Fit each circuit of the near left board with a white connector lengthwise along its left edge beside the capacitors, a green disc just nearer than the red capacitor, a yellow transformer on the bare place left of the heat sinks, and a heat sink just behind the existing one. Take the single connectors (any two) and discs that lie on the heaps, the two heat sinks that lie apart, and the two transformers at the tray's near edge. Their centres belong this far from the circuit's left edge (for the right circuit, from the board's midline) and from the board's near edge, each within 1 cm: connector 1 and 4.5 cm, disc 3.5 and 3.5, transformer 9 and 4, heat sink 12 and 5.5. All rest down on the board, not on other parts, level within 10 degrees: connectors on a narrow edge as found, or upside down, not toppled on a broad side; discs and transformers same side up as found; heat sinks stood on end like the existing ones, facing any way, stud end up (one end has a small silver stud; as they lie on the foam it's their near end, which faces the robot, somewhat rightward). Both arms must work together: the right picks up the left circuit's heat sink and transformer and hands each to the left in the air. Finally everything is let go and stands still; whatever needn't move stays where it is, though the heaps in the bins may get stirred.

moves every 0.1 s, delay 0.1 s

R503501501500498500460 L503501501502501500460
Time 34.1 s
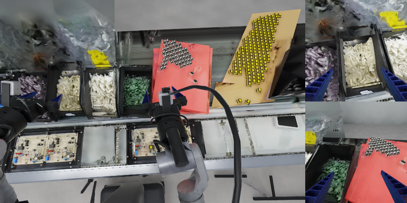C569 R506640320480530593598500521104e537628193 L397639313508558581600499491103e391634205

R505503503499497499460 L506502502503503500460
R514506507499494497460 L515507503506506499460e484497481
R518508509498491497460 L520508505510508499460e479496473
R526510512497490495466 L526514504511510499466
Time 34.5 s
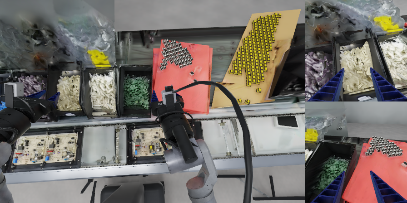C569 R508642321473532591596500529048e547623196 L401639315513550585599499485048e388633200

R527510514497489495483 L530514506513512499483
R530510516495490493495 L531514506512513499500e478492487
R529510515494491492500 L531514506511513499500e472491497
R528507516493493492500 L533512506509515499500
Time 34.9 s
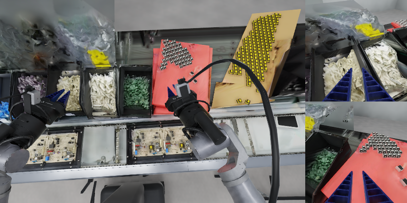C569 R517646326462539584591496542023e567609206 L412642318527534590595502470023e383631192

R529507515490494491500 L534510506507515500500
R528503515489495490500 L533505507505516501500
R529502515488496490500 L535504506502517500500
R526503512487496490500 L533501507499517502500
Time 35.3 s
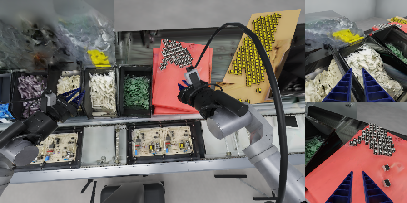C569 R528648332460554574585492552022e577587221 L426645320548524584586505450023e370627199

R526501511487496490500 L534501506496517503500
R524500509486495492500 L533497505495517503500
R523499508486496493500 L532497504493517503500
R521500506486496493500 L530497503491516504500
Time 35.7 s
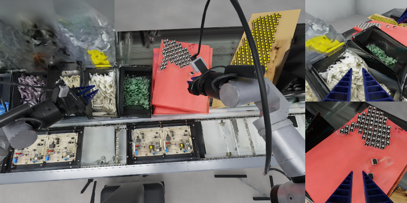C569 R539649335464574557579492560022e575581234 L441645322567529568571503429023e359616219

R520501504486494493500 L530498503489515506500
R518500503488495495500 L531499502488513507500
R515500502489496496500 L532499501488511507500
R510500501492497497500 L532503499488508508500
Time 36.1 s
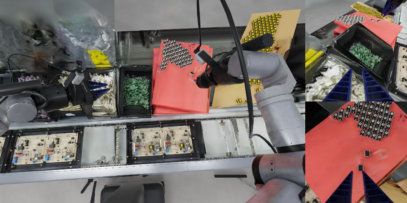C569 R548650337469588536572498569022e568580248 L455645323578545544552493415023e363605240

R506499502496499498500 L532506500488506510500
R504500501 L531511498490504512500
L530514498492500512500
L529518496494497513500
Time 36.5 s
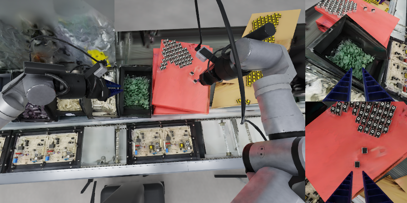C569 R550650337470590531571500570022e564579253 L469648323572563529548485413023e376600254

L528520495496496515500
L524520495497495514500
L519517496498495511500
L514515497499496509500
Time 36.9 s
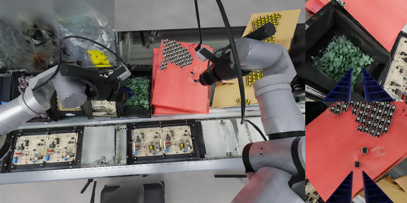C569 R550650337470591530571500570022e564579253 L479656321556577529557490418023e390597261

L508508498500498506500
L506507499500498505500
L506508500500497505500
L508508497500497505500
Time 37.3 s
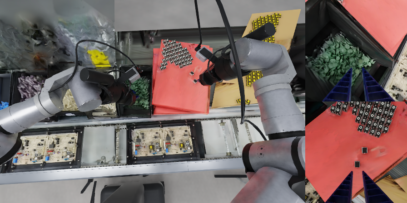C569 R550650337470591530571500570022e564579253 L482660321548582531561494421023e397596262

L505507499500497504500
L505505499500499503500
L504505500500499503500
L504505499500498503500
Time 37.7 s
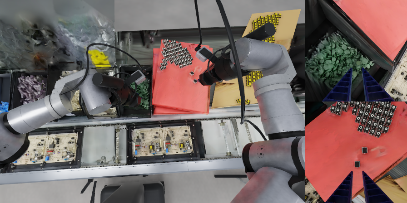C569 R550650337470591530571500570022e564579253 L485663320542585532564498423023e403596263

L504505499499498503500
L503504499500499503500
L502502500
hold
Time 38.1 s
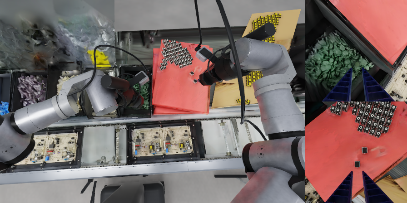C569 R550650337470591530571500570022e564579253 L487664320538586533566500425023e407595263

hold
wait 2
R498505501 L501507501
R496510503500501500500 L502513502
R495514506500502500500 L503519501
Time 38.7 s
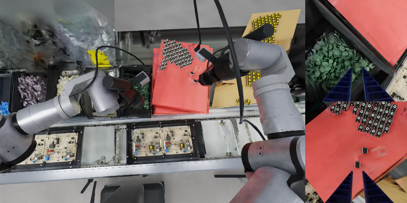C569 R550651337471591530571500570022e564580253 L487665320538586533566500425023e408596263

R496515506 L502521501
R496513506500502501500 L501520501
R497511505 L500517501e506500499
R498507504 L499511500e503497501
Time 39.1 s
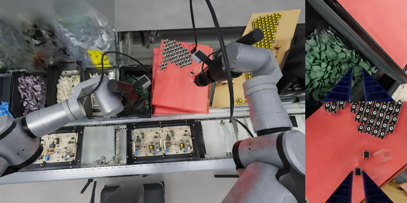C569 R548657339471591530573500569022e560583256 L489674320538586533566500425023e412598261

R499504502 L498506501
R500501502501500500484 L499503501500499500485
R500501501500500500484 L498502501499499500485
R500501500500500500494 L499501500499500500493
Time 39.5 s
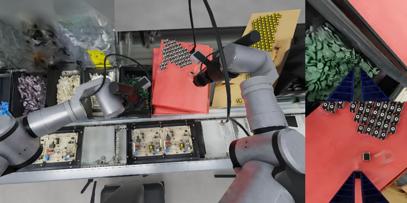C569 R547659340471591531573500569013e559584256 L489676321538586533566500425013e413598261

R500500500500500500495
R500500500500500500495
hold
R501497499 L500496500500500500504
R501493499 L500493500
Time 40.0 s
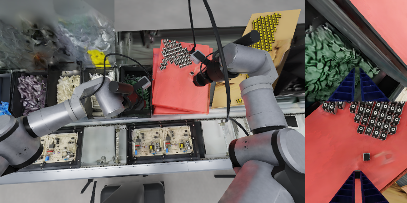C569 R547659340471591531573500569013e559583256 L488676321538587533566500425012e413597261

R502487498 L501486500
R502482498 L501481501
R502485499 L501483501
R500489499 L501488501
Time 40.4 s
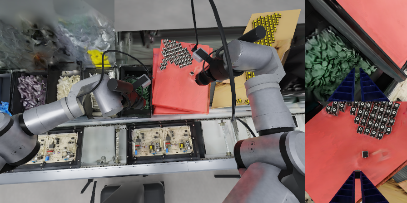C569 R548655339471591531573500569013e561582255 L488672320537587533566500425012e411596262

R499493500 L501494500e498492504
R500497501 L501497501e499493503
hold
hold
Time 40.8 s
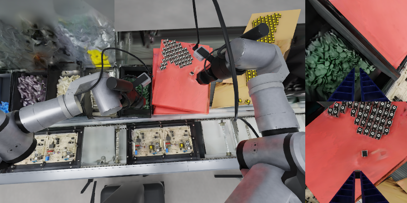C569 R548652339471591531573500569013e562581255 L489669320538587533566500425012e410593263

R499498500
R499498500
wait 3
R497499499499501500490 L498498497499500500500
R494499498499502500490 L496496495498500500500
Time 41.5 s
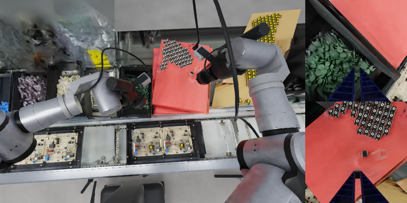C569 R548652339471591531573500569013e562581255 L489669320538587533566500425012e410593263

R486498495498503501490 L492491489495499500500
R481499492496504502490 L488486485493499499500
R476498490494505503490 L485483482492500499500
R473497489493506503490 L483482478491500499500
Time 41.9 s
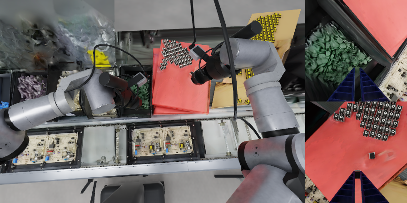C569 R542651336470591528577506563013e562581254 L484665315537589526566494426012e404592264

R470496490494506503490 L481482478491500498500
R470496490494506503490 L480484478491499498500
R470496489494506503490 L478486478491499498500
R471495490494506503490 L478487478492500498500
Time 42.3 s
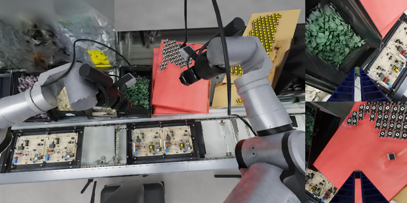C569 R530649332468592522583516553013e561581256 L475658306539591513567482428012e394589265

R471496490494506502490 L475490481493500498500
R470496490494506502490 L475492480493500497500
R470495490494505502490 L473495481494500497500
R471495491495506502490 L473497482496500497500
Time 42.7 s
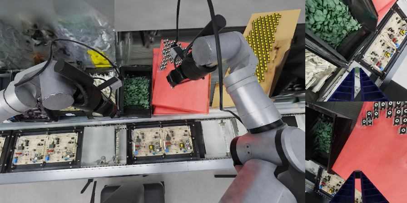C569 R519647328467593517587523543013e559582257 L466654298542591505566473430012e383589262

R471496491495507502490 L472500483497500497500
R470496490494506502490 L471502484497500497500
R470496490494506502490 L471505485498500497500
R471496491495506502490 L471506486
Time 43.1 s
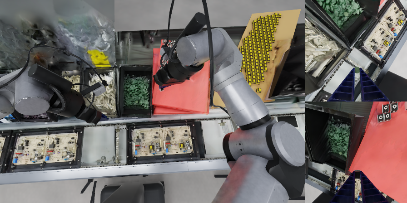C569 R506645323466593512591530529013e555583260 L452655291546589500565466432012e369590255

R471497491495506501490 L470507485500500498500
R470497491495507501490 L471508486500499497500e473508473
R470498490495507501490 L471510487501499498500e476508472
R471498491494506501490 L471510488
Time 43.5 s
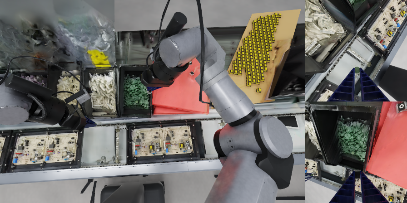C569 R494643319465593509593534516013e551584263 L439658285549587500564464432012e357591245

R470499491494506501490 L470510488502499499500
R470500491495507500490 L470511487
R471502491495507500490 L471511486502499501500
R470502491495507500490 L471510487503499501500
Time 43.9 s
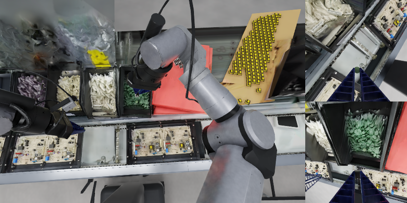C569 R481643315465593504594535502013e544586266 L426663280549587503565466432012e348590234

R471503491495507499490 L471510486503499502500
R471504491495506499490e483498509 L471511485503498503500
R471506491495507499490e482498508 L472509484504499504500
R472507492495507499490 L471509483503499505500
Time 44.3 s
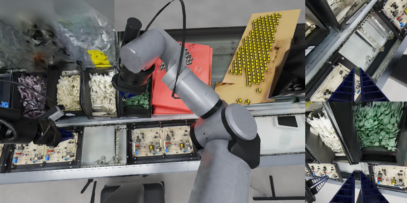C569 R469644311466594501593534488013e537587269 L414667274546589509567472432012e341585224

R471508492495506499490 L472508483503499505500e490489476
R472509493495507498490 L472508483503499506500e491488476
R472510492495507498490 L473507482503498507500
R472510492495507498490 L473506481504498507500
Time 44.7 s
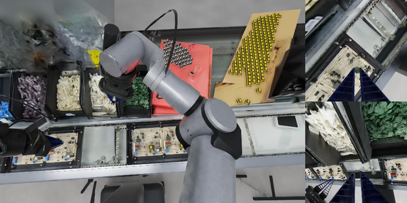C569 R457648307468595497592530475013e528588272 L401671267537592514571481432012e337579214

R473511492495507498490 L473505479504498507500
R474511493495507498490 L474505479503498508500
R484507496497504498490 L486503487501499505500
R486507497498503498490 L491504490501499503500
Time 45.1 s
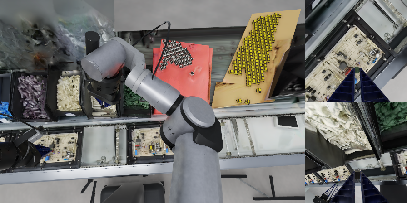C569 R447652304470595493590526465013e519590273 L391673260527594520574493433012e335571208

R484508496498505498490 L488506491502499504500
R483508495497504499490 L488506489501499504500
R491505498 L494503493
R493504499499502499490 L498505496
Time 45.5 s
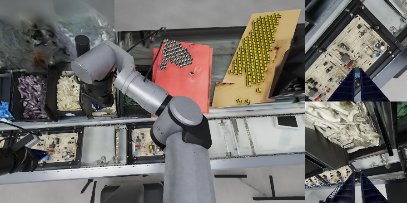C569 R441654302472596491588522459013e512590273 L386675256521595522576498435012e334569206

R491504498499503499490 L498507498500500501500
R491504497 L498507497
R493504499499502499490 L499505497
R494504499 L499505498
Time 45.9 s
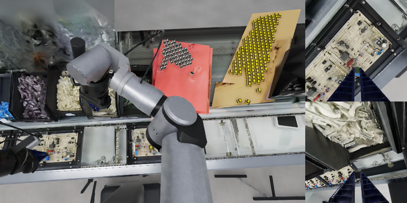C569 R438656301473596490587520456013e509590273 L385677255520595522575499434012e334570205

R494503499499501500490 L499505499
R495503499499502500490 L499505499500500501500
R494503499 L499505499
R496502499 L500503498
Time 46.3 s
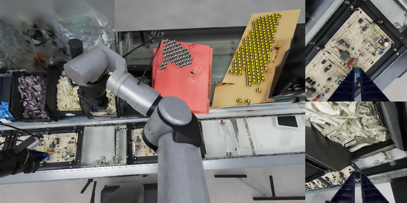C569 R436657300473596489586519453013e507590272 L384679255519596522576500434012e334571205

R498501500 L500502499
Re499495502
hold
R501501502
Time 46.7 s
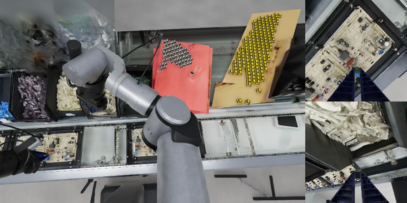C569 R435657300473596489586519453013e506590272 L384679255519596522576500435012e334572205

hold
hold
hold
hold
hold
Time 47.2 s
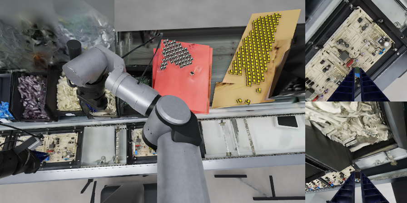C569 R435658300473596489586519453013e506590273 L384679255519596522576500435012e334572205

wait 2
L501505500
L501511500
L501513499
L501513499
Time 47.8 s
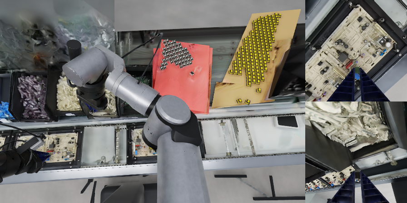C569 R435658300473596489586519453013e506590273 L385682255519596522576500435012e335575204

L501510500
L500507500
L499504500500500500514
L500501500500500500506
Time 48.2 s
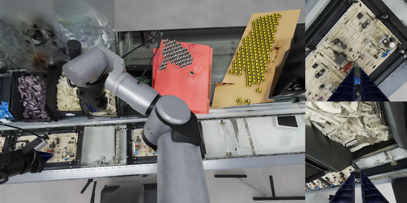C569 R435658300473596489586519453013e506590273 L385686255519596522576500435014e335579204

L500498501
L501496501
L501489501
L501484502
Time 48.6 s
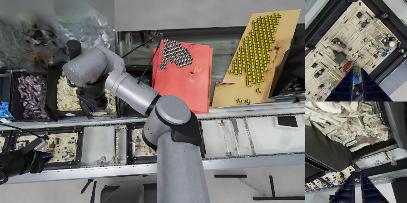C569 R435658300473596489586519453013e506590273 L385685254519596521576499435018e335578204

L503482507502500499500
L506481511
L512482519502500497500
L515483525503500496500
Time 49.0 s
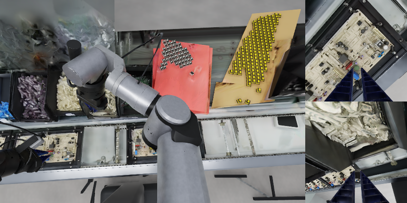C569 R435658300473596489586519453013e506590273 L386678257521595522576499435018e335574205

L517485528504500496509
L518486529504500496509
L519487529505500495505
L519487529506500495500
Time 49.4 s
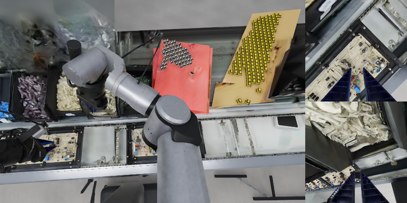C569 R435658300473596489586519453013e506590273 L393673268526593527576497435026e335577209

L521489528507500494500
L522490528509500493500
L523492526512500492500
L523494523514499492500
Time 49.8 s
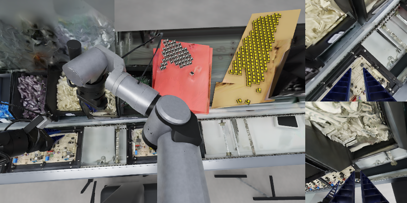C569 R435658300473596489586519453013e506590273 L402669279535586538576498435026e337583210

L523496516514498492500e506528481
L523496512515499491500
L522496509516498491500
L520496507517497492500
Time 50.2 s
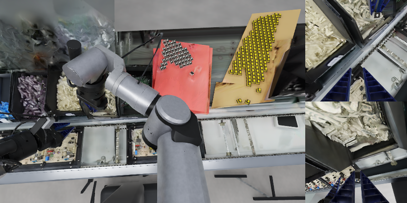C569 R435658300473596489586519453013e506590273 L412667287543570557577505436026e341594203

L522492504516496492500
L521489504516496493500
L522483505516495494500
L521482504515494495500
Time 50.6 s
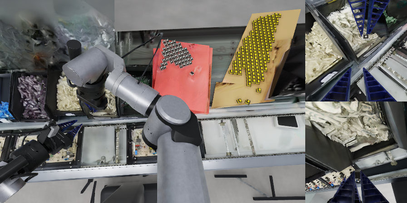C569 R435658300473596489586519453013e506590273 L421663289546549574581513442026e351609187

L523477505514494496500
L522475505513494496500
L513483503507497497500
L502496500
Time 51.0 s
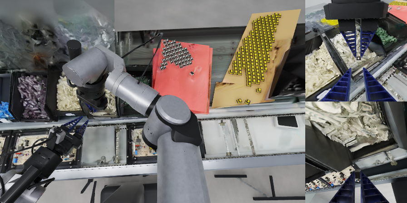C569 R435658300473596489586519453013e506590273 L430654291541531586586518452026e368620175

hold
hold
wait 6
L504502505
L506504509501499501500
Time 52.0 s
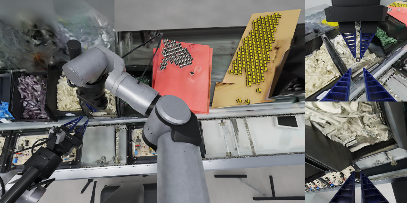C569 R435658300473596489586519453013e506590273 L431654292541530586586518452026e369620175

L506504506
L505504505
L504504506
L505504505
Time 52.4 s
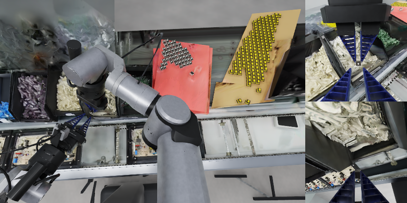C569 R435658300473596489586519453013e506590273 L432655295540530587586520453026e371623178

L504504504
L504503503
L504503503
L504503504
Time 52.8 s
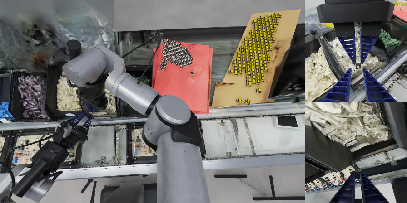C569 R435658300473596489586519453013e506590273 L434655297540530587586520453026e372624180

L502502503
L502502500500500500479
L501502499500500500479
L501502499499500500491
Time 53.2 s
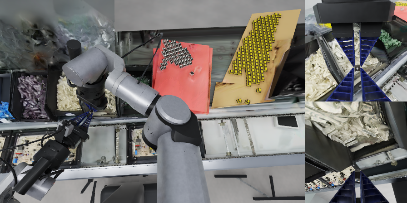C569 R435657300473596490586519453013e506589273 L434656298540530587586520453014e373625181

L500502499499499500494
L500502499500499500494
L500501499500500500494
hold
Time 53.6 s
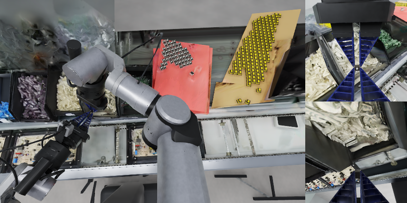C569 R435658300473596489586519453013e506589273 L435656298540529587586519454013e374625180

hold
hold
hold
R500500500500500499514
R500500500500500499512
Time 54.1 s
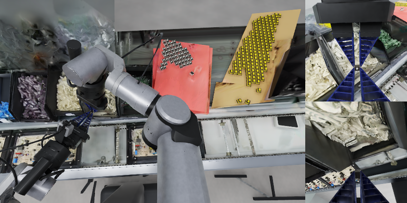C569 R435658300473596489586519453014e506589273 L434656298540530587586519453013e373625180

R500500500500500500508
hold
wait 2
R500497500
R501495501 L500499499
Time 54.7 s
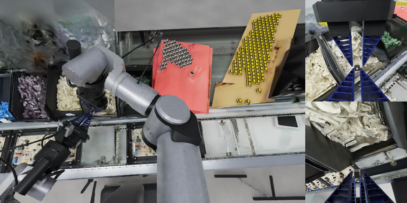C569 R435658300473596489586519453024e506589273 L434656298540530587586520453013e373625180

R504491502501499500500 L498499497
R506488502501497500500 L496499496
R509487502503493501500 L490502494497499499490
R512488504505489502500 L486504493495499499490
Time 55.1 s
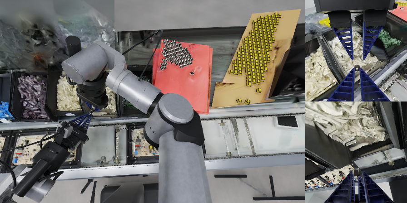C569 R437654301474596490588520456024e508588273 L433656296540530586586519453013e372624179

R514491504507486502500 L481507493494498499490
R516493503508484502500 L478509493494498498490
R517494503508483502500 L476510493493498498490
R517495504507483501500 L475510493492497498490
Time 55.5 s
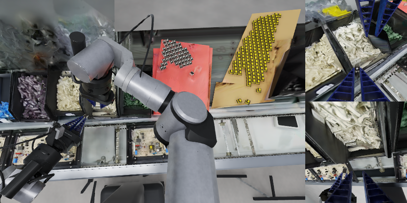C569 R443650303472596494594526479024e515587274 L426659293539537584588512454013e366620178

R516495504507483501500 L475509494492497498490
R517495504508483501500 L475510494491498498490
R517496503507483501500 L475510494491497499490
R516497503507482501500 L476509495491497499490
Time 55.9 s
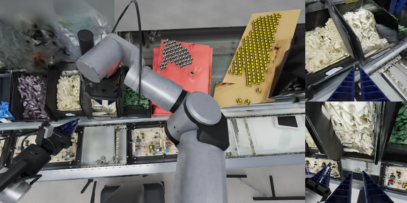C569 R450648305471596498595529508024e522585274 L415664290537546580590503456013e357613179

R516498504507482500500 L476509494490497498490
R516498504507483500500 L475508495490496499490
R516499503506483500500 L475508495490496500490
R517500503506482500500 L475508495490496500490
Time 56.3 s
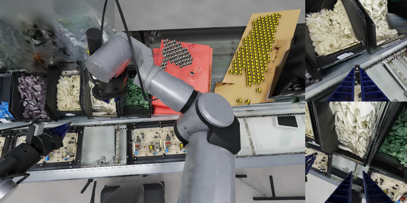C569 R457647307471596501589527536024e527584273 L406668287535557574592494461013e350605182

R516502504506482499500 L475507495489495500490
R515503504505483499500 L475508494489495500490
R514504504505483499500 L475506493489495501490
R515504504505482498500 L474506491488494501490
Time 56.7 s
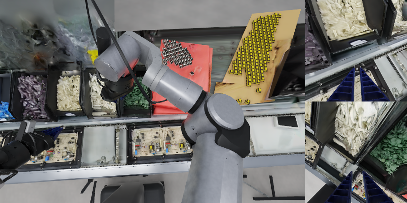C569 R464648309472596501576522562024e531583272 L396672284530569566594488470013e343597186

R514506504504482497500 L476503491489494502490
R514507505504483497500 L476503490489493503490e494487505
R514508506504483496500 L478501487490493503490
R513508505504482496500 L478499486491494503490
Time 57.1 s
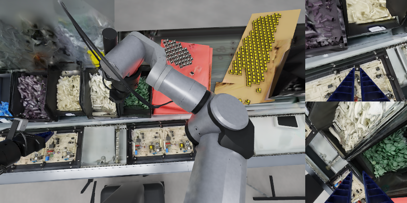C569 R469650311475597500556514581024e533583272 L385674279522580555597486481013e340590189

R511509505504482495500 L479499483491494504490
R511510505503483495500 L480498483491493505490
R510511504503483495500 L483497481492493505490
R510512505503483494500 L483496481493493505490
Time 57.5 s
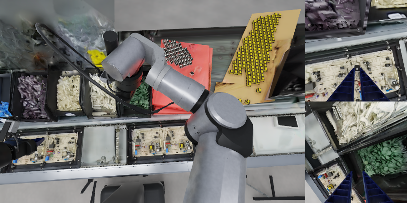C569 R473653313480598500535507593024e532582272 L378674272513587547599489492013e338585190

R507512505502483494500 L485496480493494505490
R506511505501485495500 L487496483494495504490
R505508503501490496500 L492497488497496503490
R505508503501490496500 L493500490498497503490e501502495
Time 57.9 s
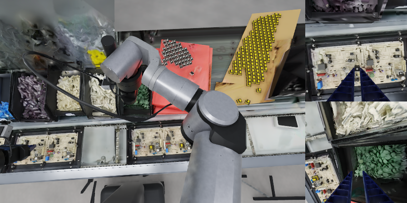C569 R477659315489599499510502599024e529583273 L371672264503592538600496502013e337581189

R504509504501487495500 L494503491497497502490
R504509504501489496500 L495503493498497502490
R503507503501492497500 L497504496
R503506502501494497500 L500506496
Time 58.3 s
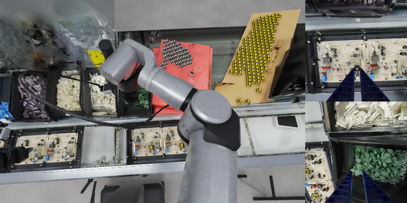C569 R479662317495600500494500600024e526583274 L368673261498593536600500506013e337581188

R501505502500494498500 L500507497
R502505502500493498500 L499507498
R502505503500494497500 L499507499499499500490
R501504502500495498500 L500505500
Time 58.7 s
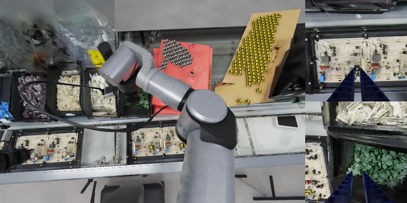C569 R480664317498600500485500599024e525583274 L368675260498593535600500507013e337583187

L500503500
hold
hold
hold
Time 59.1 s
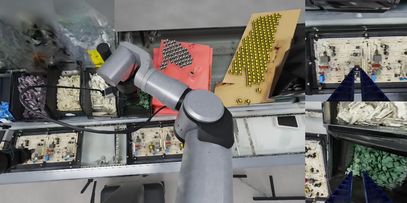C569 R480665318500600499481500598024e524583274 L368676260497594535600500508013e338584187

hold
R499507500 L500504500
R498513500 L500508500
R496518498 L500510499
R497520498 L500512500
R498518498 L500511500
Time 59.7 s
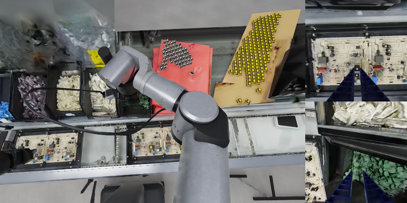C569 R479670318500600500481500598024e522586274 L368680260497594535600500507013e339587187

R499516499 L501509500
R499511499 L500506500
R500507498 L500504500
R499503499500500500484 L500501500500500500514
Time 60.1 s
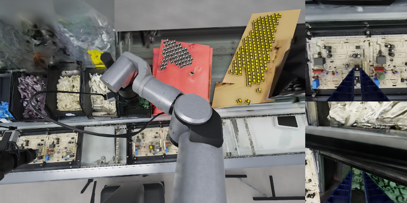C569 R479676318500600500481500598024e520588273 L368683260497594535600500508013e340589187

R499501499500500500484 L501500500500500500506
R499501499500500500492
hold
hold
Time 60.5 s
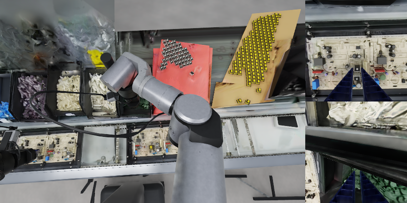C569 R479676318500600500481500598013e520589273 L368683260497594535600500507019e340590187

hold
R500501499500500500505
R500497500
R500493500
R499490499
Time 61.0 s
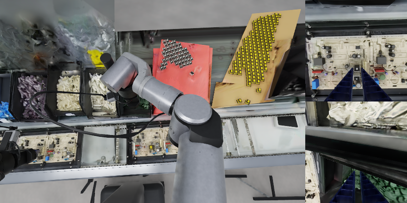C569 R479676318500600500481500598012e520588273 L368683260497594535600500508018e340590187

R499488500
R499489500
R500491501
R500493500
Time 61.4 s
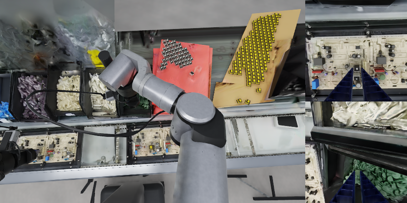C569 R479672318500600500481500598012e521587273 L368683260497594535600500508018e340590187

R500492500
R499492500
R499492501
R500494500
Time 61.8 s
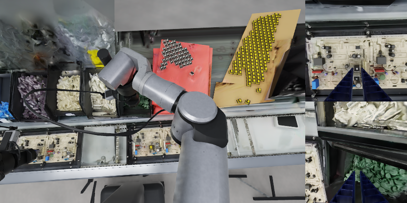C569 R479670318500600500481500598012e522586274 L368683260497594535600500508018e340590187

R500496500
R500498500
R500498500
R500498500
hold
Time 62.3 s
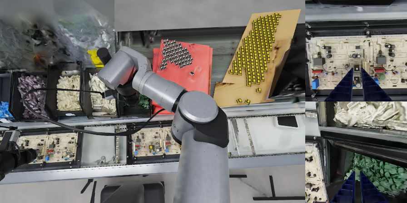C569 R479669318500600500481500598012e522585274 L368683260497594535600500508018e340590187

hold
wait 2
R503501500 L500499500
R506502499 L500497500
R512506497 L499493500
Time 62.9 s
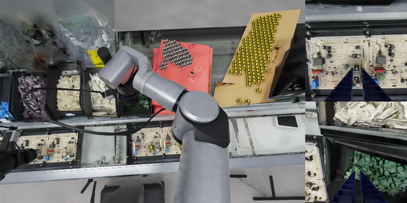C569 R480669318500600500481500598012e523585274 L368683260497594535600500507018e340589187

R517509497 L498489500
R517511497 L500487501
R513511497 L501486501500500499500
R507510498 L505487504499500497500
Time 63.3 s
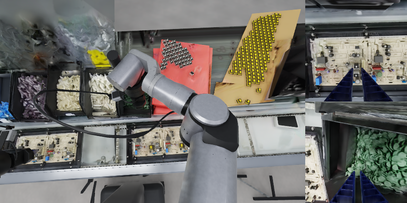C569 R486672317500600500481500598012e528586272 L369679260498594535600500508018e338587187

R503510499 L507488507498499495500
R501508500 L512488513497498493494
R500506499 L514490516496498492494
R500503500500500500514 L516491516497498492500
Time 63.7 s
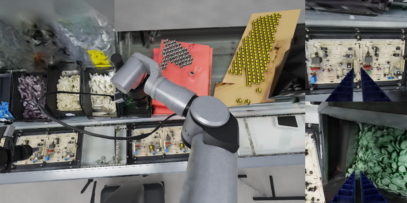C569 R487675317500600500481500598012e528588272 L374674263506595530599490510014e337584192

R500502499500500500509 L516493514496498492500
L519493514496498492500
L518493515496497492500
R500499500 L519494513496497492500
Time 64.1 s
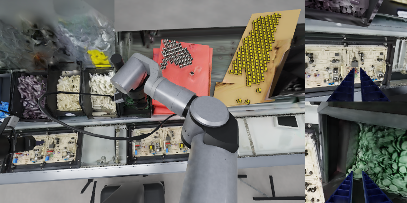C569 R487675316500600500481500598022e528588272 L381671269517595525597479514013e338588199

R500497500 L519494513496497493500
R500491500 L520494512496497493500
R500486500 L520494513497497494500
R499479502501501501500 L521495512496497495500e509516517
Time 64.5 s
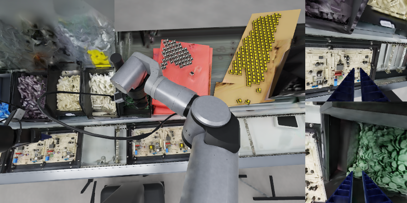C569 R487673316500600500481500598022e529587272 L390668274527594520593469520013e340593206

R499476503501503502500 L522495511496498495500e510516517
R499472507501505503500 L522495511497497495500
R499470508502507504500 L521495511497497496500
R501468510503510506500 L521496510496497496500
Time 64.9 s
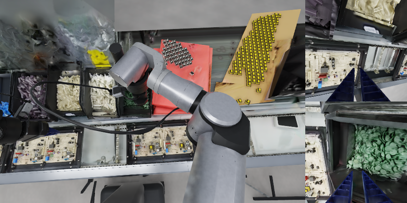C569 R487663318497600501487498599022e532582272 L399666278532593516590464526013e344598213

R503469511503511506500 L521496511497497497500
R508471513503511506500 L521497510497497498500
R510473513502511506500 L522497511497497498500
R517478514502512506500 L521497511497497498500
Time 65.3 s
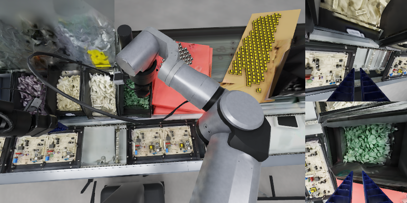C569 R489652322489599506502495600022e537578272 L407665282535593514587462531013e347602220

R521482514503512506500 L521497511497497499500
R526488514503512505500 L521498511497496500500
R526493513502511505500 L521498511498496500500
R529497513502511505500 L521498512498497501500
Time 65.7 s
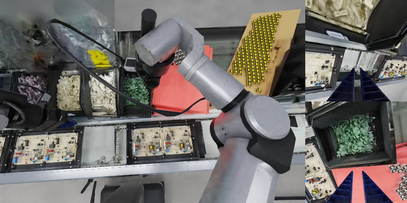C569 R497644328483598512520492598022e545575269 L416664287536592511584462538013e353605228

R531500513502511504500 L521499512498497502500
R531502512502510503500 L520499513498496502500
R530503511502509503500 L520499512497496503500
R531504511502509504500 L519500514498496504500
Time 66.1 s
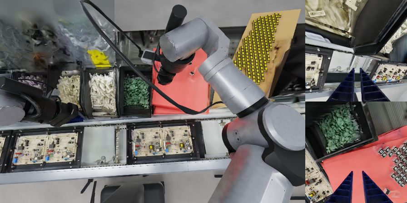C569 R511644334479596518536490593022e552575265 L426663292533594510583466545013e362606238

R531505511502509504500 L519500514498496504500
R532506510502510503500 L518501514498496505500
R531506510502510503500 L518501516499496506500
R531506510502509503500 L517502516498495507500
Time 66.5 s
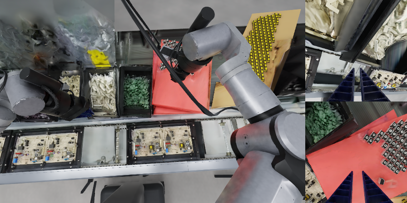C569 R524646339477594524549490587022e556575261 L434664298526596509582473551013e372606247

R531506511502509503500 L517502516498495508500
R529505510502509503500 L515502516499495508500
R525504508502509503500 L511502513499496507500e522485518
R520503506502507502500 L508502511499497506500e517485515
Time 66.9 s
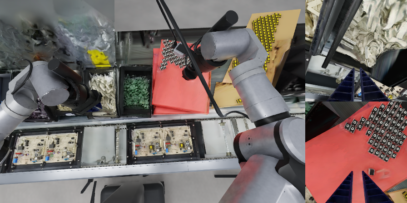C569 R536649343476592530560490579022e558576260 L441664305515599509580483557013e384603256

R511502503501503501500 L504501507500498504500
R508501503501503501500 L504501505500498503500
R509501504501504502500 L503502506500498503500
R510502503501504501500e500506498 L505501506500499503500
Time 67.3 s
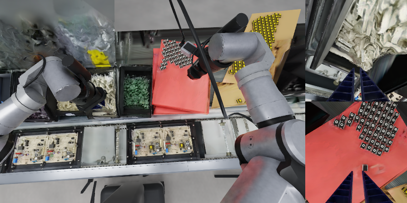C569 R541649345476591533565489575022e559577259 L443665308508599509579488560013e389599260

R508501503501503501500 L502501505500499503500e507490506
R504501501 L502500504e505490506
R505501502500502501500 L500500505500499502500
R505502502 L502501504500498502500
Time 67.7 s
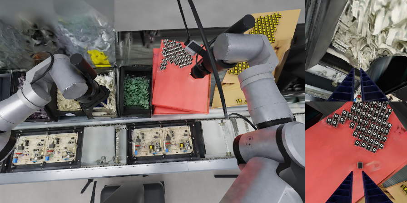C569 R544650346477591535568489573022e559578258 L445665309505599509579491560013e393596262

R504501502501502501500 L503501503500498502500
R503500502 L501501502
R502500501
Le500495502
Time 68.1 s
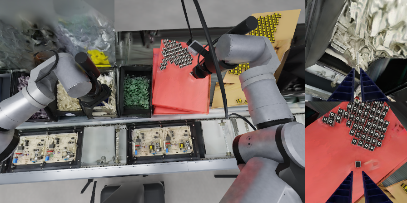C569 R546651347477590536570489571022e559579258 L446665311503600509578493562013e396595263

Le500495502
L498500502
hold
hold
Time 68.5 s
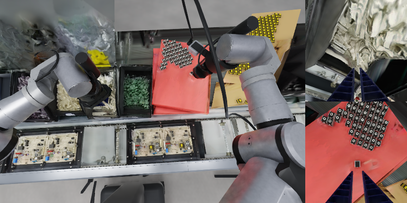C569 R547650347477590536570490571022e559579258 L445665311502600509578493562013e395594263

hold
hold
hold
hold
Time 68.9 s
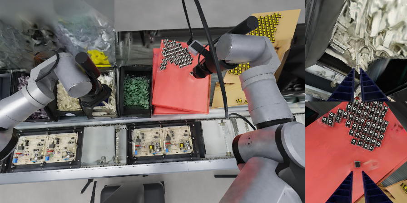C569 R546650347477590536570490571021e559579259 L446665311503600509578493562013e395594263

hold
R499505502 L501506500
R497509504 L503512500500499500500
R497513505 L504518498
R497516506 L503520498
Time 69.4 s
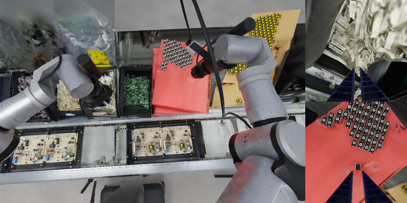C569 R545653348476590536570490571021e557580260 L446668311503600509577492563013e396595263

R498515505 L502518499499499501500
R499512504 L501516499
R500508503 L501511499
R500505501 L500507499
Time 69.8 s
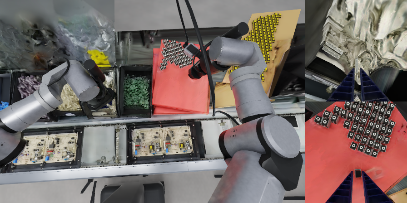C569 R544658350476590536570490571021e553582262 L447675311502600509577493564013e399597262

R501502501500500500485 L501503499500501500487
R501501500500500500485 L501502499500500500487
R501501500500500500494
R500501500500500500494
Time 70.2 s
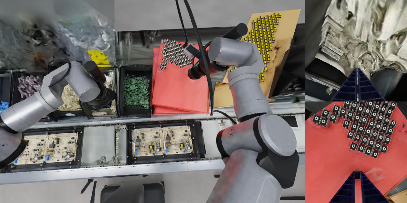C569 R544659351476590536570490571013e552582263 L447676311502600508577493564004e399598262

R501500499500501500494
R501497499 L500497499
R502493498 L500493499
R502488497 L500487500
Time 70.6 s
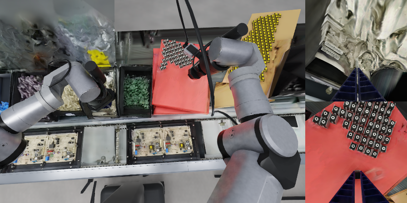C569 R544658351476590537570490571013e553582262 L447676311502600508577493564004e399597262

R502484496 L500482501
R501486497 L500483501
R501490498 L500487501
R500495498 L501493501
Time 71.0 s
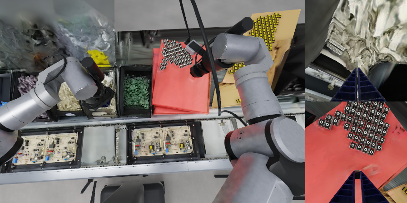C569 R545653350476590537570490571013e555580261 L447670311501600508577494564004e398596263

R500498499 L500497501
hold
hold
hold
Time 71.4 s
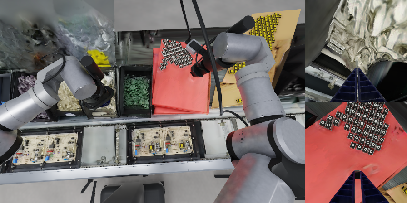C569 R545652349476590537570490571013e556579261 L447669311502600508577493564004e397595263

R496498498498502500490 L497497497499501498496
R492497496497504501490 L493496494499501497496
R481493493494507502490 L484493486497501493496
R474492488491511503490 L479490478495502490496
R478493493494507502490 L482493485497502493496
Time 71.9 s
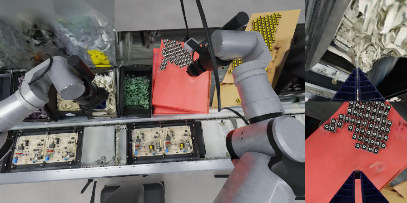C569 R540650347478592532577497563013e555578262 L443667306510599505577490563004e389596260

R479495492494507502490 L485493485497502493496
R474493488491511503490 L480490481497503490496
R469492488491511503490 L473491480497502491496
R470493488491512504490 L475492479498502491496
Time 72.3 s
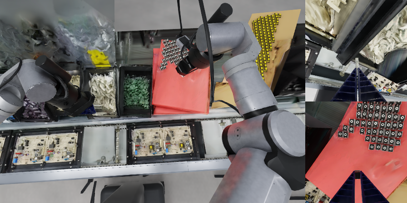C569 R530647342478594524586507550013e553577264 L434663299522598499577483561004e374598254

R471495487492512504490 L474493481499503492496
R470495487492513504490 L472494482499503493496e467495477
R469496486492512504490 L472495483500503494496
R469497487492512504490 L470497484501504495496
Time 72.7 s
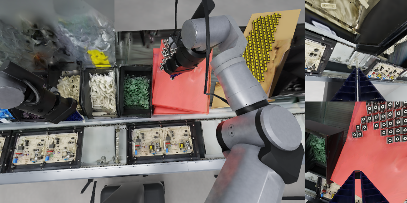C569 R518645336476596517594518530010e549577266 L423660290533594496578475558004e360597244

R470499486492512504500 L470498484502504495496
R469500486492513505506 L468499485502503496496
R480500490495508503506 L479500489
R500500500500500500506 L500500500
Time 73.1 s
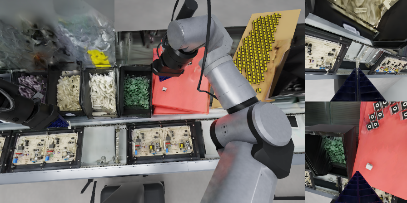C569 R506644331473596511596526509001e547578267 L410659284538592496579469553004e350595234

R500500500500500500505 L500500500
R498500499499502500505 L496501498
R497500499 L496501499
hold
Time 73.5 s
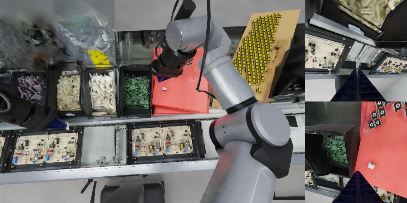C569 R505644330473596510596526508003e547578267 L409660283538592496579469553004e349594233

hold
hold
R500500500501498500519 L497499499500500500523
R501500499501497501519 L494499497501500499523
R503501499502493501510 L486499494502501498515
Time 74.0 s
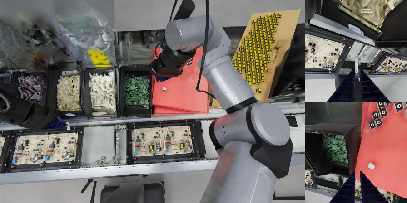C569 R505644330472596510596527510016e547578267 L409659283539592497579469553018e348594232

R503501499504490501500 L480498490503502498500
R504502499505488502500 L473498489504503498500
R505502498506486502500 L471498487504503497500
R505502498506486502500 L469500487504503498500
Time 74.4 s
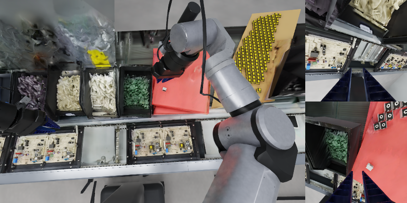C569 R506645330469594511592527527022e549579266 L400658279542591500580463548026e343590223

R504502498505486502500 L469501486504503499500
R505502498505486501500 L469502487504504500500
R505502499506486501500 L469504487504504501500
R505502499507486501500 L469506488503504502500
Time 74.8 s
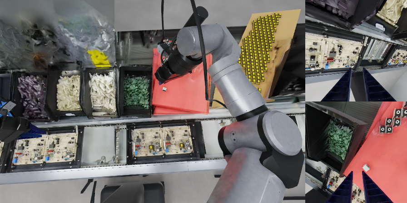C569 R508646329464593511583526549022e552580263 L387659274544590503582459540026e338585213

R505502498507486501500 L469507487503505503500e496496482
R504502498506486500500 L469508488504505504500e497496483
R504502499506486500500 L469509488503505505500
R504502499507486500500 L469510488503506507500
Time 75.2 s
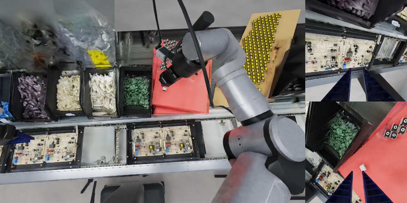C569 R510647328461591512570521568022e555580261 L375661269540591505587460530026e336582206

R505503499507487499500 L469511488503506508500
R504503498507486499500 L470511487502506509500
R504503499507486499500 L470510487502505510500
R504503499507487498500 L471510486502505511500
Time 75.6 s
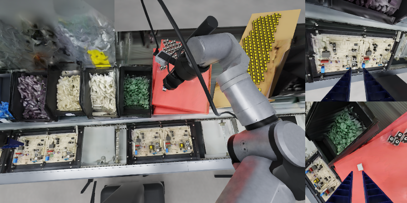C569 R512648327460591512555513583022e557581259 L361666264529596506593471521026e335578202

R504503499507487498500 L471510485501506511500
R504503499506487498500 L472510485500506512500
R504503500506489498500 L471510485501505513500e500494490
R502501500504493499500e502505496 L476511486500505511500e500499491
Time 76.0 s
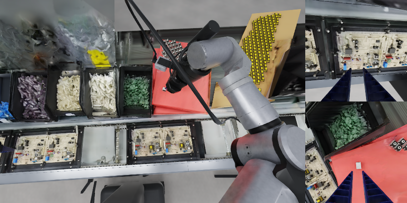C569 R513650327460591513538503592022e559582257 L349670258512599506598488513026e334574198

R502500500502496499500e501505498 L481513487500504509500
R499500500 L488517492500502506500
L494520493499501503500
L497513497
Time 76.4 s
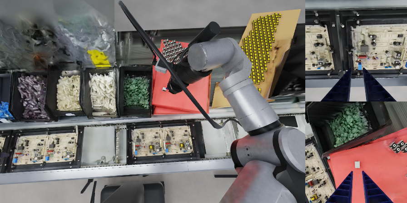C569 R514650327460591514533500594022e559583256 L341676254500600506600500508026e335575196

L499511498
L499511500
L501511499
L500507500
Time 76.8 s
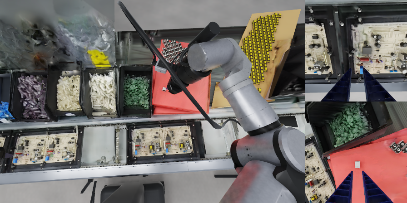C569 R514650327460591514533500594022e560583256 L341681253500600506600500508026e335578196

L500506499
L499506500
L500507500
L500505500
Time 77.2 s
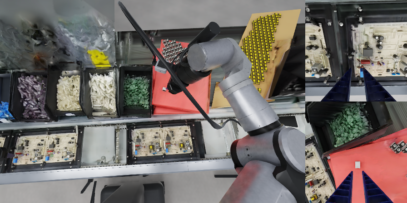C569 R514650327460591514533500594022e560583256 L341683253500600506600500508026e336581196

L500505499
L500505499
L501504499500500500484
L500502500500500500484
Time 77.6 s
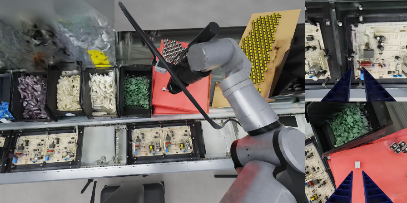C569 R514650327460591514533500594022e560583256 L341685253500600506600500508022e336582196

L500501500500500500492
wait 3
L500499499
L500496500
L500490500
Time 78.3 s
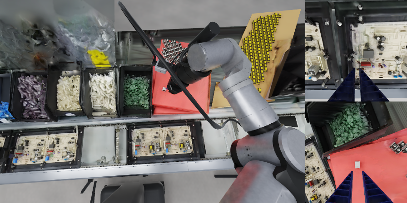C569 R514650327460591514533500594022e560583256 L341685253500600506600500508010e336582196

L500485501
L504482503
L509481505500499500500
L517482509500498499500
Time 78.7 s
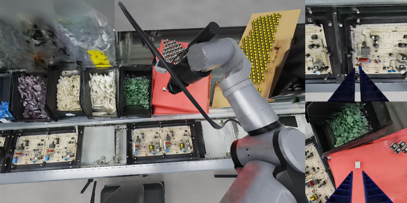C569 R514650327460591514533500594022e560583256 L342679254500600506600500508010e335578196

L523483512500498498500
L527485516501498498500
L528487516501497498500
L530489516501498498500
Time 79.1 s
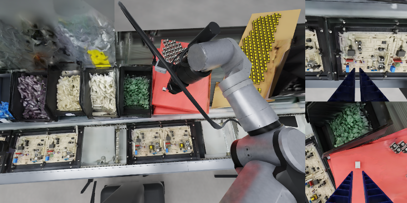C569 R514650327460591514533500594022e560583256 L352672259502600506599497513010e335578200

L531490516502498498500
L532493516502498497500
L531496515502498497500
L531498516503498498500e508523512
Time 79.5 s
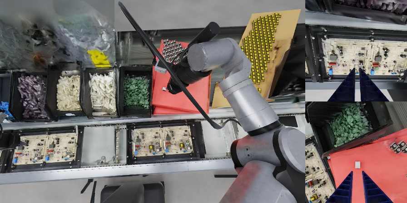C569 R514650327460591514533500594022e560583256 L364669266505600509598494517010e337583205

L532500515503498498500e509524513
L533502514503498498500
L532504514503499500500
L533505513504499501500
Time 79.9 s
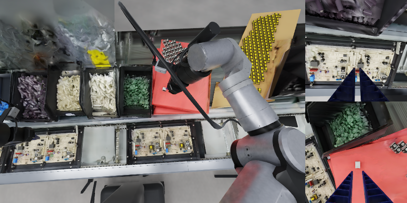C569 R514650327460591514533500594022e560583256 L377670273507599513598491520010e340593210

L533506513504499501500
L533506511504500502500
L533505511504499503500
L520503505
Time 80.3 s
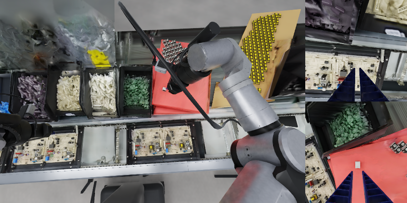C569 R514650327460591514533500594022e560583256 L391672278503598520597493522010e346601218

L517502505502500502500
L518503507503499503500
L522503505502500502500
L511501503
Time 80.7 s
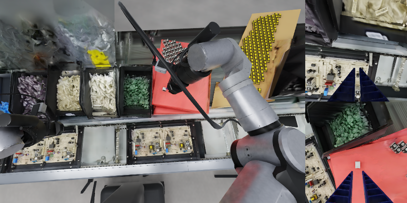C569 R514650327460591514533500594022e560583256 L399673281500597523597495523010e352606223

L509501503501500502500
L508502503502500503500
L511502502e504497512
L508501502501500501500e502494512
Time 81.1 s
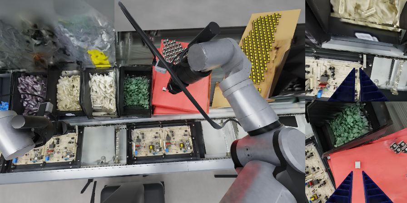C569 R514650327460591514533500594022e560583256 L403674282497597525597497522010e356609226

L504500503501499502500
L505501501
L506501502501500501500
L505501502e502495509
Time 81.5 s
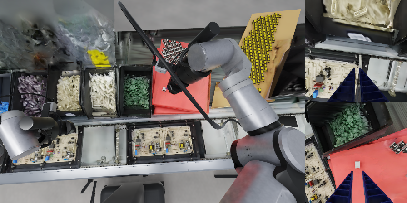C569 R514650327460591514533500594022e560583256 L406674283495596526597498523010e357608230

L504501501500500502500e501493511
hold
hold
hold
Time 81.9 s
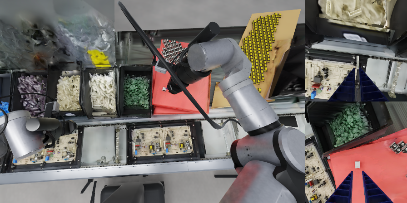C569 R514650327460591514533500594022e559583256 L408675284494596527597500523010e358607233

hold
R498505501 L501505501
R496510502 L502511502
R495515502 L503515501500499500500
R494516502 L501518500
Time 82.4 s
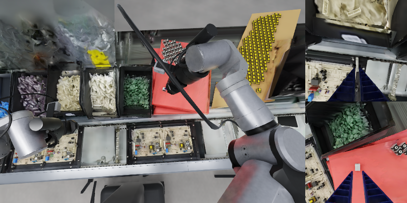C569 R513652327460591514533500595022e558584257 L408677285493596527597500523010e359608233

R495515501 L501516500
R496513501 L501514499
R498509501 L501509499
R499505500 L500506498e498498501
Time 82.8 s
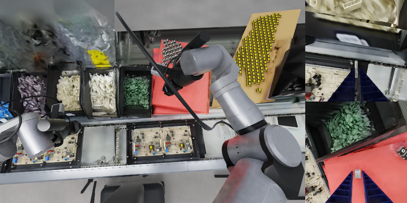C569 R510658328460591514533500595022e556587258 L408683285493596527597500524010e360610232

R500502500500500500484 L500503500500500500489e498496502
R500502500500500500484 L499501500500500500489
R501501500500500500494
hold
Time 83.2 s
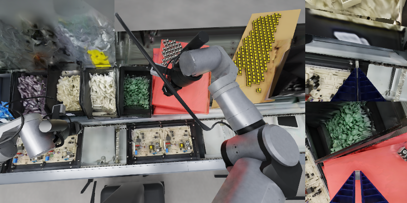C569 R510658328460591514533500595012e556587258 L409684285493596527597500524004e360609232

hold
R501501500500500500495
R502497499 L500496500
R502494499 L500492500
R502487499 L500486501
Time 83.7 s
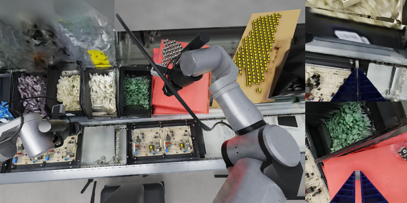C569 R510658328460591514532500595012e556587258 L408684284493596527597500524004e360609232

R502482499 L500482502
R502483501 L500485503
R501487501 L500488502
R500493500 L500493501
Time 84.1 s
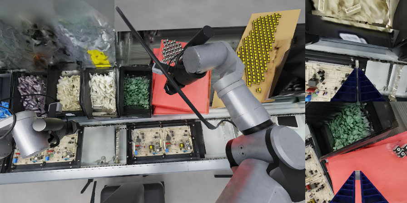C569 R512653328460591514533500595012e558585257 L408678284493596527597500524004e359607234

R500496500 L501497502
R500498500
hold
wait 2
R497498499499502500490 L497498500499500499496
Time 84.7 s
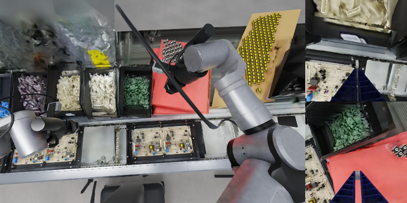C569 R512652328460591514532500595012e558584257 L408677284493596527597500524004e358606234

R495497499498504500490 L494497499
R489494497497507500490 L485494497498499498496
R484493494496510500490 L480491493496499496496
R480492492495512500490 L472489494495499495496
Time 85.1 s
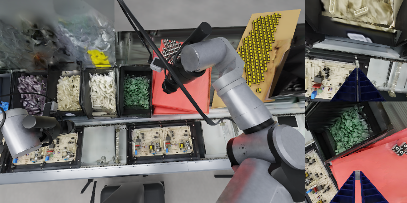C569 R509650327461591514542504591012e558583258 L405675283496597524597498524004e355604232

R478491491494514499490 L470489493495499495496
R476491492494514500490 L467492495496498496496
R475491492494513500490 L468494495496499496496
R476493491493514500490 L466498495496500497496
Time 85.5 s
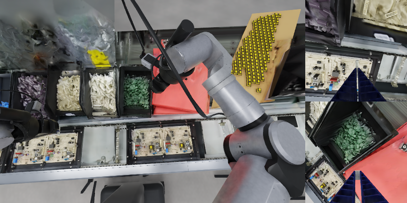C569 R500646323464592514561512578012e555583260 L393671280503599516596492525004e346595225

R475493492494514501490 L465500496498501498496
R476494492494514501490 L465503495
R475495492494514500490 L465505494500501500496
R475496492494515500490 L467506491501503501496
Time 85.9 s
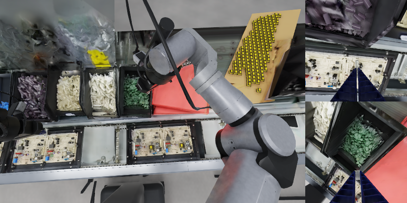C569 R490644319467593512578520560012e551583263 L379671278507599514597490524004e340588217

R474497491494515501490 L467506489502503502496
R475499491494514501490 L469505486502503502496
R474500492494514501490 L469504484502503503496
R474501492493514502490 L470503482503503503496
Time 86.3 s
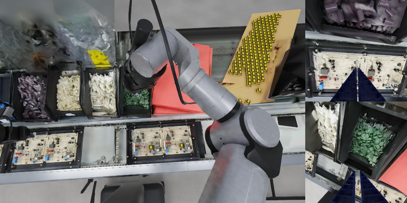C569 R480643316468594511589526537012e545584266 L365673273505598517598492519004e336580209

R474502492493514502490 L472502480503503503496
R476503492493515501490 L472501478503504503496e496473480
R475504492493514501490 L473500478503504503496e498470483
R476505492492514501490 L473499477503503503496
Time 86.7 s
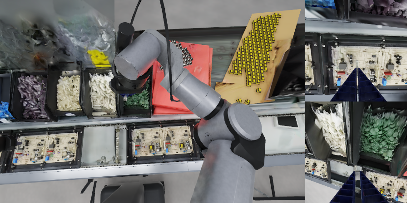C569 R469644312468594508594531513012e539586269 L354674266502598522599495513004e334568202

R476506492492514501490 L474499476503504503496
R476507492491514501490 L477502477502503503496
R476508492491514501490 L480505479501502503496
R477509492491514500490 L487512485
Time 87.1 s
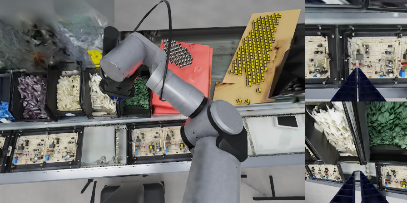C569 R459647308467595503594533488012e531588271 L344674258499596527600499509004e335555201

R478509492491513500490 L492518491500502501496
R478509493490513500490 L496519496
R478509493490513500490 L498518499
R478510492490513499490 L500514500
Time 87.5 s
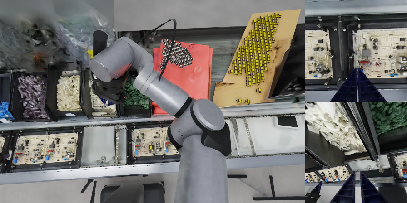C569 R451650305467594496590530467012e524590272 L341679254498596527600500507004e334559197

R479510492490513499490 L500511500
R479510493490513499490 L499508500
R480511493489514499490 L499506499
R482510493490512499490 L500503499500500500514
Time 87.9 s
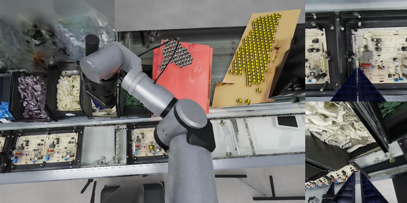C569 R441655301467594487580520443012e515592272 L341684255498596528600500507004e334567194

R484508494492510499490 L500502499500500500506
R488505497495507499490 L500499499
R493503498497504500490 L500497499
R497502500 L500491500
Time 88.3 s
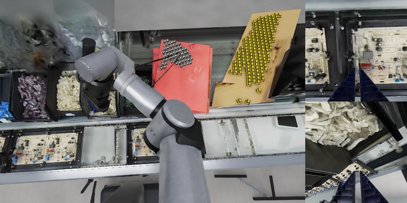C569 R436658299467592482572512431012e509593271 L341685254498596528600500507010e334566194

R498501500 L500486501
L504484504
L509484506501502501500
L516487512501503501500
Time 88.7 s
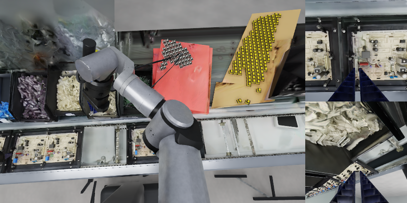C569 R435658299467592481571512431012e508593271 L341679256498596528600500507010e334561196

L522490517501504501500e499513497
L526491523503504501516e499521496
L527491524504504501516
Re501494503 L528492522503505501509
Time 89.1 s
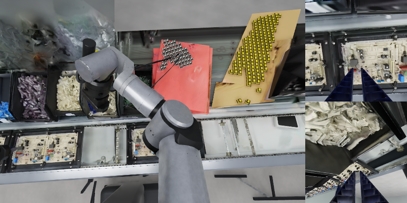C569 R435658299466592481571512431012e508593271 L348675262497595530600502503017e334564197

Re502494503 L528493521503505500500
R503501502 L528493522504505500500
L528494521504506500500
L529494520504507499500
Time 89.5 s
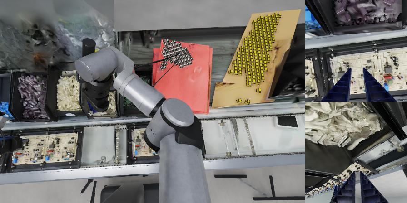C569 R435658299466592482571512431012e508592272 L359672271497594535600504497026e334573199

L529494519505507499500
L530495518506508498500
L531496517506508497500
L531496515508509497500
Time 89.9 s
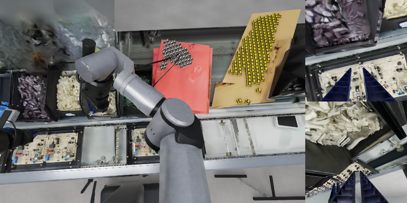C569 R435658299466592481571512431012e509592272 L373669281504590543599502486026e336582202

L533496513510511496500
L533498509511512494500
L532498507511512494500e505515486
L532498503511512494500e506516484
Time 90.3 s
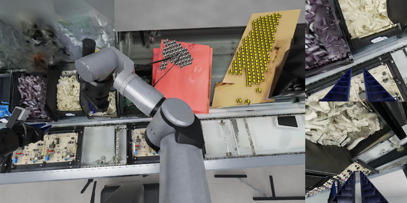C569 R435658299466592481571512431012e509592272 L386667287518582555595500470026e337587200

L532496504513511493500
L531495502512511494500
L531495499511512495500
Re501495502 L531492500511511495500
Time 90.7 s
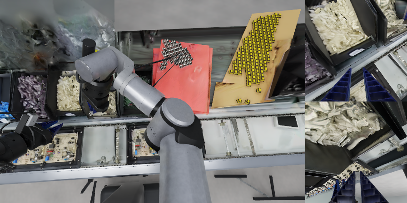C569 R435658299466592481571512431012e509592272 L398665289533570564589499455026e340593195

Re501494502 L531492500511510496500
L531490501510510497500
L531489500509509497500
L529487503508508498500
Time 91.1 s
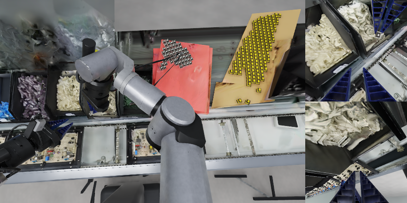C569 R435658299466592482571512431012e509591272 L413660290548555568580503440026e342597194

L525489502505506499500
L520490502505505500500
L511495500503503500500
L509496500502503499500
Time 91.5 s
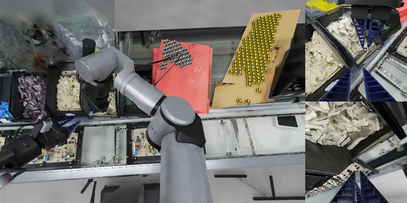C569 R435658299466592481571512431012e509591272 L422656291554549568575507435026e343600196

L511495501503503500500
L510496501502503500500
L509496500
L506497500502502500500
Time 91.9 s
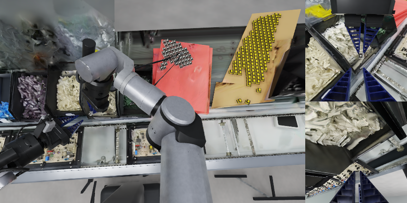C569 R435658299466592481571512431012e509590272 L426654292557547568573509432026e344601197

L506498499
L506498499501502500500
L506497500
L506497500501501500500
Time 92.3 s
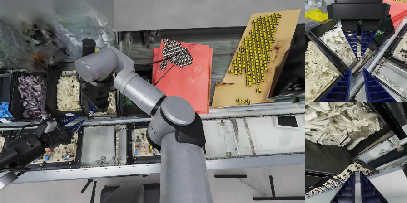C569 R435658299466592481571512431012e509590272 L428653292558545567572510431026e344602198

L504499499
hold
hold
hold
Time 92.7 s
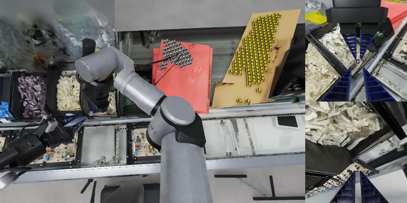C569 R435658299466592481571512431012e509590272 L429652292559545567571511431026e345603198

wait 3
L504503504
L507505507
L505504506
L504503505501500501500
L504503505
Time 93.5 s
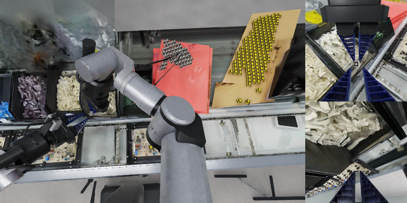C569 R435658299466592481571512431012e509590272 L431654294559545567571511431026e346605200

L504503505
L503503505
L502502504
L502502504
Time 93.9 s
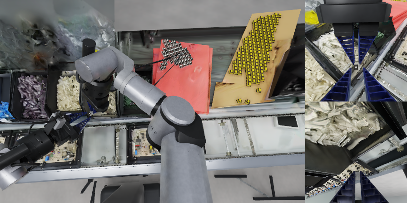C569 R435658299466592481571512431012e509590272 L433655295559545567571511431026e348608201

L503503504
L502502503
L500501501500500500479
L499500501500500500479
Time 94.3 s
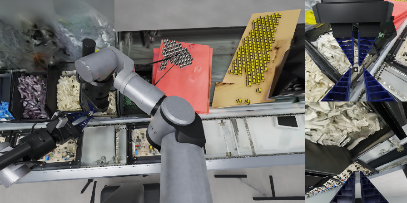C569 R435658299466592481571512431012e509590272 L434656296559545567571511431020e349609202

L499500501500500500491
L500500500500500500495
L500500500500500500495
L500500500500500500495
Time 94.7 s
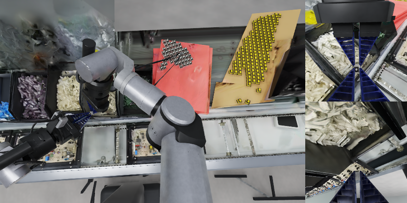C569 R435658299466592481571512431012e509590272 L434656296559545568571512431012e349609202

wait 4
R500500500500500500514
R500500500500500500513
R500500500500500500510
hold
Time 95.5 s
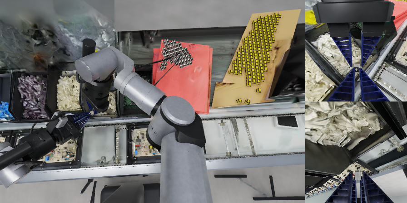C569 R435658299466592481571512431023e509590272 L434656296559545568571512431012e349609202

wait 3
R501498500 L499500500
R501497500 L498499499
R504493501 L495499496498500500490
R506490501 L493499495496499500490
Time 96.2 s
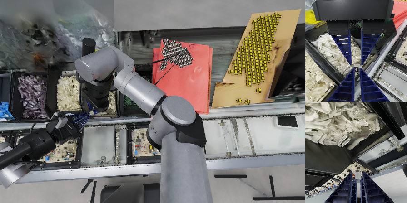C569 R435657299466592481571512430024e510590273 L434656296559545567571511430012e348608202

R511490502 L488502493491498500490
R515492502501501499500 L484505491487498499490
R522496502 L482507492485497500490
R525498500502501499500 L483509492483496501490
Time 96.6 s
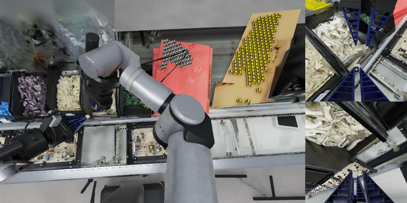C569 R441653300467593483570512430024e515589273 L428658292558555561573499432012e344601205

R528500500503502499500 L485510493483495502490
R527500500 L485511495483494503490
R527500500502501500511 L486513496484493504490
R527499500502502499511 L487513498485492506490
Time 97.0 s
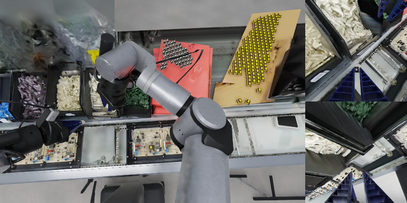C569 R452653301467594487569514429027e526589272 L422663289551571549579484440012e341594212

R527499501503501499506 L490513496485491506490
R527499501503501499500 L491512496486490506490
R527500501502502499500 L491512494487489506490
R526500501502502499500 L491511493488488507490
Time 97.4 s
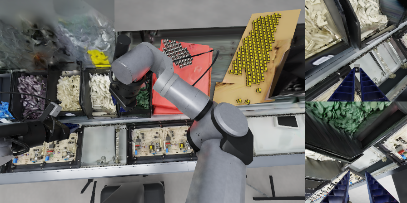C569 R464652302469595491567516427035e537589269 L417669286538585537588480457012e344596218

R527499501503501498500 L490510489490487508490
R527499501503501498500 L490508486491487508490
R527499501503501498500e518502489 L490505479493487508490
R527499501503502498500e517502489 L489502477497486508490
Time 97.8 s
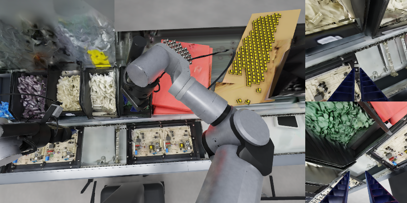C569 R476652303471596496566517426035e545587265 L412673280520593530597486479012e347600222

R527498501502502498500 L489499471499487507490
R527499502502501498500 L489497468501487507490
R527499501503501498500 L491499470502489505490e501511481
R527499501503502497500 L494501472502492503490
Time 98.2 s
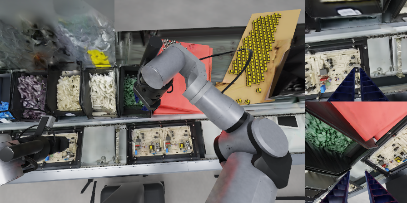C569 R487651305474597501564518426035e553587261 L406672269503595532600497500012e348603219

R527498502503502496500 L495509481502494502490
R527498502503501497500 L498516488501497501490
R527499502503501497500 L499519493
R527499502503502496500 L500519497
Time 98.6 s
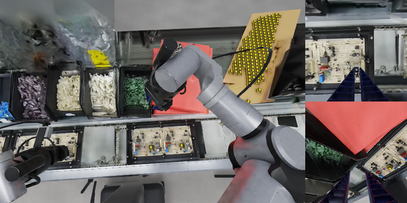C569 R499650306479598506563518425035e559584256 L404677263498594535600500507012e348606212

R527499502504502496500 L500515499
R527499502504502496500 L499512499
R527500502503502496500e510498489 L499508500
R527499503503502495500e509499490 L500506499
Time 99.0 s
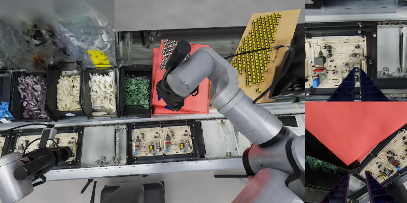C569 R510650307485598513562519424035e565580252 L404682262498594535600500507012e349608210

R528500502503502495500 L500503500500500500514
R528500502503502495500 L500502499500500500508
R528500502503502495500 L500499500
R527500503503502495500 L500497500
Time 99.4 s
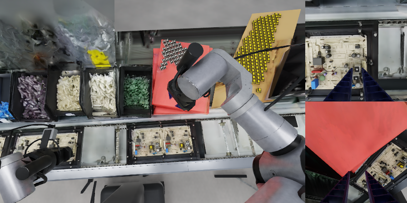C569 R521649309492598517561518423035e568579248 L404683262498594535600500507021e349608210

R527501503503502494500 L500491500
R527502503503503494500 L500485502
R527502502503503494500 L502483506499503500500
R528502502503503494500 L505483510498505500500
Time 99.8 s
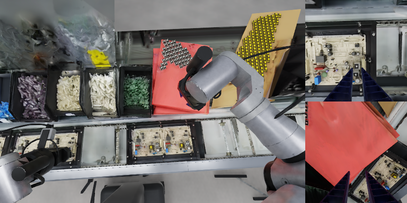C569 R534649311502597523559517421035e571576244 L405680262498594533600500506019e349607212

R527503502503503494500 L508485518498510500500
R527504502503503494500 L513488522497514500500
R527506502502503493500 L514489526497515500493
R527506502502504493500 L516490526496516500493
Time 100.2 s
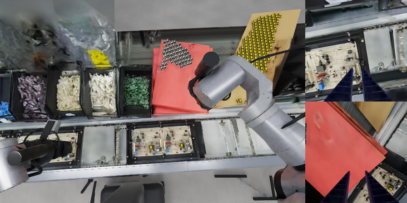C569 R544650313511596527557517420035e573574241 L408675267503596529600500492019e349605220

R527506502502504493500 L516490526497516500500
R528507502502504493500 L517490525498517500500
R527508502502504493500e501507496 L518490523498517500500
R528509502502504493500e500509496 L519491521498517500500
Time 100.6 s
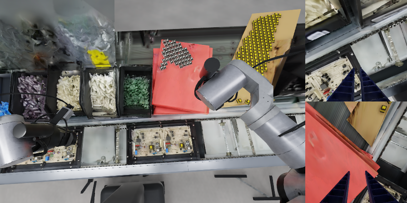C569 R557652315524592531554514417035e574574240 L416671277510597521593498463013e355602233

R526510501501505494500 L518492519499517500500
R526509502501505493500 L518492517500517501500
R525510502501505493500 L519492516500517501500
R525511501501505493500 L519492515500517501500
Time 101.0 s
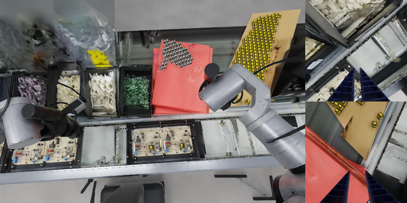C569 R567655317534588532550511414035e574577239 L423668284514598516581498442013e360601241

R526512502501505492500 L516493514501517502500
R525513502501505492500 L515494514501518502500
R525513501500506493500 L513495514501518502500
R525513501500506493500 L512496515501517503500
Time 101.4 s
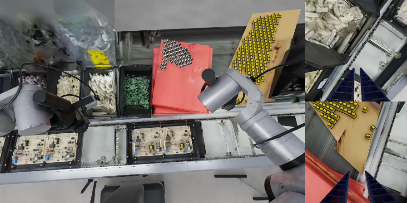C569 R578659318547583531545508411035e572580240 L430665289516598513562500422013e366598249

R525513502500506493500 L509498515500517504500
R524513502500506493500 L507498516500517504500
R525513502501506492500 L503500519500516504500
R524514502500505492500 L501502520499516504500
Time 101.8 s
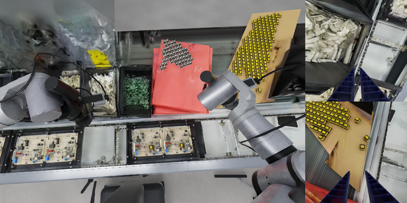C569 R590664320559576527537504407035e569586244 L435664297514599509536503407013e374595256

R522514502500505493500 L498503519498515504500
R518511502500504494500 L497503517498512504500
R515509500499503496500 L496502515499509503500
R508505500 L498501508500505501500
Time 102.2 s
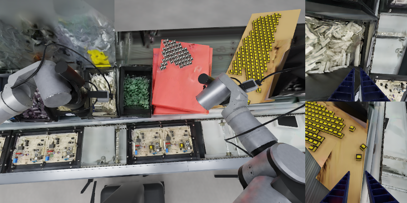C569 R598668321568570524531502405035e565590247 L434665303510599504516503401013e380592260

R507504500500502498500e494508502 L498501507499504501500
R507505501500502497500e492510503 L498502507499505502500
R507507499500502498500 L498502508499504502500
R507504500500502498500 L498502506499504501500
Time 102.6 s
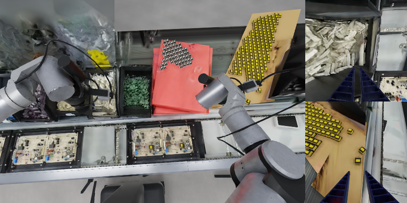C569 R602671322571567522528501404035e562594248 L433666307508600502507502400013e383591262

R505503500 L498501505499503501500
R504504500500501498500 L499501505499503501500
R505504500 L500501505499504501500
R504505500499501499500 L499501505499503501500
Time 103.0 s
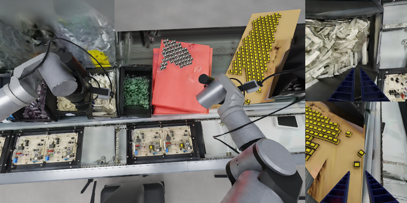C569 R604672322573565520526501404035e560595250 L432666309506600500501500400013e386590263

R503502500 L499500503
hold
hold
hold
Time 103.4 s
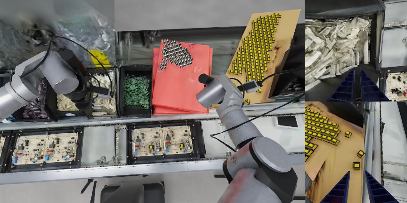C569 R605672322574565519525500403035e558596251 L432666310505600500499500400013e387590263

hold
L504506499500500500495
L508510499500501500495
L507510498
L503509499
L502509499
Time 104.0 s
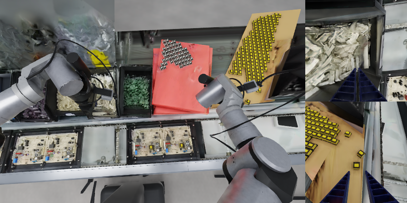C569 R605673322574564519526500403035e558596251 L434669310506600500498500400006e389591263

L503508499
L502506500
L502506500
L501507500
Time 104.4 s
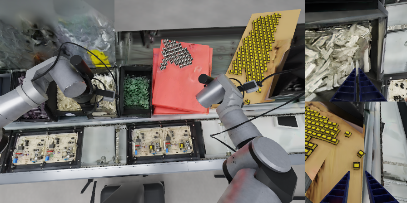C569 R605673322574564519526500403035e558596251 L436672310506600500498500400006e391592263

L500507499
L499505500
L500502500
hold
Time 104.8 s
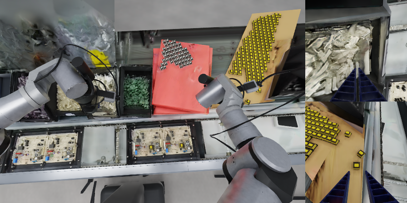C569 R605673322574565519526500403035e558596251 L436674310505600499498500400006e391593263

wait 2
R503505501 L500502500
R505511502500499500500 L500504500
R507515501 L500506499
R508517501500499500500 L500506499
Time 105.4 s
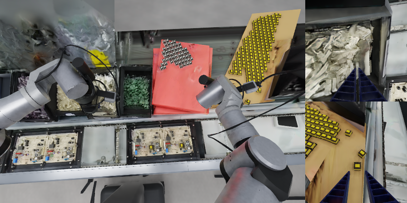C569 R606676323574565520527500404035e556597251 L436675310505600500498500400006e392593263

R508515501 L500505500
R508512500 L500504500
R505507501 L500503500
R504504500 L500502500
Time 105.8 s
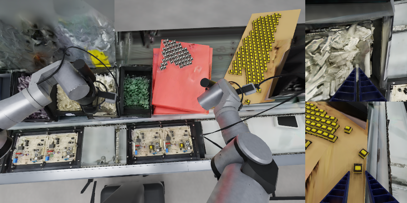C569 R609681324573565521528500404035e552600253 L436677310505600500498500400006e392594262

R502502500500500499476 L499501500500500500493
R501501499500500499476 L499501500500500500493
R500500499500501500488
R500500499500501500492
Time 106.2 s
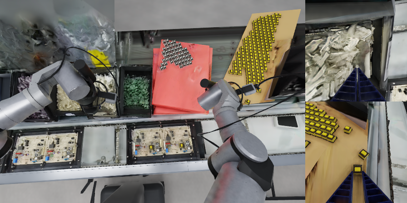C569 R610682324574564521528500404020e551600254 L436677310505600500498500400004e392594262

R500500500500500500491
R500500499500500500491
R499497499 L500497500
R499493499 L500493500
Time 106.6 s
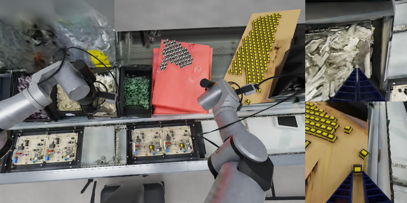C569 R609682324574564521528500404020e551600254 L436677310505600500498500400004e392594262

R498487499 L500486501
R496484499 L501481502
R496486500 L502483502
R496490501 L502487501
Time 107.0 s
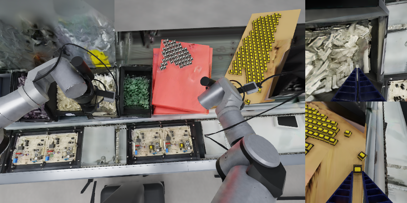C569 R609678323574564520527499404020e555598252 L435673309505600499498499400004e391593263

R499495500 L501492500
L501496501
L501498501
L501498501
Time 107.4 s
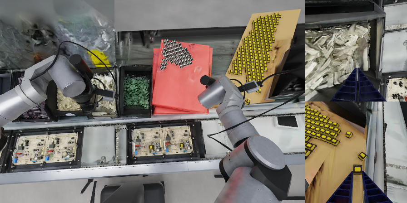C569 R608675323574564521528499404020e557597251 L435670310505600499498500400004e390592263

L502498500
L502498500
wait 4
R497499500500499501490 L500497497501498499496
R495497500499498501490 L499495495501496498496
R488493500498495502490 L496491488501492496496
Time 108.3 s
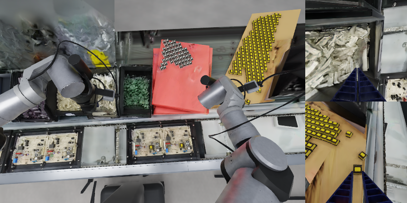C569 R607675323573565521528499404020e558596251 L436669309507600500501500400004e388592263

R482490499497493504490 L496487482501488495496
R478487500496492504490 L495485477501486494496
R475486500496490504490 L494484474501485493496
R473486500496489505490 L488487474501484494496
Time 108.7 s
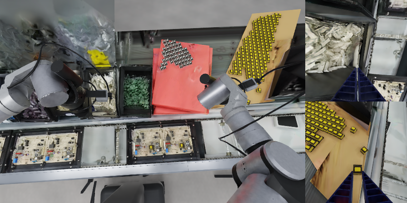C569 R600670322568569525538496407020e563592247 L434663301514599504521501402004e377593258

R474485499496490505490 L485491475500483495496
R473485501497490505490 L481496476499483496496
R473486500497489504490 L478499478498482497496
R473487499497489504490 L475503480498482499496
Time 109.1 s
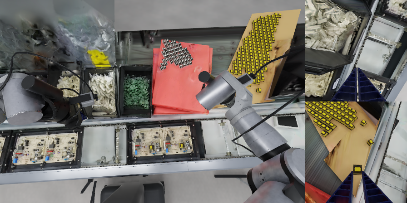C569 R589664322558576530552494414020e568586244 L427660291519598508547498412004e364594250

R473487499497489505490 L473506481498483499496
R473487499497488505490 L471508482497483500496
R473488499498488504490 L470510483497483501496
R472489499498488504490e505496493 L470511485498483502496
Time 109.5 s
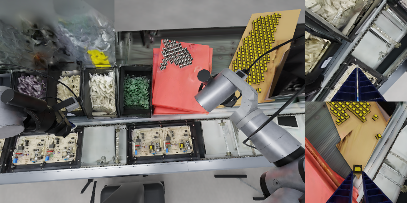C569 R578659321548581535565494424020e571581242 L416662283517598509568495427004e354594240

R472489499498488505490e504496494 L469511484497483503496
R472490499499488505490 L469511485497483502496
R472490499499487504490 L469511486498483502496
R471491498499487504490 L469511485498483503496
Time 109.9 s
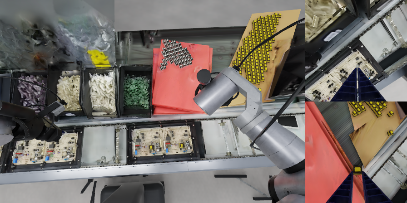C569 R568655320537584539576497436020e573579239 L405666278512599509583495445004e348593232

R471491499500487504490 L470510484497482503496
R471493498500487504490 L470509483497482502496
R470494498500487504490 L470508484498482502496
R470494498500486503490 L471507483498481503496
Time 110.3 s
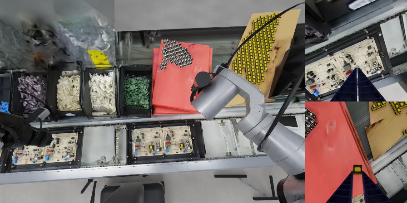C569 R554651318522587544589501454020e575575238 L390670270506600508596496473004e342590223

R470494498501486503490 L472506483498481503496
R470495497501487503490 L476507484498484502496
R471496496501486503490 L479509486499486501496
R470497497501486503490 L485515490499490501496e499505485
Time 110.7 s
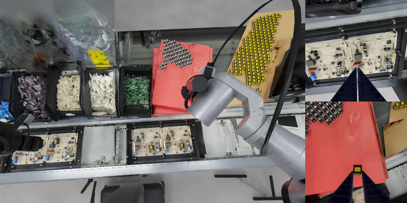C569 R541649317509587548596505473020e576574237 L380673264501600506600499499004e339587215

R471498497501487502490e500506498 L490519493499494501496e502513490
R469498497502486503490e499508499 L496520496500497500496
R469499496502486503490 L498519499
R469500496502487502490 L500516498
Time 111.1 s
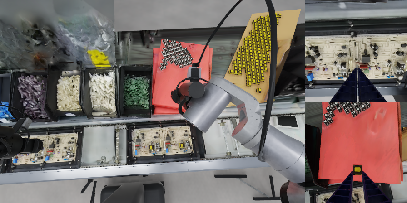C569 R529648315496586550599509493020e576575236 L376680262500600506600500507004e339590211

R468500495502487502490 L500513498
R469500495502486502490 L499509498
R469501495503486502490 L499507497
R469502495503487502490 L500505498499500500514
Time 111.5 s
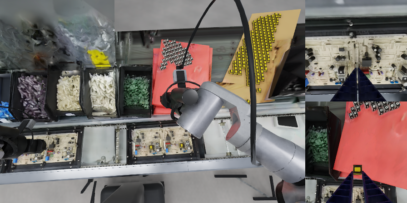C569 R517648313484585551599511513020e575577237 L376684262500600506600500507004e340593211

R469502495502487501490 L500503498499500500506
R469501495503488501490 L500499499
R469501495504488501490 L499497499
R469503494503488501490 L500491500
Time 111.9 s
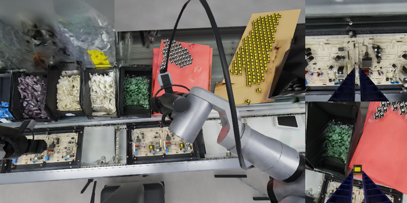C569 R505649311474582550594511531020e573581239 L377685261500600505600500508010e340593211

R469503494503489500490 L500485501
R469502494504489500490 L504481504500498498500
R469503493504489500490 L508480506499496497500
R470503494504489500490 L514480512498494495526
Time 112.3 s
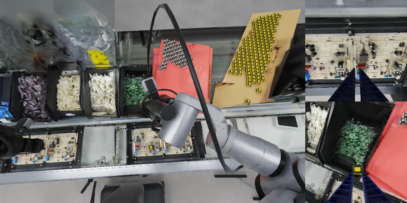C569 R494650309466580550589510545020e571585241 L378679261501600504600498509010e339590212

R470503493504490500490 L520481515497492493526
R470503493504491500490e487520506 L523482518497490492514
R469503492504491499490e485521507 L524483518497490492500
R470503493504492499490 L525484519497489492500
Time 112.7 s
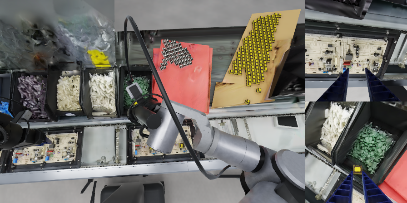C569 R480651305459577549581505559020e565592244 L387670267512599500597488523036e341591218

R470503492504491499490 L526485519497489492500
R471504492505491498490 L526487519497489492500
R470503492505492498490 L527488519496489492500
R470503491505493498490 L527489519496489493500
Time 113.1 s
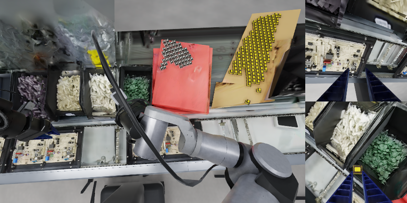C569 R468653303455574549573499568020e559599247 L399664275525597498589478539036e346595225

R470503492505494498490 L527489520496489493500
R470504491505494498490 L528489519495489493500
R471503492505494497490 L527489520495489494500
R471504492505494497490 L527489519495490495500
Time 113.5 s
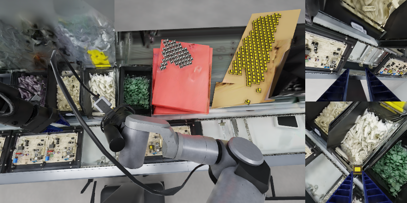C569 R456654299453572551567491574020e550605251 L410659283535594496579473555036e352598233

R470503493505494497490 L527490518494490495500
R474504492504495497490 L525490516494491496500
R478503494504496497490e478513501 L520491514495493497500
R482503495503497497490e481511500 L516493511496495497500
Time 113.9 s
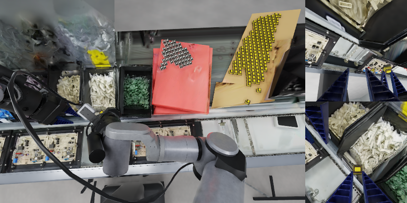C569 R446655297452570553561484577020e541609253 L420655290542591495569472567036e358599240

R490502496 L508497505498497499500
R492501498502499499490 L506498504498498500500e502493506
R491501498503498499490 L508497505498497499500e503492508
R490502496 L507497507498497499500
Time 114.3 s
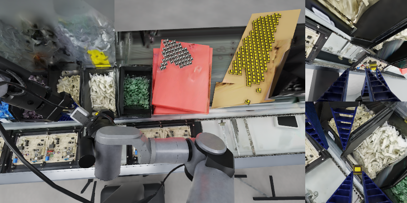C569 R441656295453570554559479578020e535612253 L426652293545589493564473572036e361598245

R492501498501499499490 L505499504498498500500
R493500499501499499490 L505499503498498500500
R494500499501499499490 L504499502
R495501499502499499490 L504499502499499499500
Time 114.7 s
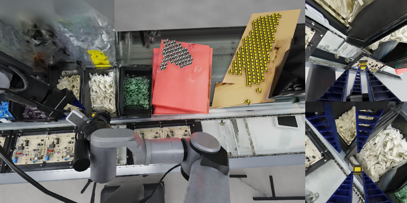C569 R438656294453569554557478579020e532613254 L428651296546589493561474575036e363597247

R494501499 L504499502498498499500
R495501498501499499490 L504499503e501494505
R497500499 L503499502e500494503
R498500500
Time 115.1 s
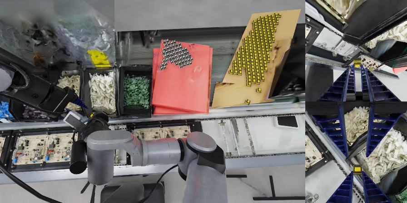C569 R436656293453569555556476579020e530614254 L430650296547588492559475576036e364596248

L499502500
L499502500
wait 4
L503505499
L506509499
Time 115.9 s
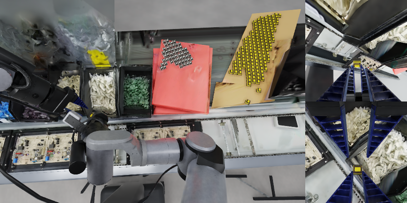C569 R436656294453569555556475579020e530614254 L430651297547588492559475577036e364596248

L506508497
L504506498
L504506499
L505507498
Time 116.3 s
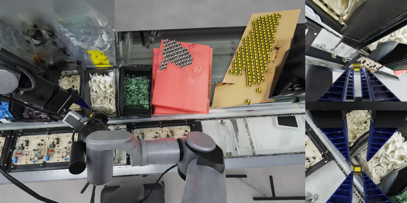C569 R436656294453569555556475579020e530614254 L432653296547588493559475577036e365597248

L504506498
L503505498
L503505499
L504506499
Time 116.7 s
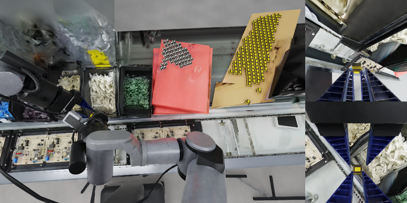C569 R436656294453569555556475579020e530614254 L433656296547588493559475577036e366598248

L503504498
L501502498500500500474
L501501499500500500474
L501500500500500500487
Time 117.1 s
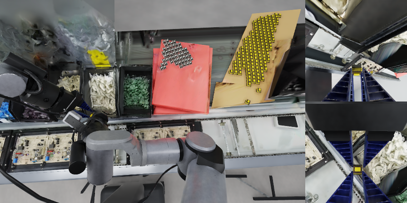C569 R436656294453569555556475579020e530614254 L434657296547588493559475577024e366599248

L501500500500500500491
L500500500500500500491
L500500500500500499491
hold
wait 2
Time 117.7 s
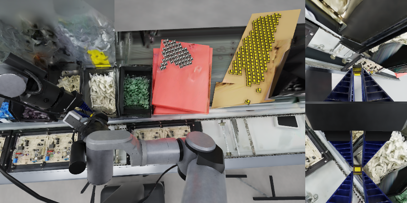C569 R436656294453569555556475579020e530614254 L434657296547588492559475577020e366599248

hold
R500500500500500500516
R500500500500500500516
R500500500500500500510
hold
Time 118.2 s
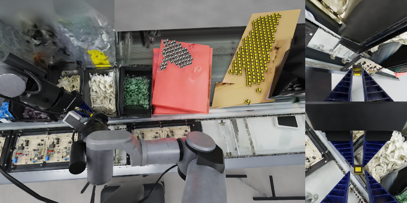C569 R436656294453569555556475579034e530614254 L434657296547588493559475577020e366599248

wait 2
R501499499 L500499500
R502497497 L499498500
R507495496 L495497498500499501490
R511493497499501499500 L492496497500498501490
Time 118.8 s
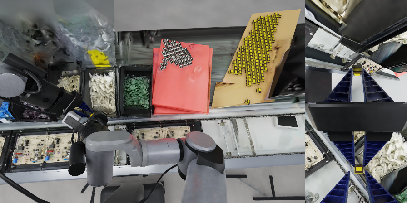C569 R436655293452569555556475579035e530614254 L434657296547588492559475577020e366599248

R521493503497505499500 L481499491498495500490
R529493509496508499500 L472502486497493500490
R526496509496507499500 L475503488498494501490
R526497510496507499500 L477503488498494501490
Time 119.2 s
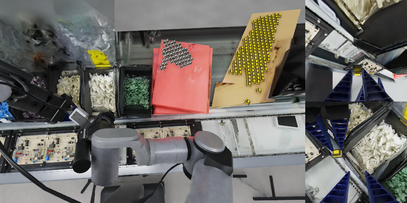C569 R444653294457572555561478576035e535611254 L425656292547588494553478582020e358598242

R531498513496508499500 L473504485498492501490
R532498515496509499500 L470506484498492501490
R532498514495509499500 L471506484498492500490
R533498514496509499500 L470506484497491501490
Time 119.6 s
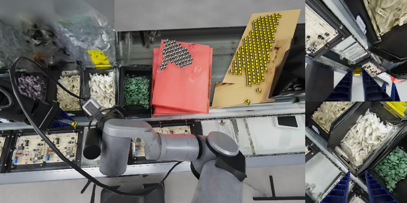C569 R456652299464576554569482571035e541608254 L414658286547588496544480588020e351597232

R533498514497509498500 L471506484497492502490
R533498512496508498500 L472506484498493501490e488499474
R535498513497509499500 L470507483498492501490e489499473
R535498513498509499500e514496492 L470508484497492502490
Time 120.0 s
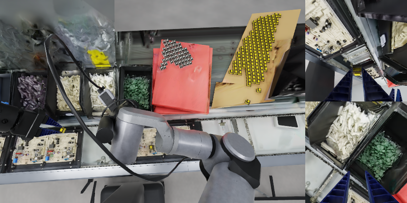C569 R467651303470579553575485564035e547605253 L403660280546589498534484592020e345596222

R533499510497508499500e514496491 L471507484497492502490
R535499510498509499500 L471508484497492502490
R535499510498509499500 L471508484497493502490
R534499508498508499500 L471508484498493502490
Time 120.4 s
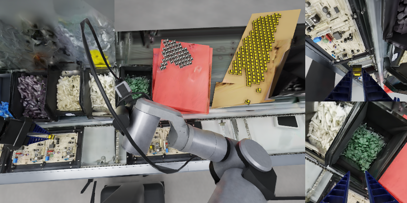C569 R483650308479582554583486554035e554602250 L389664272543590500522489597020e340592211

R535498509499508500500 L469508483498492503490
R534498508499508500500 L471508483497492503490
R535499508500508500500 L472508483497493502490
R535499507500508500500 L470509483497493503490
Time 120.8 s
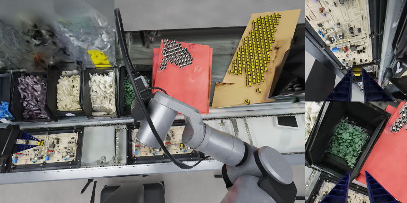C569 R496649312485583554588487545035e561598246 L377667265540592501512493599020e337587203

R535500506500508500500 L470508483497492503490
R535499506501508501500 L472509484497493503490
R537500504501509501500 L473511484497493503490e501501487
R535500504501508501500 L476511486497494503490e501503488
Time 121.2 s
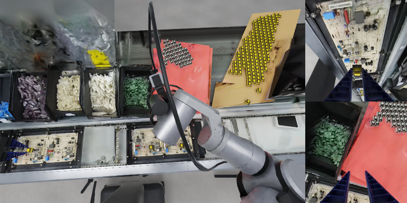C569 R510648314490582557593488534035e567594239 L365671258536593501502498600020e337584197

R535501503501507501500 L486515491498496501490
R538501504501508501500 L492520496
R535502503501508500500e509496483 L496521497500499500490
R535502502502508500500e508497482 L498517499
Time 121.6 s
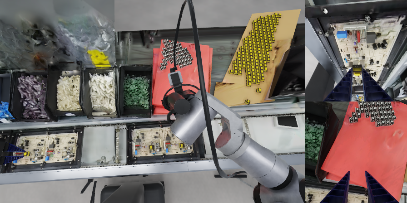C569 R523648316494581559596489526035e573590233 L359677255535594501497500600020e337587195

R536502502502508502500 L500514499
R536502502501508501500 L501513500
R535503501502507501500 L501509500
R535504501502507501500 L501506500
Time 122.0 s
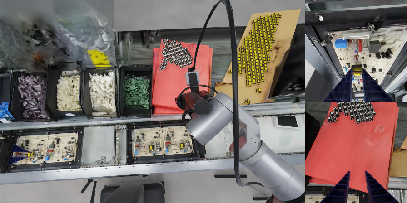C569 R538649317499579562599491514035e576588225 L359683255534594501496500600020e339591195

R537505500502508500500 L500504500500500501514
R535505501502508501500 L501503500499500500510
R537506500502508501500 L502497500499500500505
R539506500502508501500 L501493500
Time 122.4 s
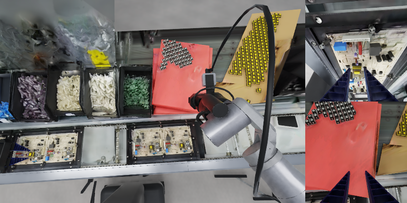C569 R552651318504577564600492503035e578586219 L359684255534594501496500600030e339591196

R536506500502507500500 L501491500
R535507500503507500500e499507487 L504488502501502500500
R536509499503508501500e498509487 L508485503502504500500
R535509498502508501500 L509484504502504500500
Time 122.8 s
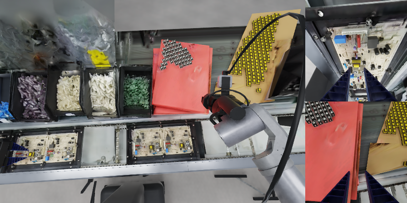C569 R566653319510574567600494492035e579586213 L360680255534594501498499600030e338589196

R534508500502507500500 L517488507503508500500
R534509500502507500500 L525490511504512501500
R534510499502508500500 L530492513505515501493
R534511499502508500500 L532492513506515501493
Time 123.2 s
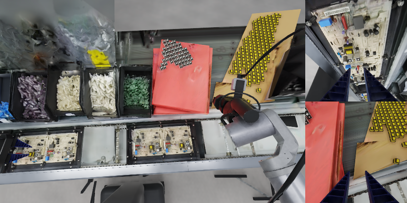C569 R579657319516572568598495482035e578589211 L367675259533594502511494599028e338588198

R534512499502507500500 L534493513506515500500
R534512499503507500500 L534493513505515500500e506515514
R533512499503508500500 L533494513506515501500e507515515
R533512499502508500500 L534493513506515501500
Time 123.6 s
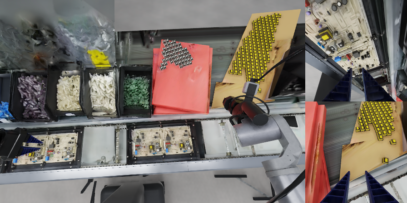C569 R593662319523569569596497472035e577592210 L380672265532595502532487594023e339592203

R533512500502507500500 L534493511506515500500
R533513500502507500500 L535493511506514500500
R533514499502507500500 L535495510506514501500
R532514499502507500500 L535494510506514501500
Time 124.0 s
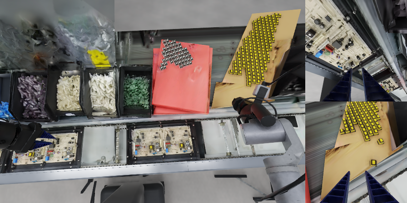C569 R606666320529567569592498462035e575595212 L394670270532595504551479583023e342596211

R527513498502507500500 L535494509506514501500
R522510499501506500500 L535495509506514501500
R518508499501504500500 L531496507505512500500
R511504500 L531495507506512501500e515513517
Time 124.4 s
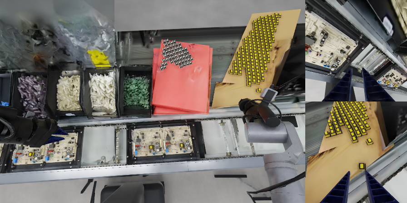C569 R616671320535565568589500454035e573598215 L408667274531595506567473570023e347601219

R506504498 L533496508506513502500e518514520
R504502500 L533495507505512500500
R503501499e497505501 L531496507506511501500
R502500499e497504500 L533497507507512502500
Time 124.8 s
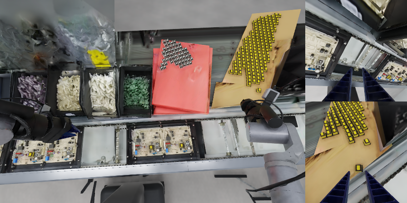C569 R618672320536564568589500454035e573599216 L420666278531595509578469555023e353605227

L532496506505512501500
R502500499 L531497507505512501500
R502500499 L532498509507512502500
L534497508507513502500
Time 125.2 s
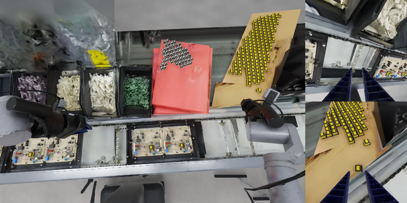C569 R619672320536564568588500453035e572600216 L434664281531594512586467538023e361608236

L534497508507514502500
L534498509507514502500
L533499510507513502500
L532499512508513502500
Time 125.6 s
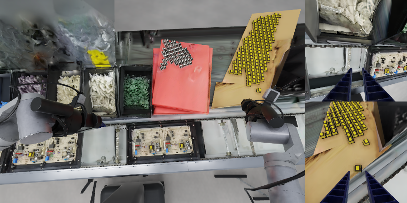C569 R619672320536564568588500453035e572600216 L446663285531594515592466519023e370608243

L533499512508514503500
L532499513508515503500
L532499515509515503500e528499513
L530500517510514503500e528499511
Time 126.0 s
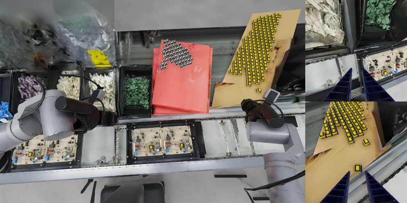C569 R619672320536564568588500453035e572600216 L462663291532593521595470492023e382607252

L530501516509515503500
L526502519510515504500
L525501521510515504500
L524502522510516505500
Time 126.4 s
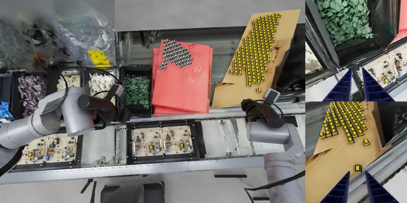C569 R619672320536564568588500453035e572600216 L474663299533591527591477466023e393605256

L522502523510515505500
L512501514506508503500
L509501513505507502500
L511502515506510503500
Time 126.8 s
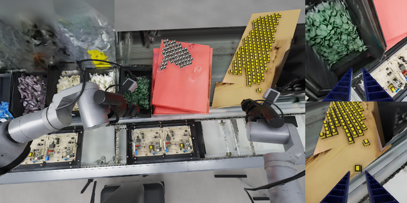C569 R619672320536564568588500453035e572600216 L481663307533589531585487448023e400602259

L511501513506508503500
L507501508504505502500
L506501507503505501500
L506501508503505501500e504490505
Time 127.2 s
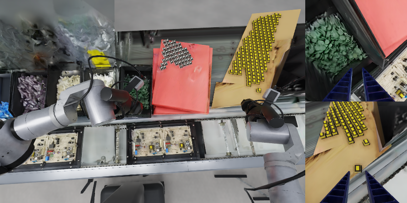C569 R619672320536564568588500453035e572600216 L485664312534588534579493439023e404600261

L505501507503504501500e504489506
L502501507503503502500
L502501505502503502500
L505500504502504501500
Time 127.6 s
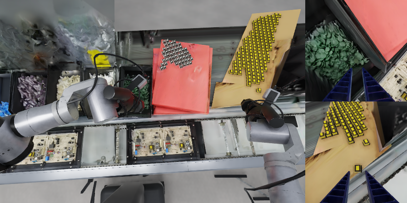C569 R619672320536564568588500453035e572600216 L486664314534587535575497434023e406597262

L504500504502503501500
L503501504502502501500
L503501502
Le500495502
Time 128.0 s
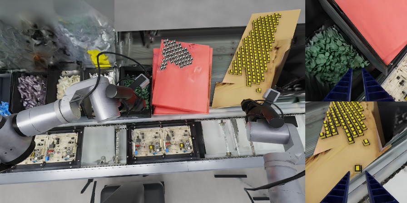C569 R619672320536564568588500453035e572600216 L488664316535587536573499432023e407596262

Le500495503
hold
hold
hold
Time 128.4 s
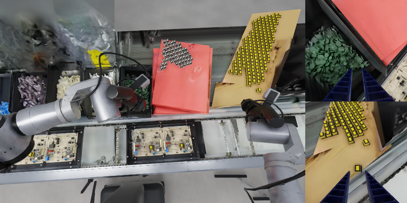C569 R619672320536564568588500453035e572600217 L488664316535587536573499431023e408595263

R501505502 L500506502
R503511504 L501513503
R504515506 L502519502
R504516506 L501521501
R504515506 L500519501
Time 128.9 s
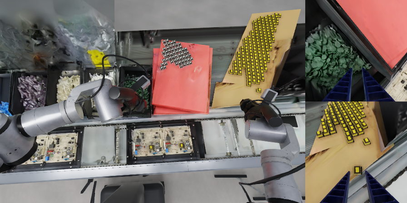C569 R620677322536564568588500453035e571601220 L489670317535586536573499431023e409597262

R503513505 L500516500
R503508503 L501511499
R502505502 L500507499e502496502
R501502501500501500476 L501503499500501500485e501495503
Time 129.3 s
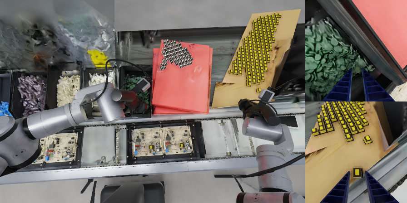C569 R621681323536565567588500453035e568603225 L489675317535587536573499431023e411599261

R500500501500501500476 L499500502501501501485
R499500501500500500488 L499500501500500500493
R499500501500500500490
R499500500500500500490
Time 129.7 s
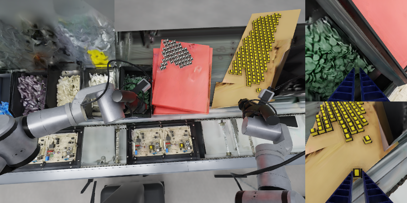C569 R621682323536565567588500452022e568603226 L489676317535587536572499431012e411598261

R500500500500500500490
R500496499 L500496500500500500504
R500492498 L500493500
R499486498 L501487500
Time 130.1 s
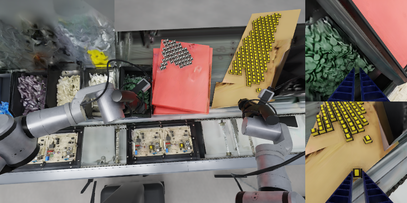C569 R621681323536565567588500452022e568603225 L488675317535587536572500431012e411597262

R498483497 L501482500
R499485498 L501484501
R499489498 L501488500
R500495499 L501494500
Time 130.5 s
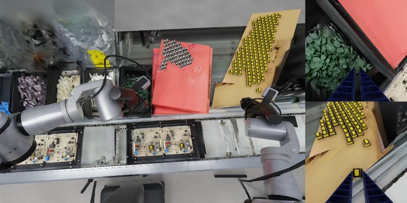C569 R620675322536565567588500452022e571601221 L488670317535587536572500431012e410595263

R500498500 L501497500e500494503
Le500495502
hold
hold
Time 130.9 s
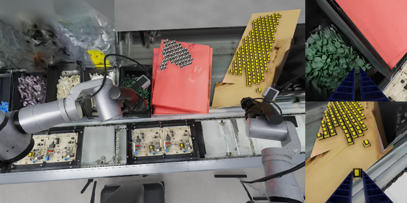C569 R620674322536565567588500452022e571601220 L489668317535587536572499431012e409593264

hold
R496499497501499499490 L498498498
R492498495501498499490 L496496496499500500500
R479499490501495500490 L491492490496500500500
R471497486501494500490 L488488485494500500500
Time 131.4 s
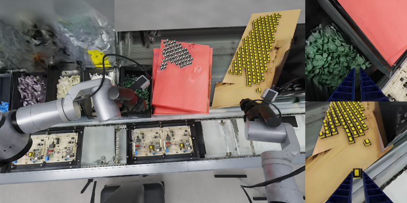C569 R618674320535564569589500454022e572601216 L487667316535587535572499431012e407593264

R471499484501494500490 L488488486495500500500
R470498486501494500490 L488489486495501500500
R468497485501494499490 L487488485495501500500
R468497485502493499490 L486488485495500500500
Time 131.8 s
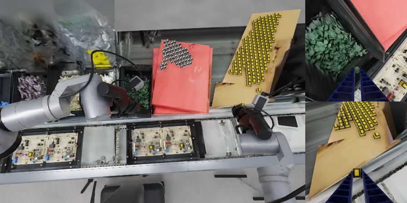C569 R606673314530562572593499462022e572601205 L482663310534590527572493431012e400591265

R468498484502493500490 L485490485495500499500
R467497485501493500490 L483491486495500499500
R467497486501493500490 L483491486494500499500
R468497486501493500490 L483492486495501499500
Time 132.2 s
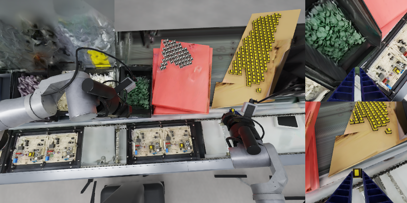C569 R592672307523561576596499472022e570602194 L475659303535591520572488432012e392589265

R467498485501493500490 L480494488495501499500
R467497487501493500490 L480495488495501499500
R467498487501493500490 L480496490496500499500
R466498487501492500490 L479498489496500499500
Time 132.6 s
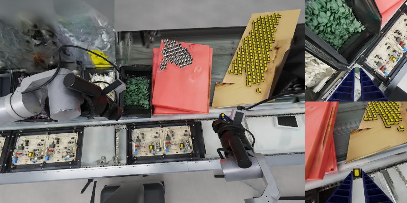C569 R579671301515560579598499482022e568601186 L466656298536592513571482432012e384588263

R466499487501492501490 L479499490496501499500
R465499488501492501490 L478500491496501499500
R464500489501491501490 L477501492496500499500
R465500489500491501490 L478502492497500499500
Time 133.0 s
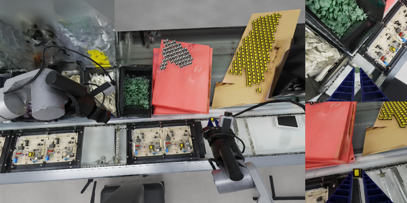C569 R566670296506559581600499493022e566600180 L457656294538592507570477432012e376587260

R466500489500491500490 L478502493497500499500
R464499490500491500490 L478503493497500499500
R464500490500491501490 L478503495498500499500e483506487
R464500491500490502490 L478504494498500498500e484507486
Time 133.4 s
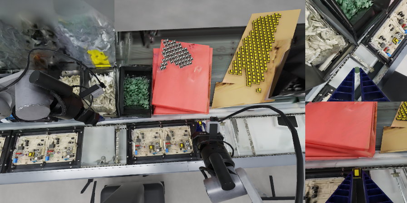C569 R551670292495559581600499506022e565598177 L447657291539592503569473433012e368587256

R464501492500490502490 L477505495498500498500
R465501493500490501490 L477505495498500499500
R464501493500490501490 L478505495
R463501494500490502490 L478505495498500499500
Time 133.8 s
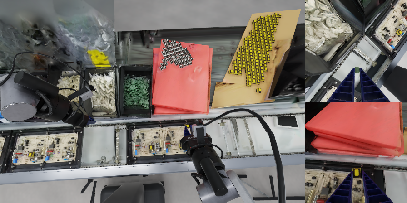C569 R537670288483559579598501521022e566597177 L438659289540592501568471433012e361589250

R463500495500490502490 L478505495
R463500495500489502490 L477506497
R463501496500488502490 L477506495
R464501496500489502490 L479506495499500499500
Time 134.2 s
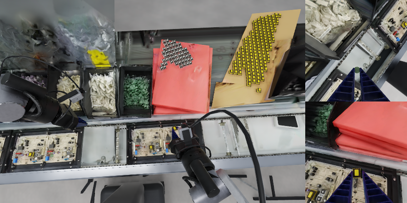C569 R522671286469559575593503535022e568597180 L428662287541591499568469434012e355588245

R463501496500489502490 L479506495
R462501497500489503490 L477506496
R463501497500489503490 L477506495e490502485
R464502497500489502490 L477506495e490503485
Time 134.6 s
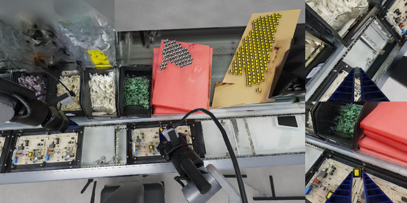C569 R509671284458558570587506548022e570598186 L420664285541591498567468433012e350587240

R464502497500489502490 L477506494
R465502497500489502490 L478506495
R465503497500489501490 L478506495
R464502497501488501490 L476505494501499501500
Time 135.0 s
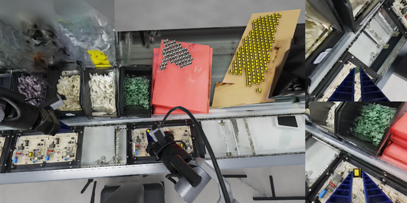C569 R492672282444556561577508563022e571601196 L409667282541591498567468433012e346586233

R465502497500489501490 L477505494
R465502497500489501490 L478505493
R463502496501489501490 L478505493501499501500
R465502496500489501490 L477505493
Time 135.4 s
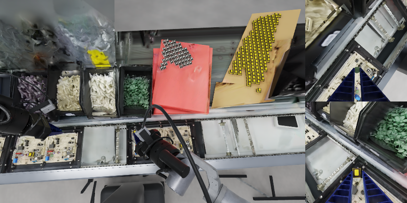C569 R478673281434555551566509575022e570604207 L400669279540592500568470433012e342584227

R465502495500490501490 L478504492502500501500
R465501496501490500490e489512523 L477504492502499502500
R464501494500489501490 L479503491
R465501495501490500490 L479503491502499501500
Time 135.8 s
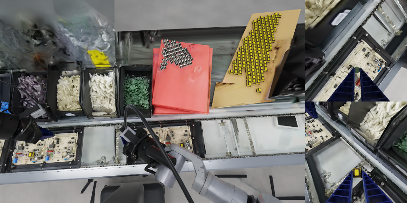C569 R463673279426554540553509584022e566609217 L390671275538592502569473433012e339580221

R465501494501490500490 L478503491503499502500
R465500492501490500490 L479503489e495493484
R467500493501491499490 L479502490502499502500e495493484
R465500492501491499490 L477502489502498503500
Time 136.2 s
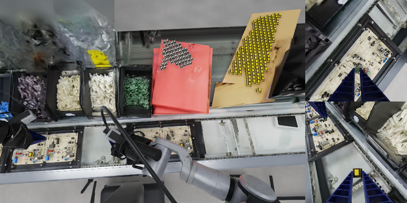C569 R450673276422554532542508590022e560612226 L382672272536593505570476432012e337576216

R466500492501491499490 L479502489502499503500
R466500491501491499490 L480502489503499502500
R466499490502491498490 L479501488503499502500
R467499490501491498490 L479501487502499503500
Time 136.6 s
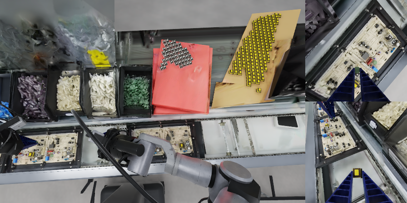C569 R434673272419555521529506596022e550617235 L372673267532594510572483433012e335570210

R467499490501491498490 L480501488503499503500
R467499490502492497490e471508513 L480501487503499503500
R467499488501492497490e470508511 L480501486502499503500
R467498488501492498490 L480501486503499503500
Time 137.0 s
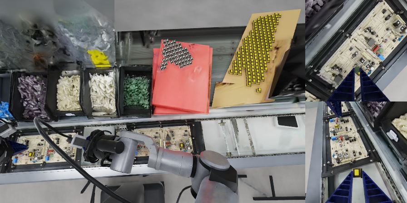C569 R420673267419558512517503599022e539619242 L363673262527595515574489433012e334561206

R467499489501492497490 L479501485503499503500
R468499488501492497490 L480501484502499503500
R468500488502492497490 L481503486502498503500
R468503487501492496490 L482506486502498503500
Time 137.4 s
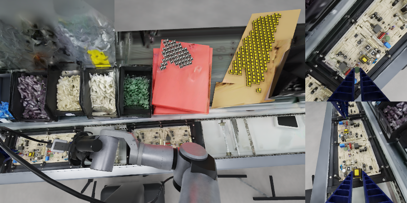C569 R407672262421561503505501600022e525620247 L354673257522595520575496434012e335554204

R471502488501493497490 L485506487502499502500
R481510493501496498490 L491511491
R488519495500497498490 L494516496
R494521498 L498518498
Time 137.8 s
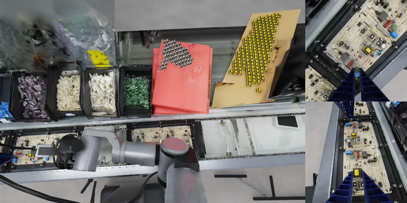C569 R396675258423564498497500600022e514620250 L349677253520595522575500434012e335553203

R498518500 L499518500
R500515499 L500515500
R500512498 L500511500
R499508499e498497505 L499508500
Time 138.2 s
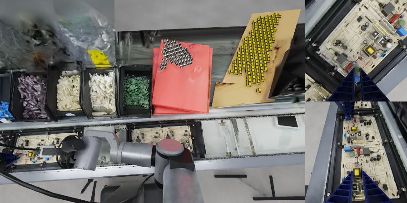C569 R396682258423564497496500600022e512620249 L349684253520595522575499434012e334560202

R500506499e499495506 L499506500
R500504500501500500514 L499503500500500501514
R500503500500500500509 L500502500500500501505
R500499499500500500505 L501499500
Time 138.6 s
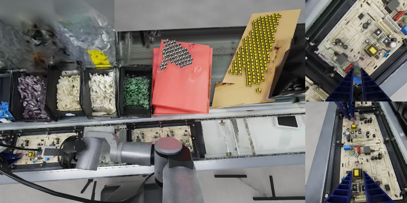C569 R395684258423564497496500600028e511620250 L349686253519596522575500434018e334562202

R500496499 L501497500
R500491499 L500492500
R500488500e502493509 L500488500
R501482501500500500514e504491511 L499483501
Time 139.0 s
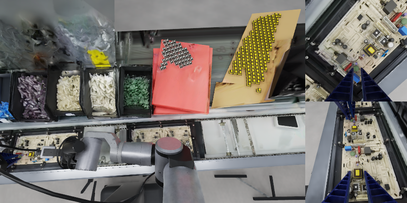C569 R396682257423564497497500600031e512619251 L349684252519596522576500435017e334560202

R503479501501499500514 L498479502
R507473503500499500508 L495474504500500500527
R511469505 L493470505500500500527
R512469506 L491471505501500500515
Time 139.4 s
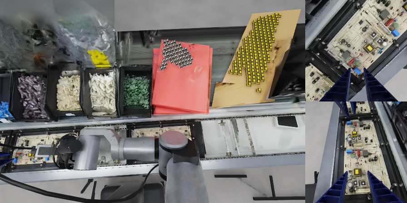C569 R398672258424565497496501600045e515616255 L348674253520596522576499435036e336550204

R512471504 L490473505
R508479503 L492481502
R504487502 L495488502
R502494500 L498495500
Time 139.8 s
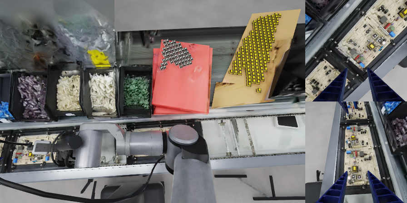C569 R402662260424565497496500600045e520612259 L344664255520595523576500434044e339540206

R501498500
hold
hold
hold
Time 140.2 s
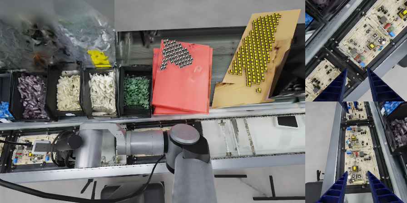C569 R403662260424565497496500600045e520611259 L344663255520595523576500434044e339539206

hold
hold
hold
hold
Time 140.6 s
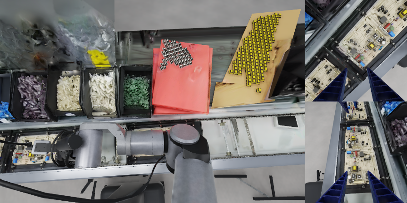C569 R403661260424565497496500600045e520611259 L344663255520595522576500435044e339539206

hold
hold
hold
hold
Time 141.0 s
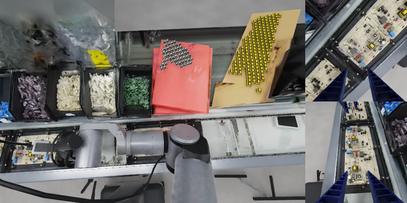C569 R403661260424565497496500600045e520611259 L344663255520595522576500435044e339539206

hold
hold
hold
hold
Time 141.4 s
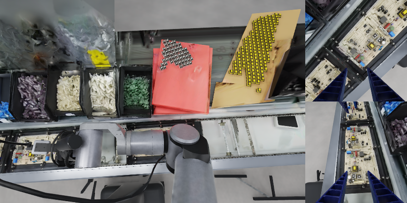C569 R403661260424565497496500600045e520611259 L344663255520595522576500435044e339539206

done
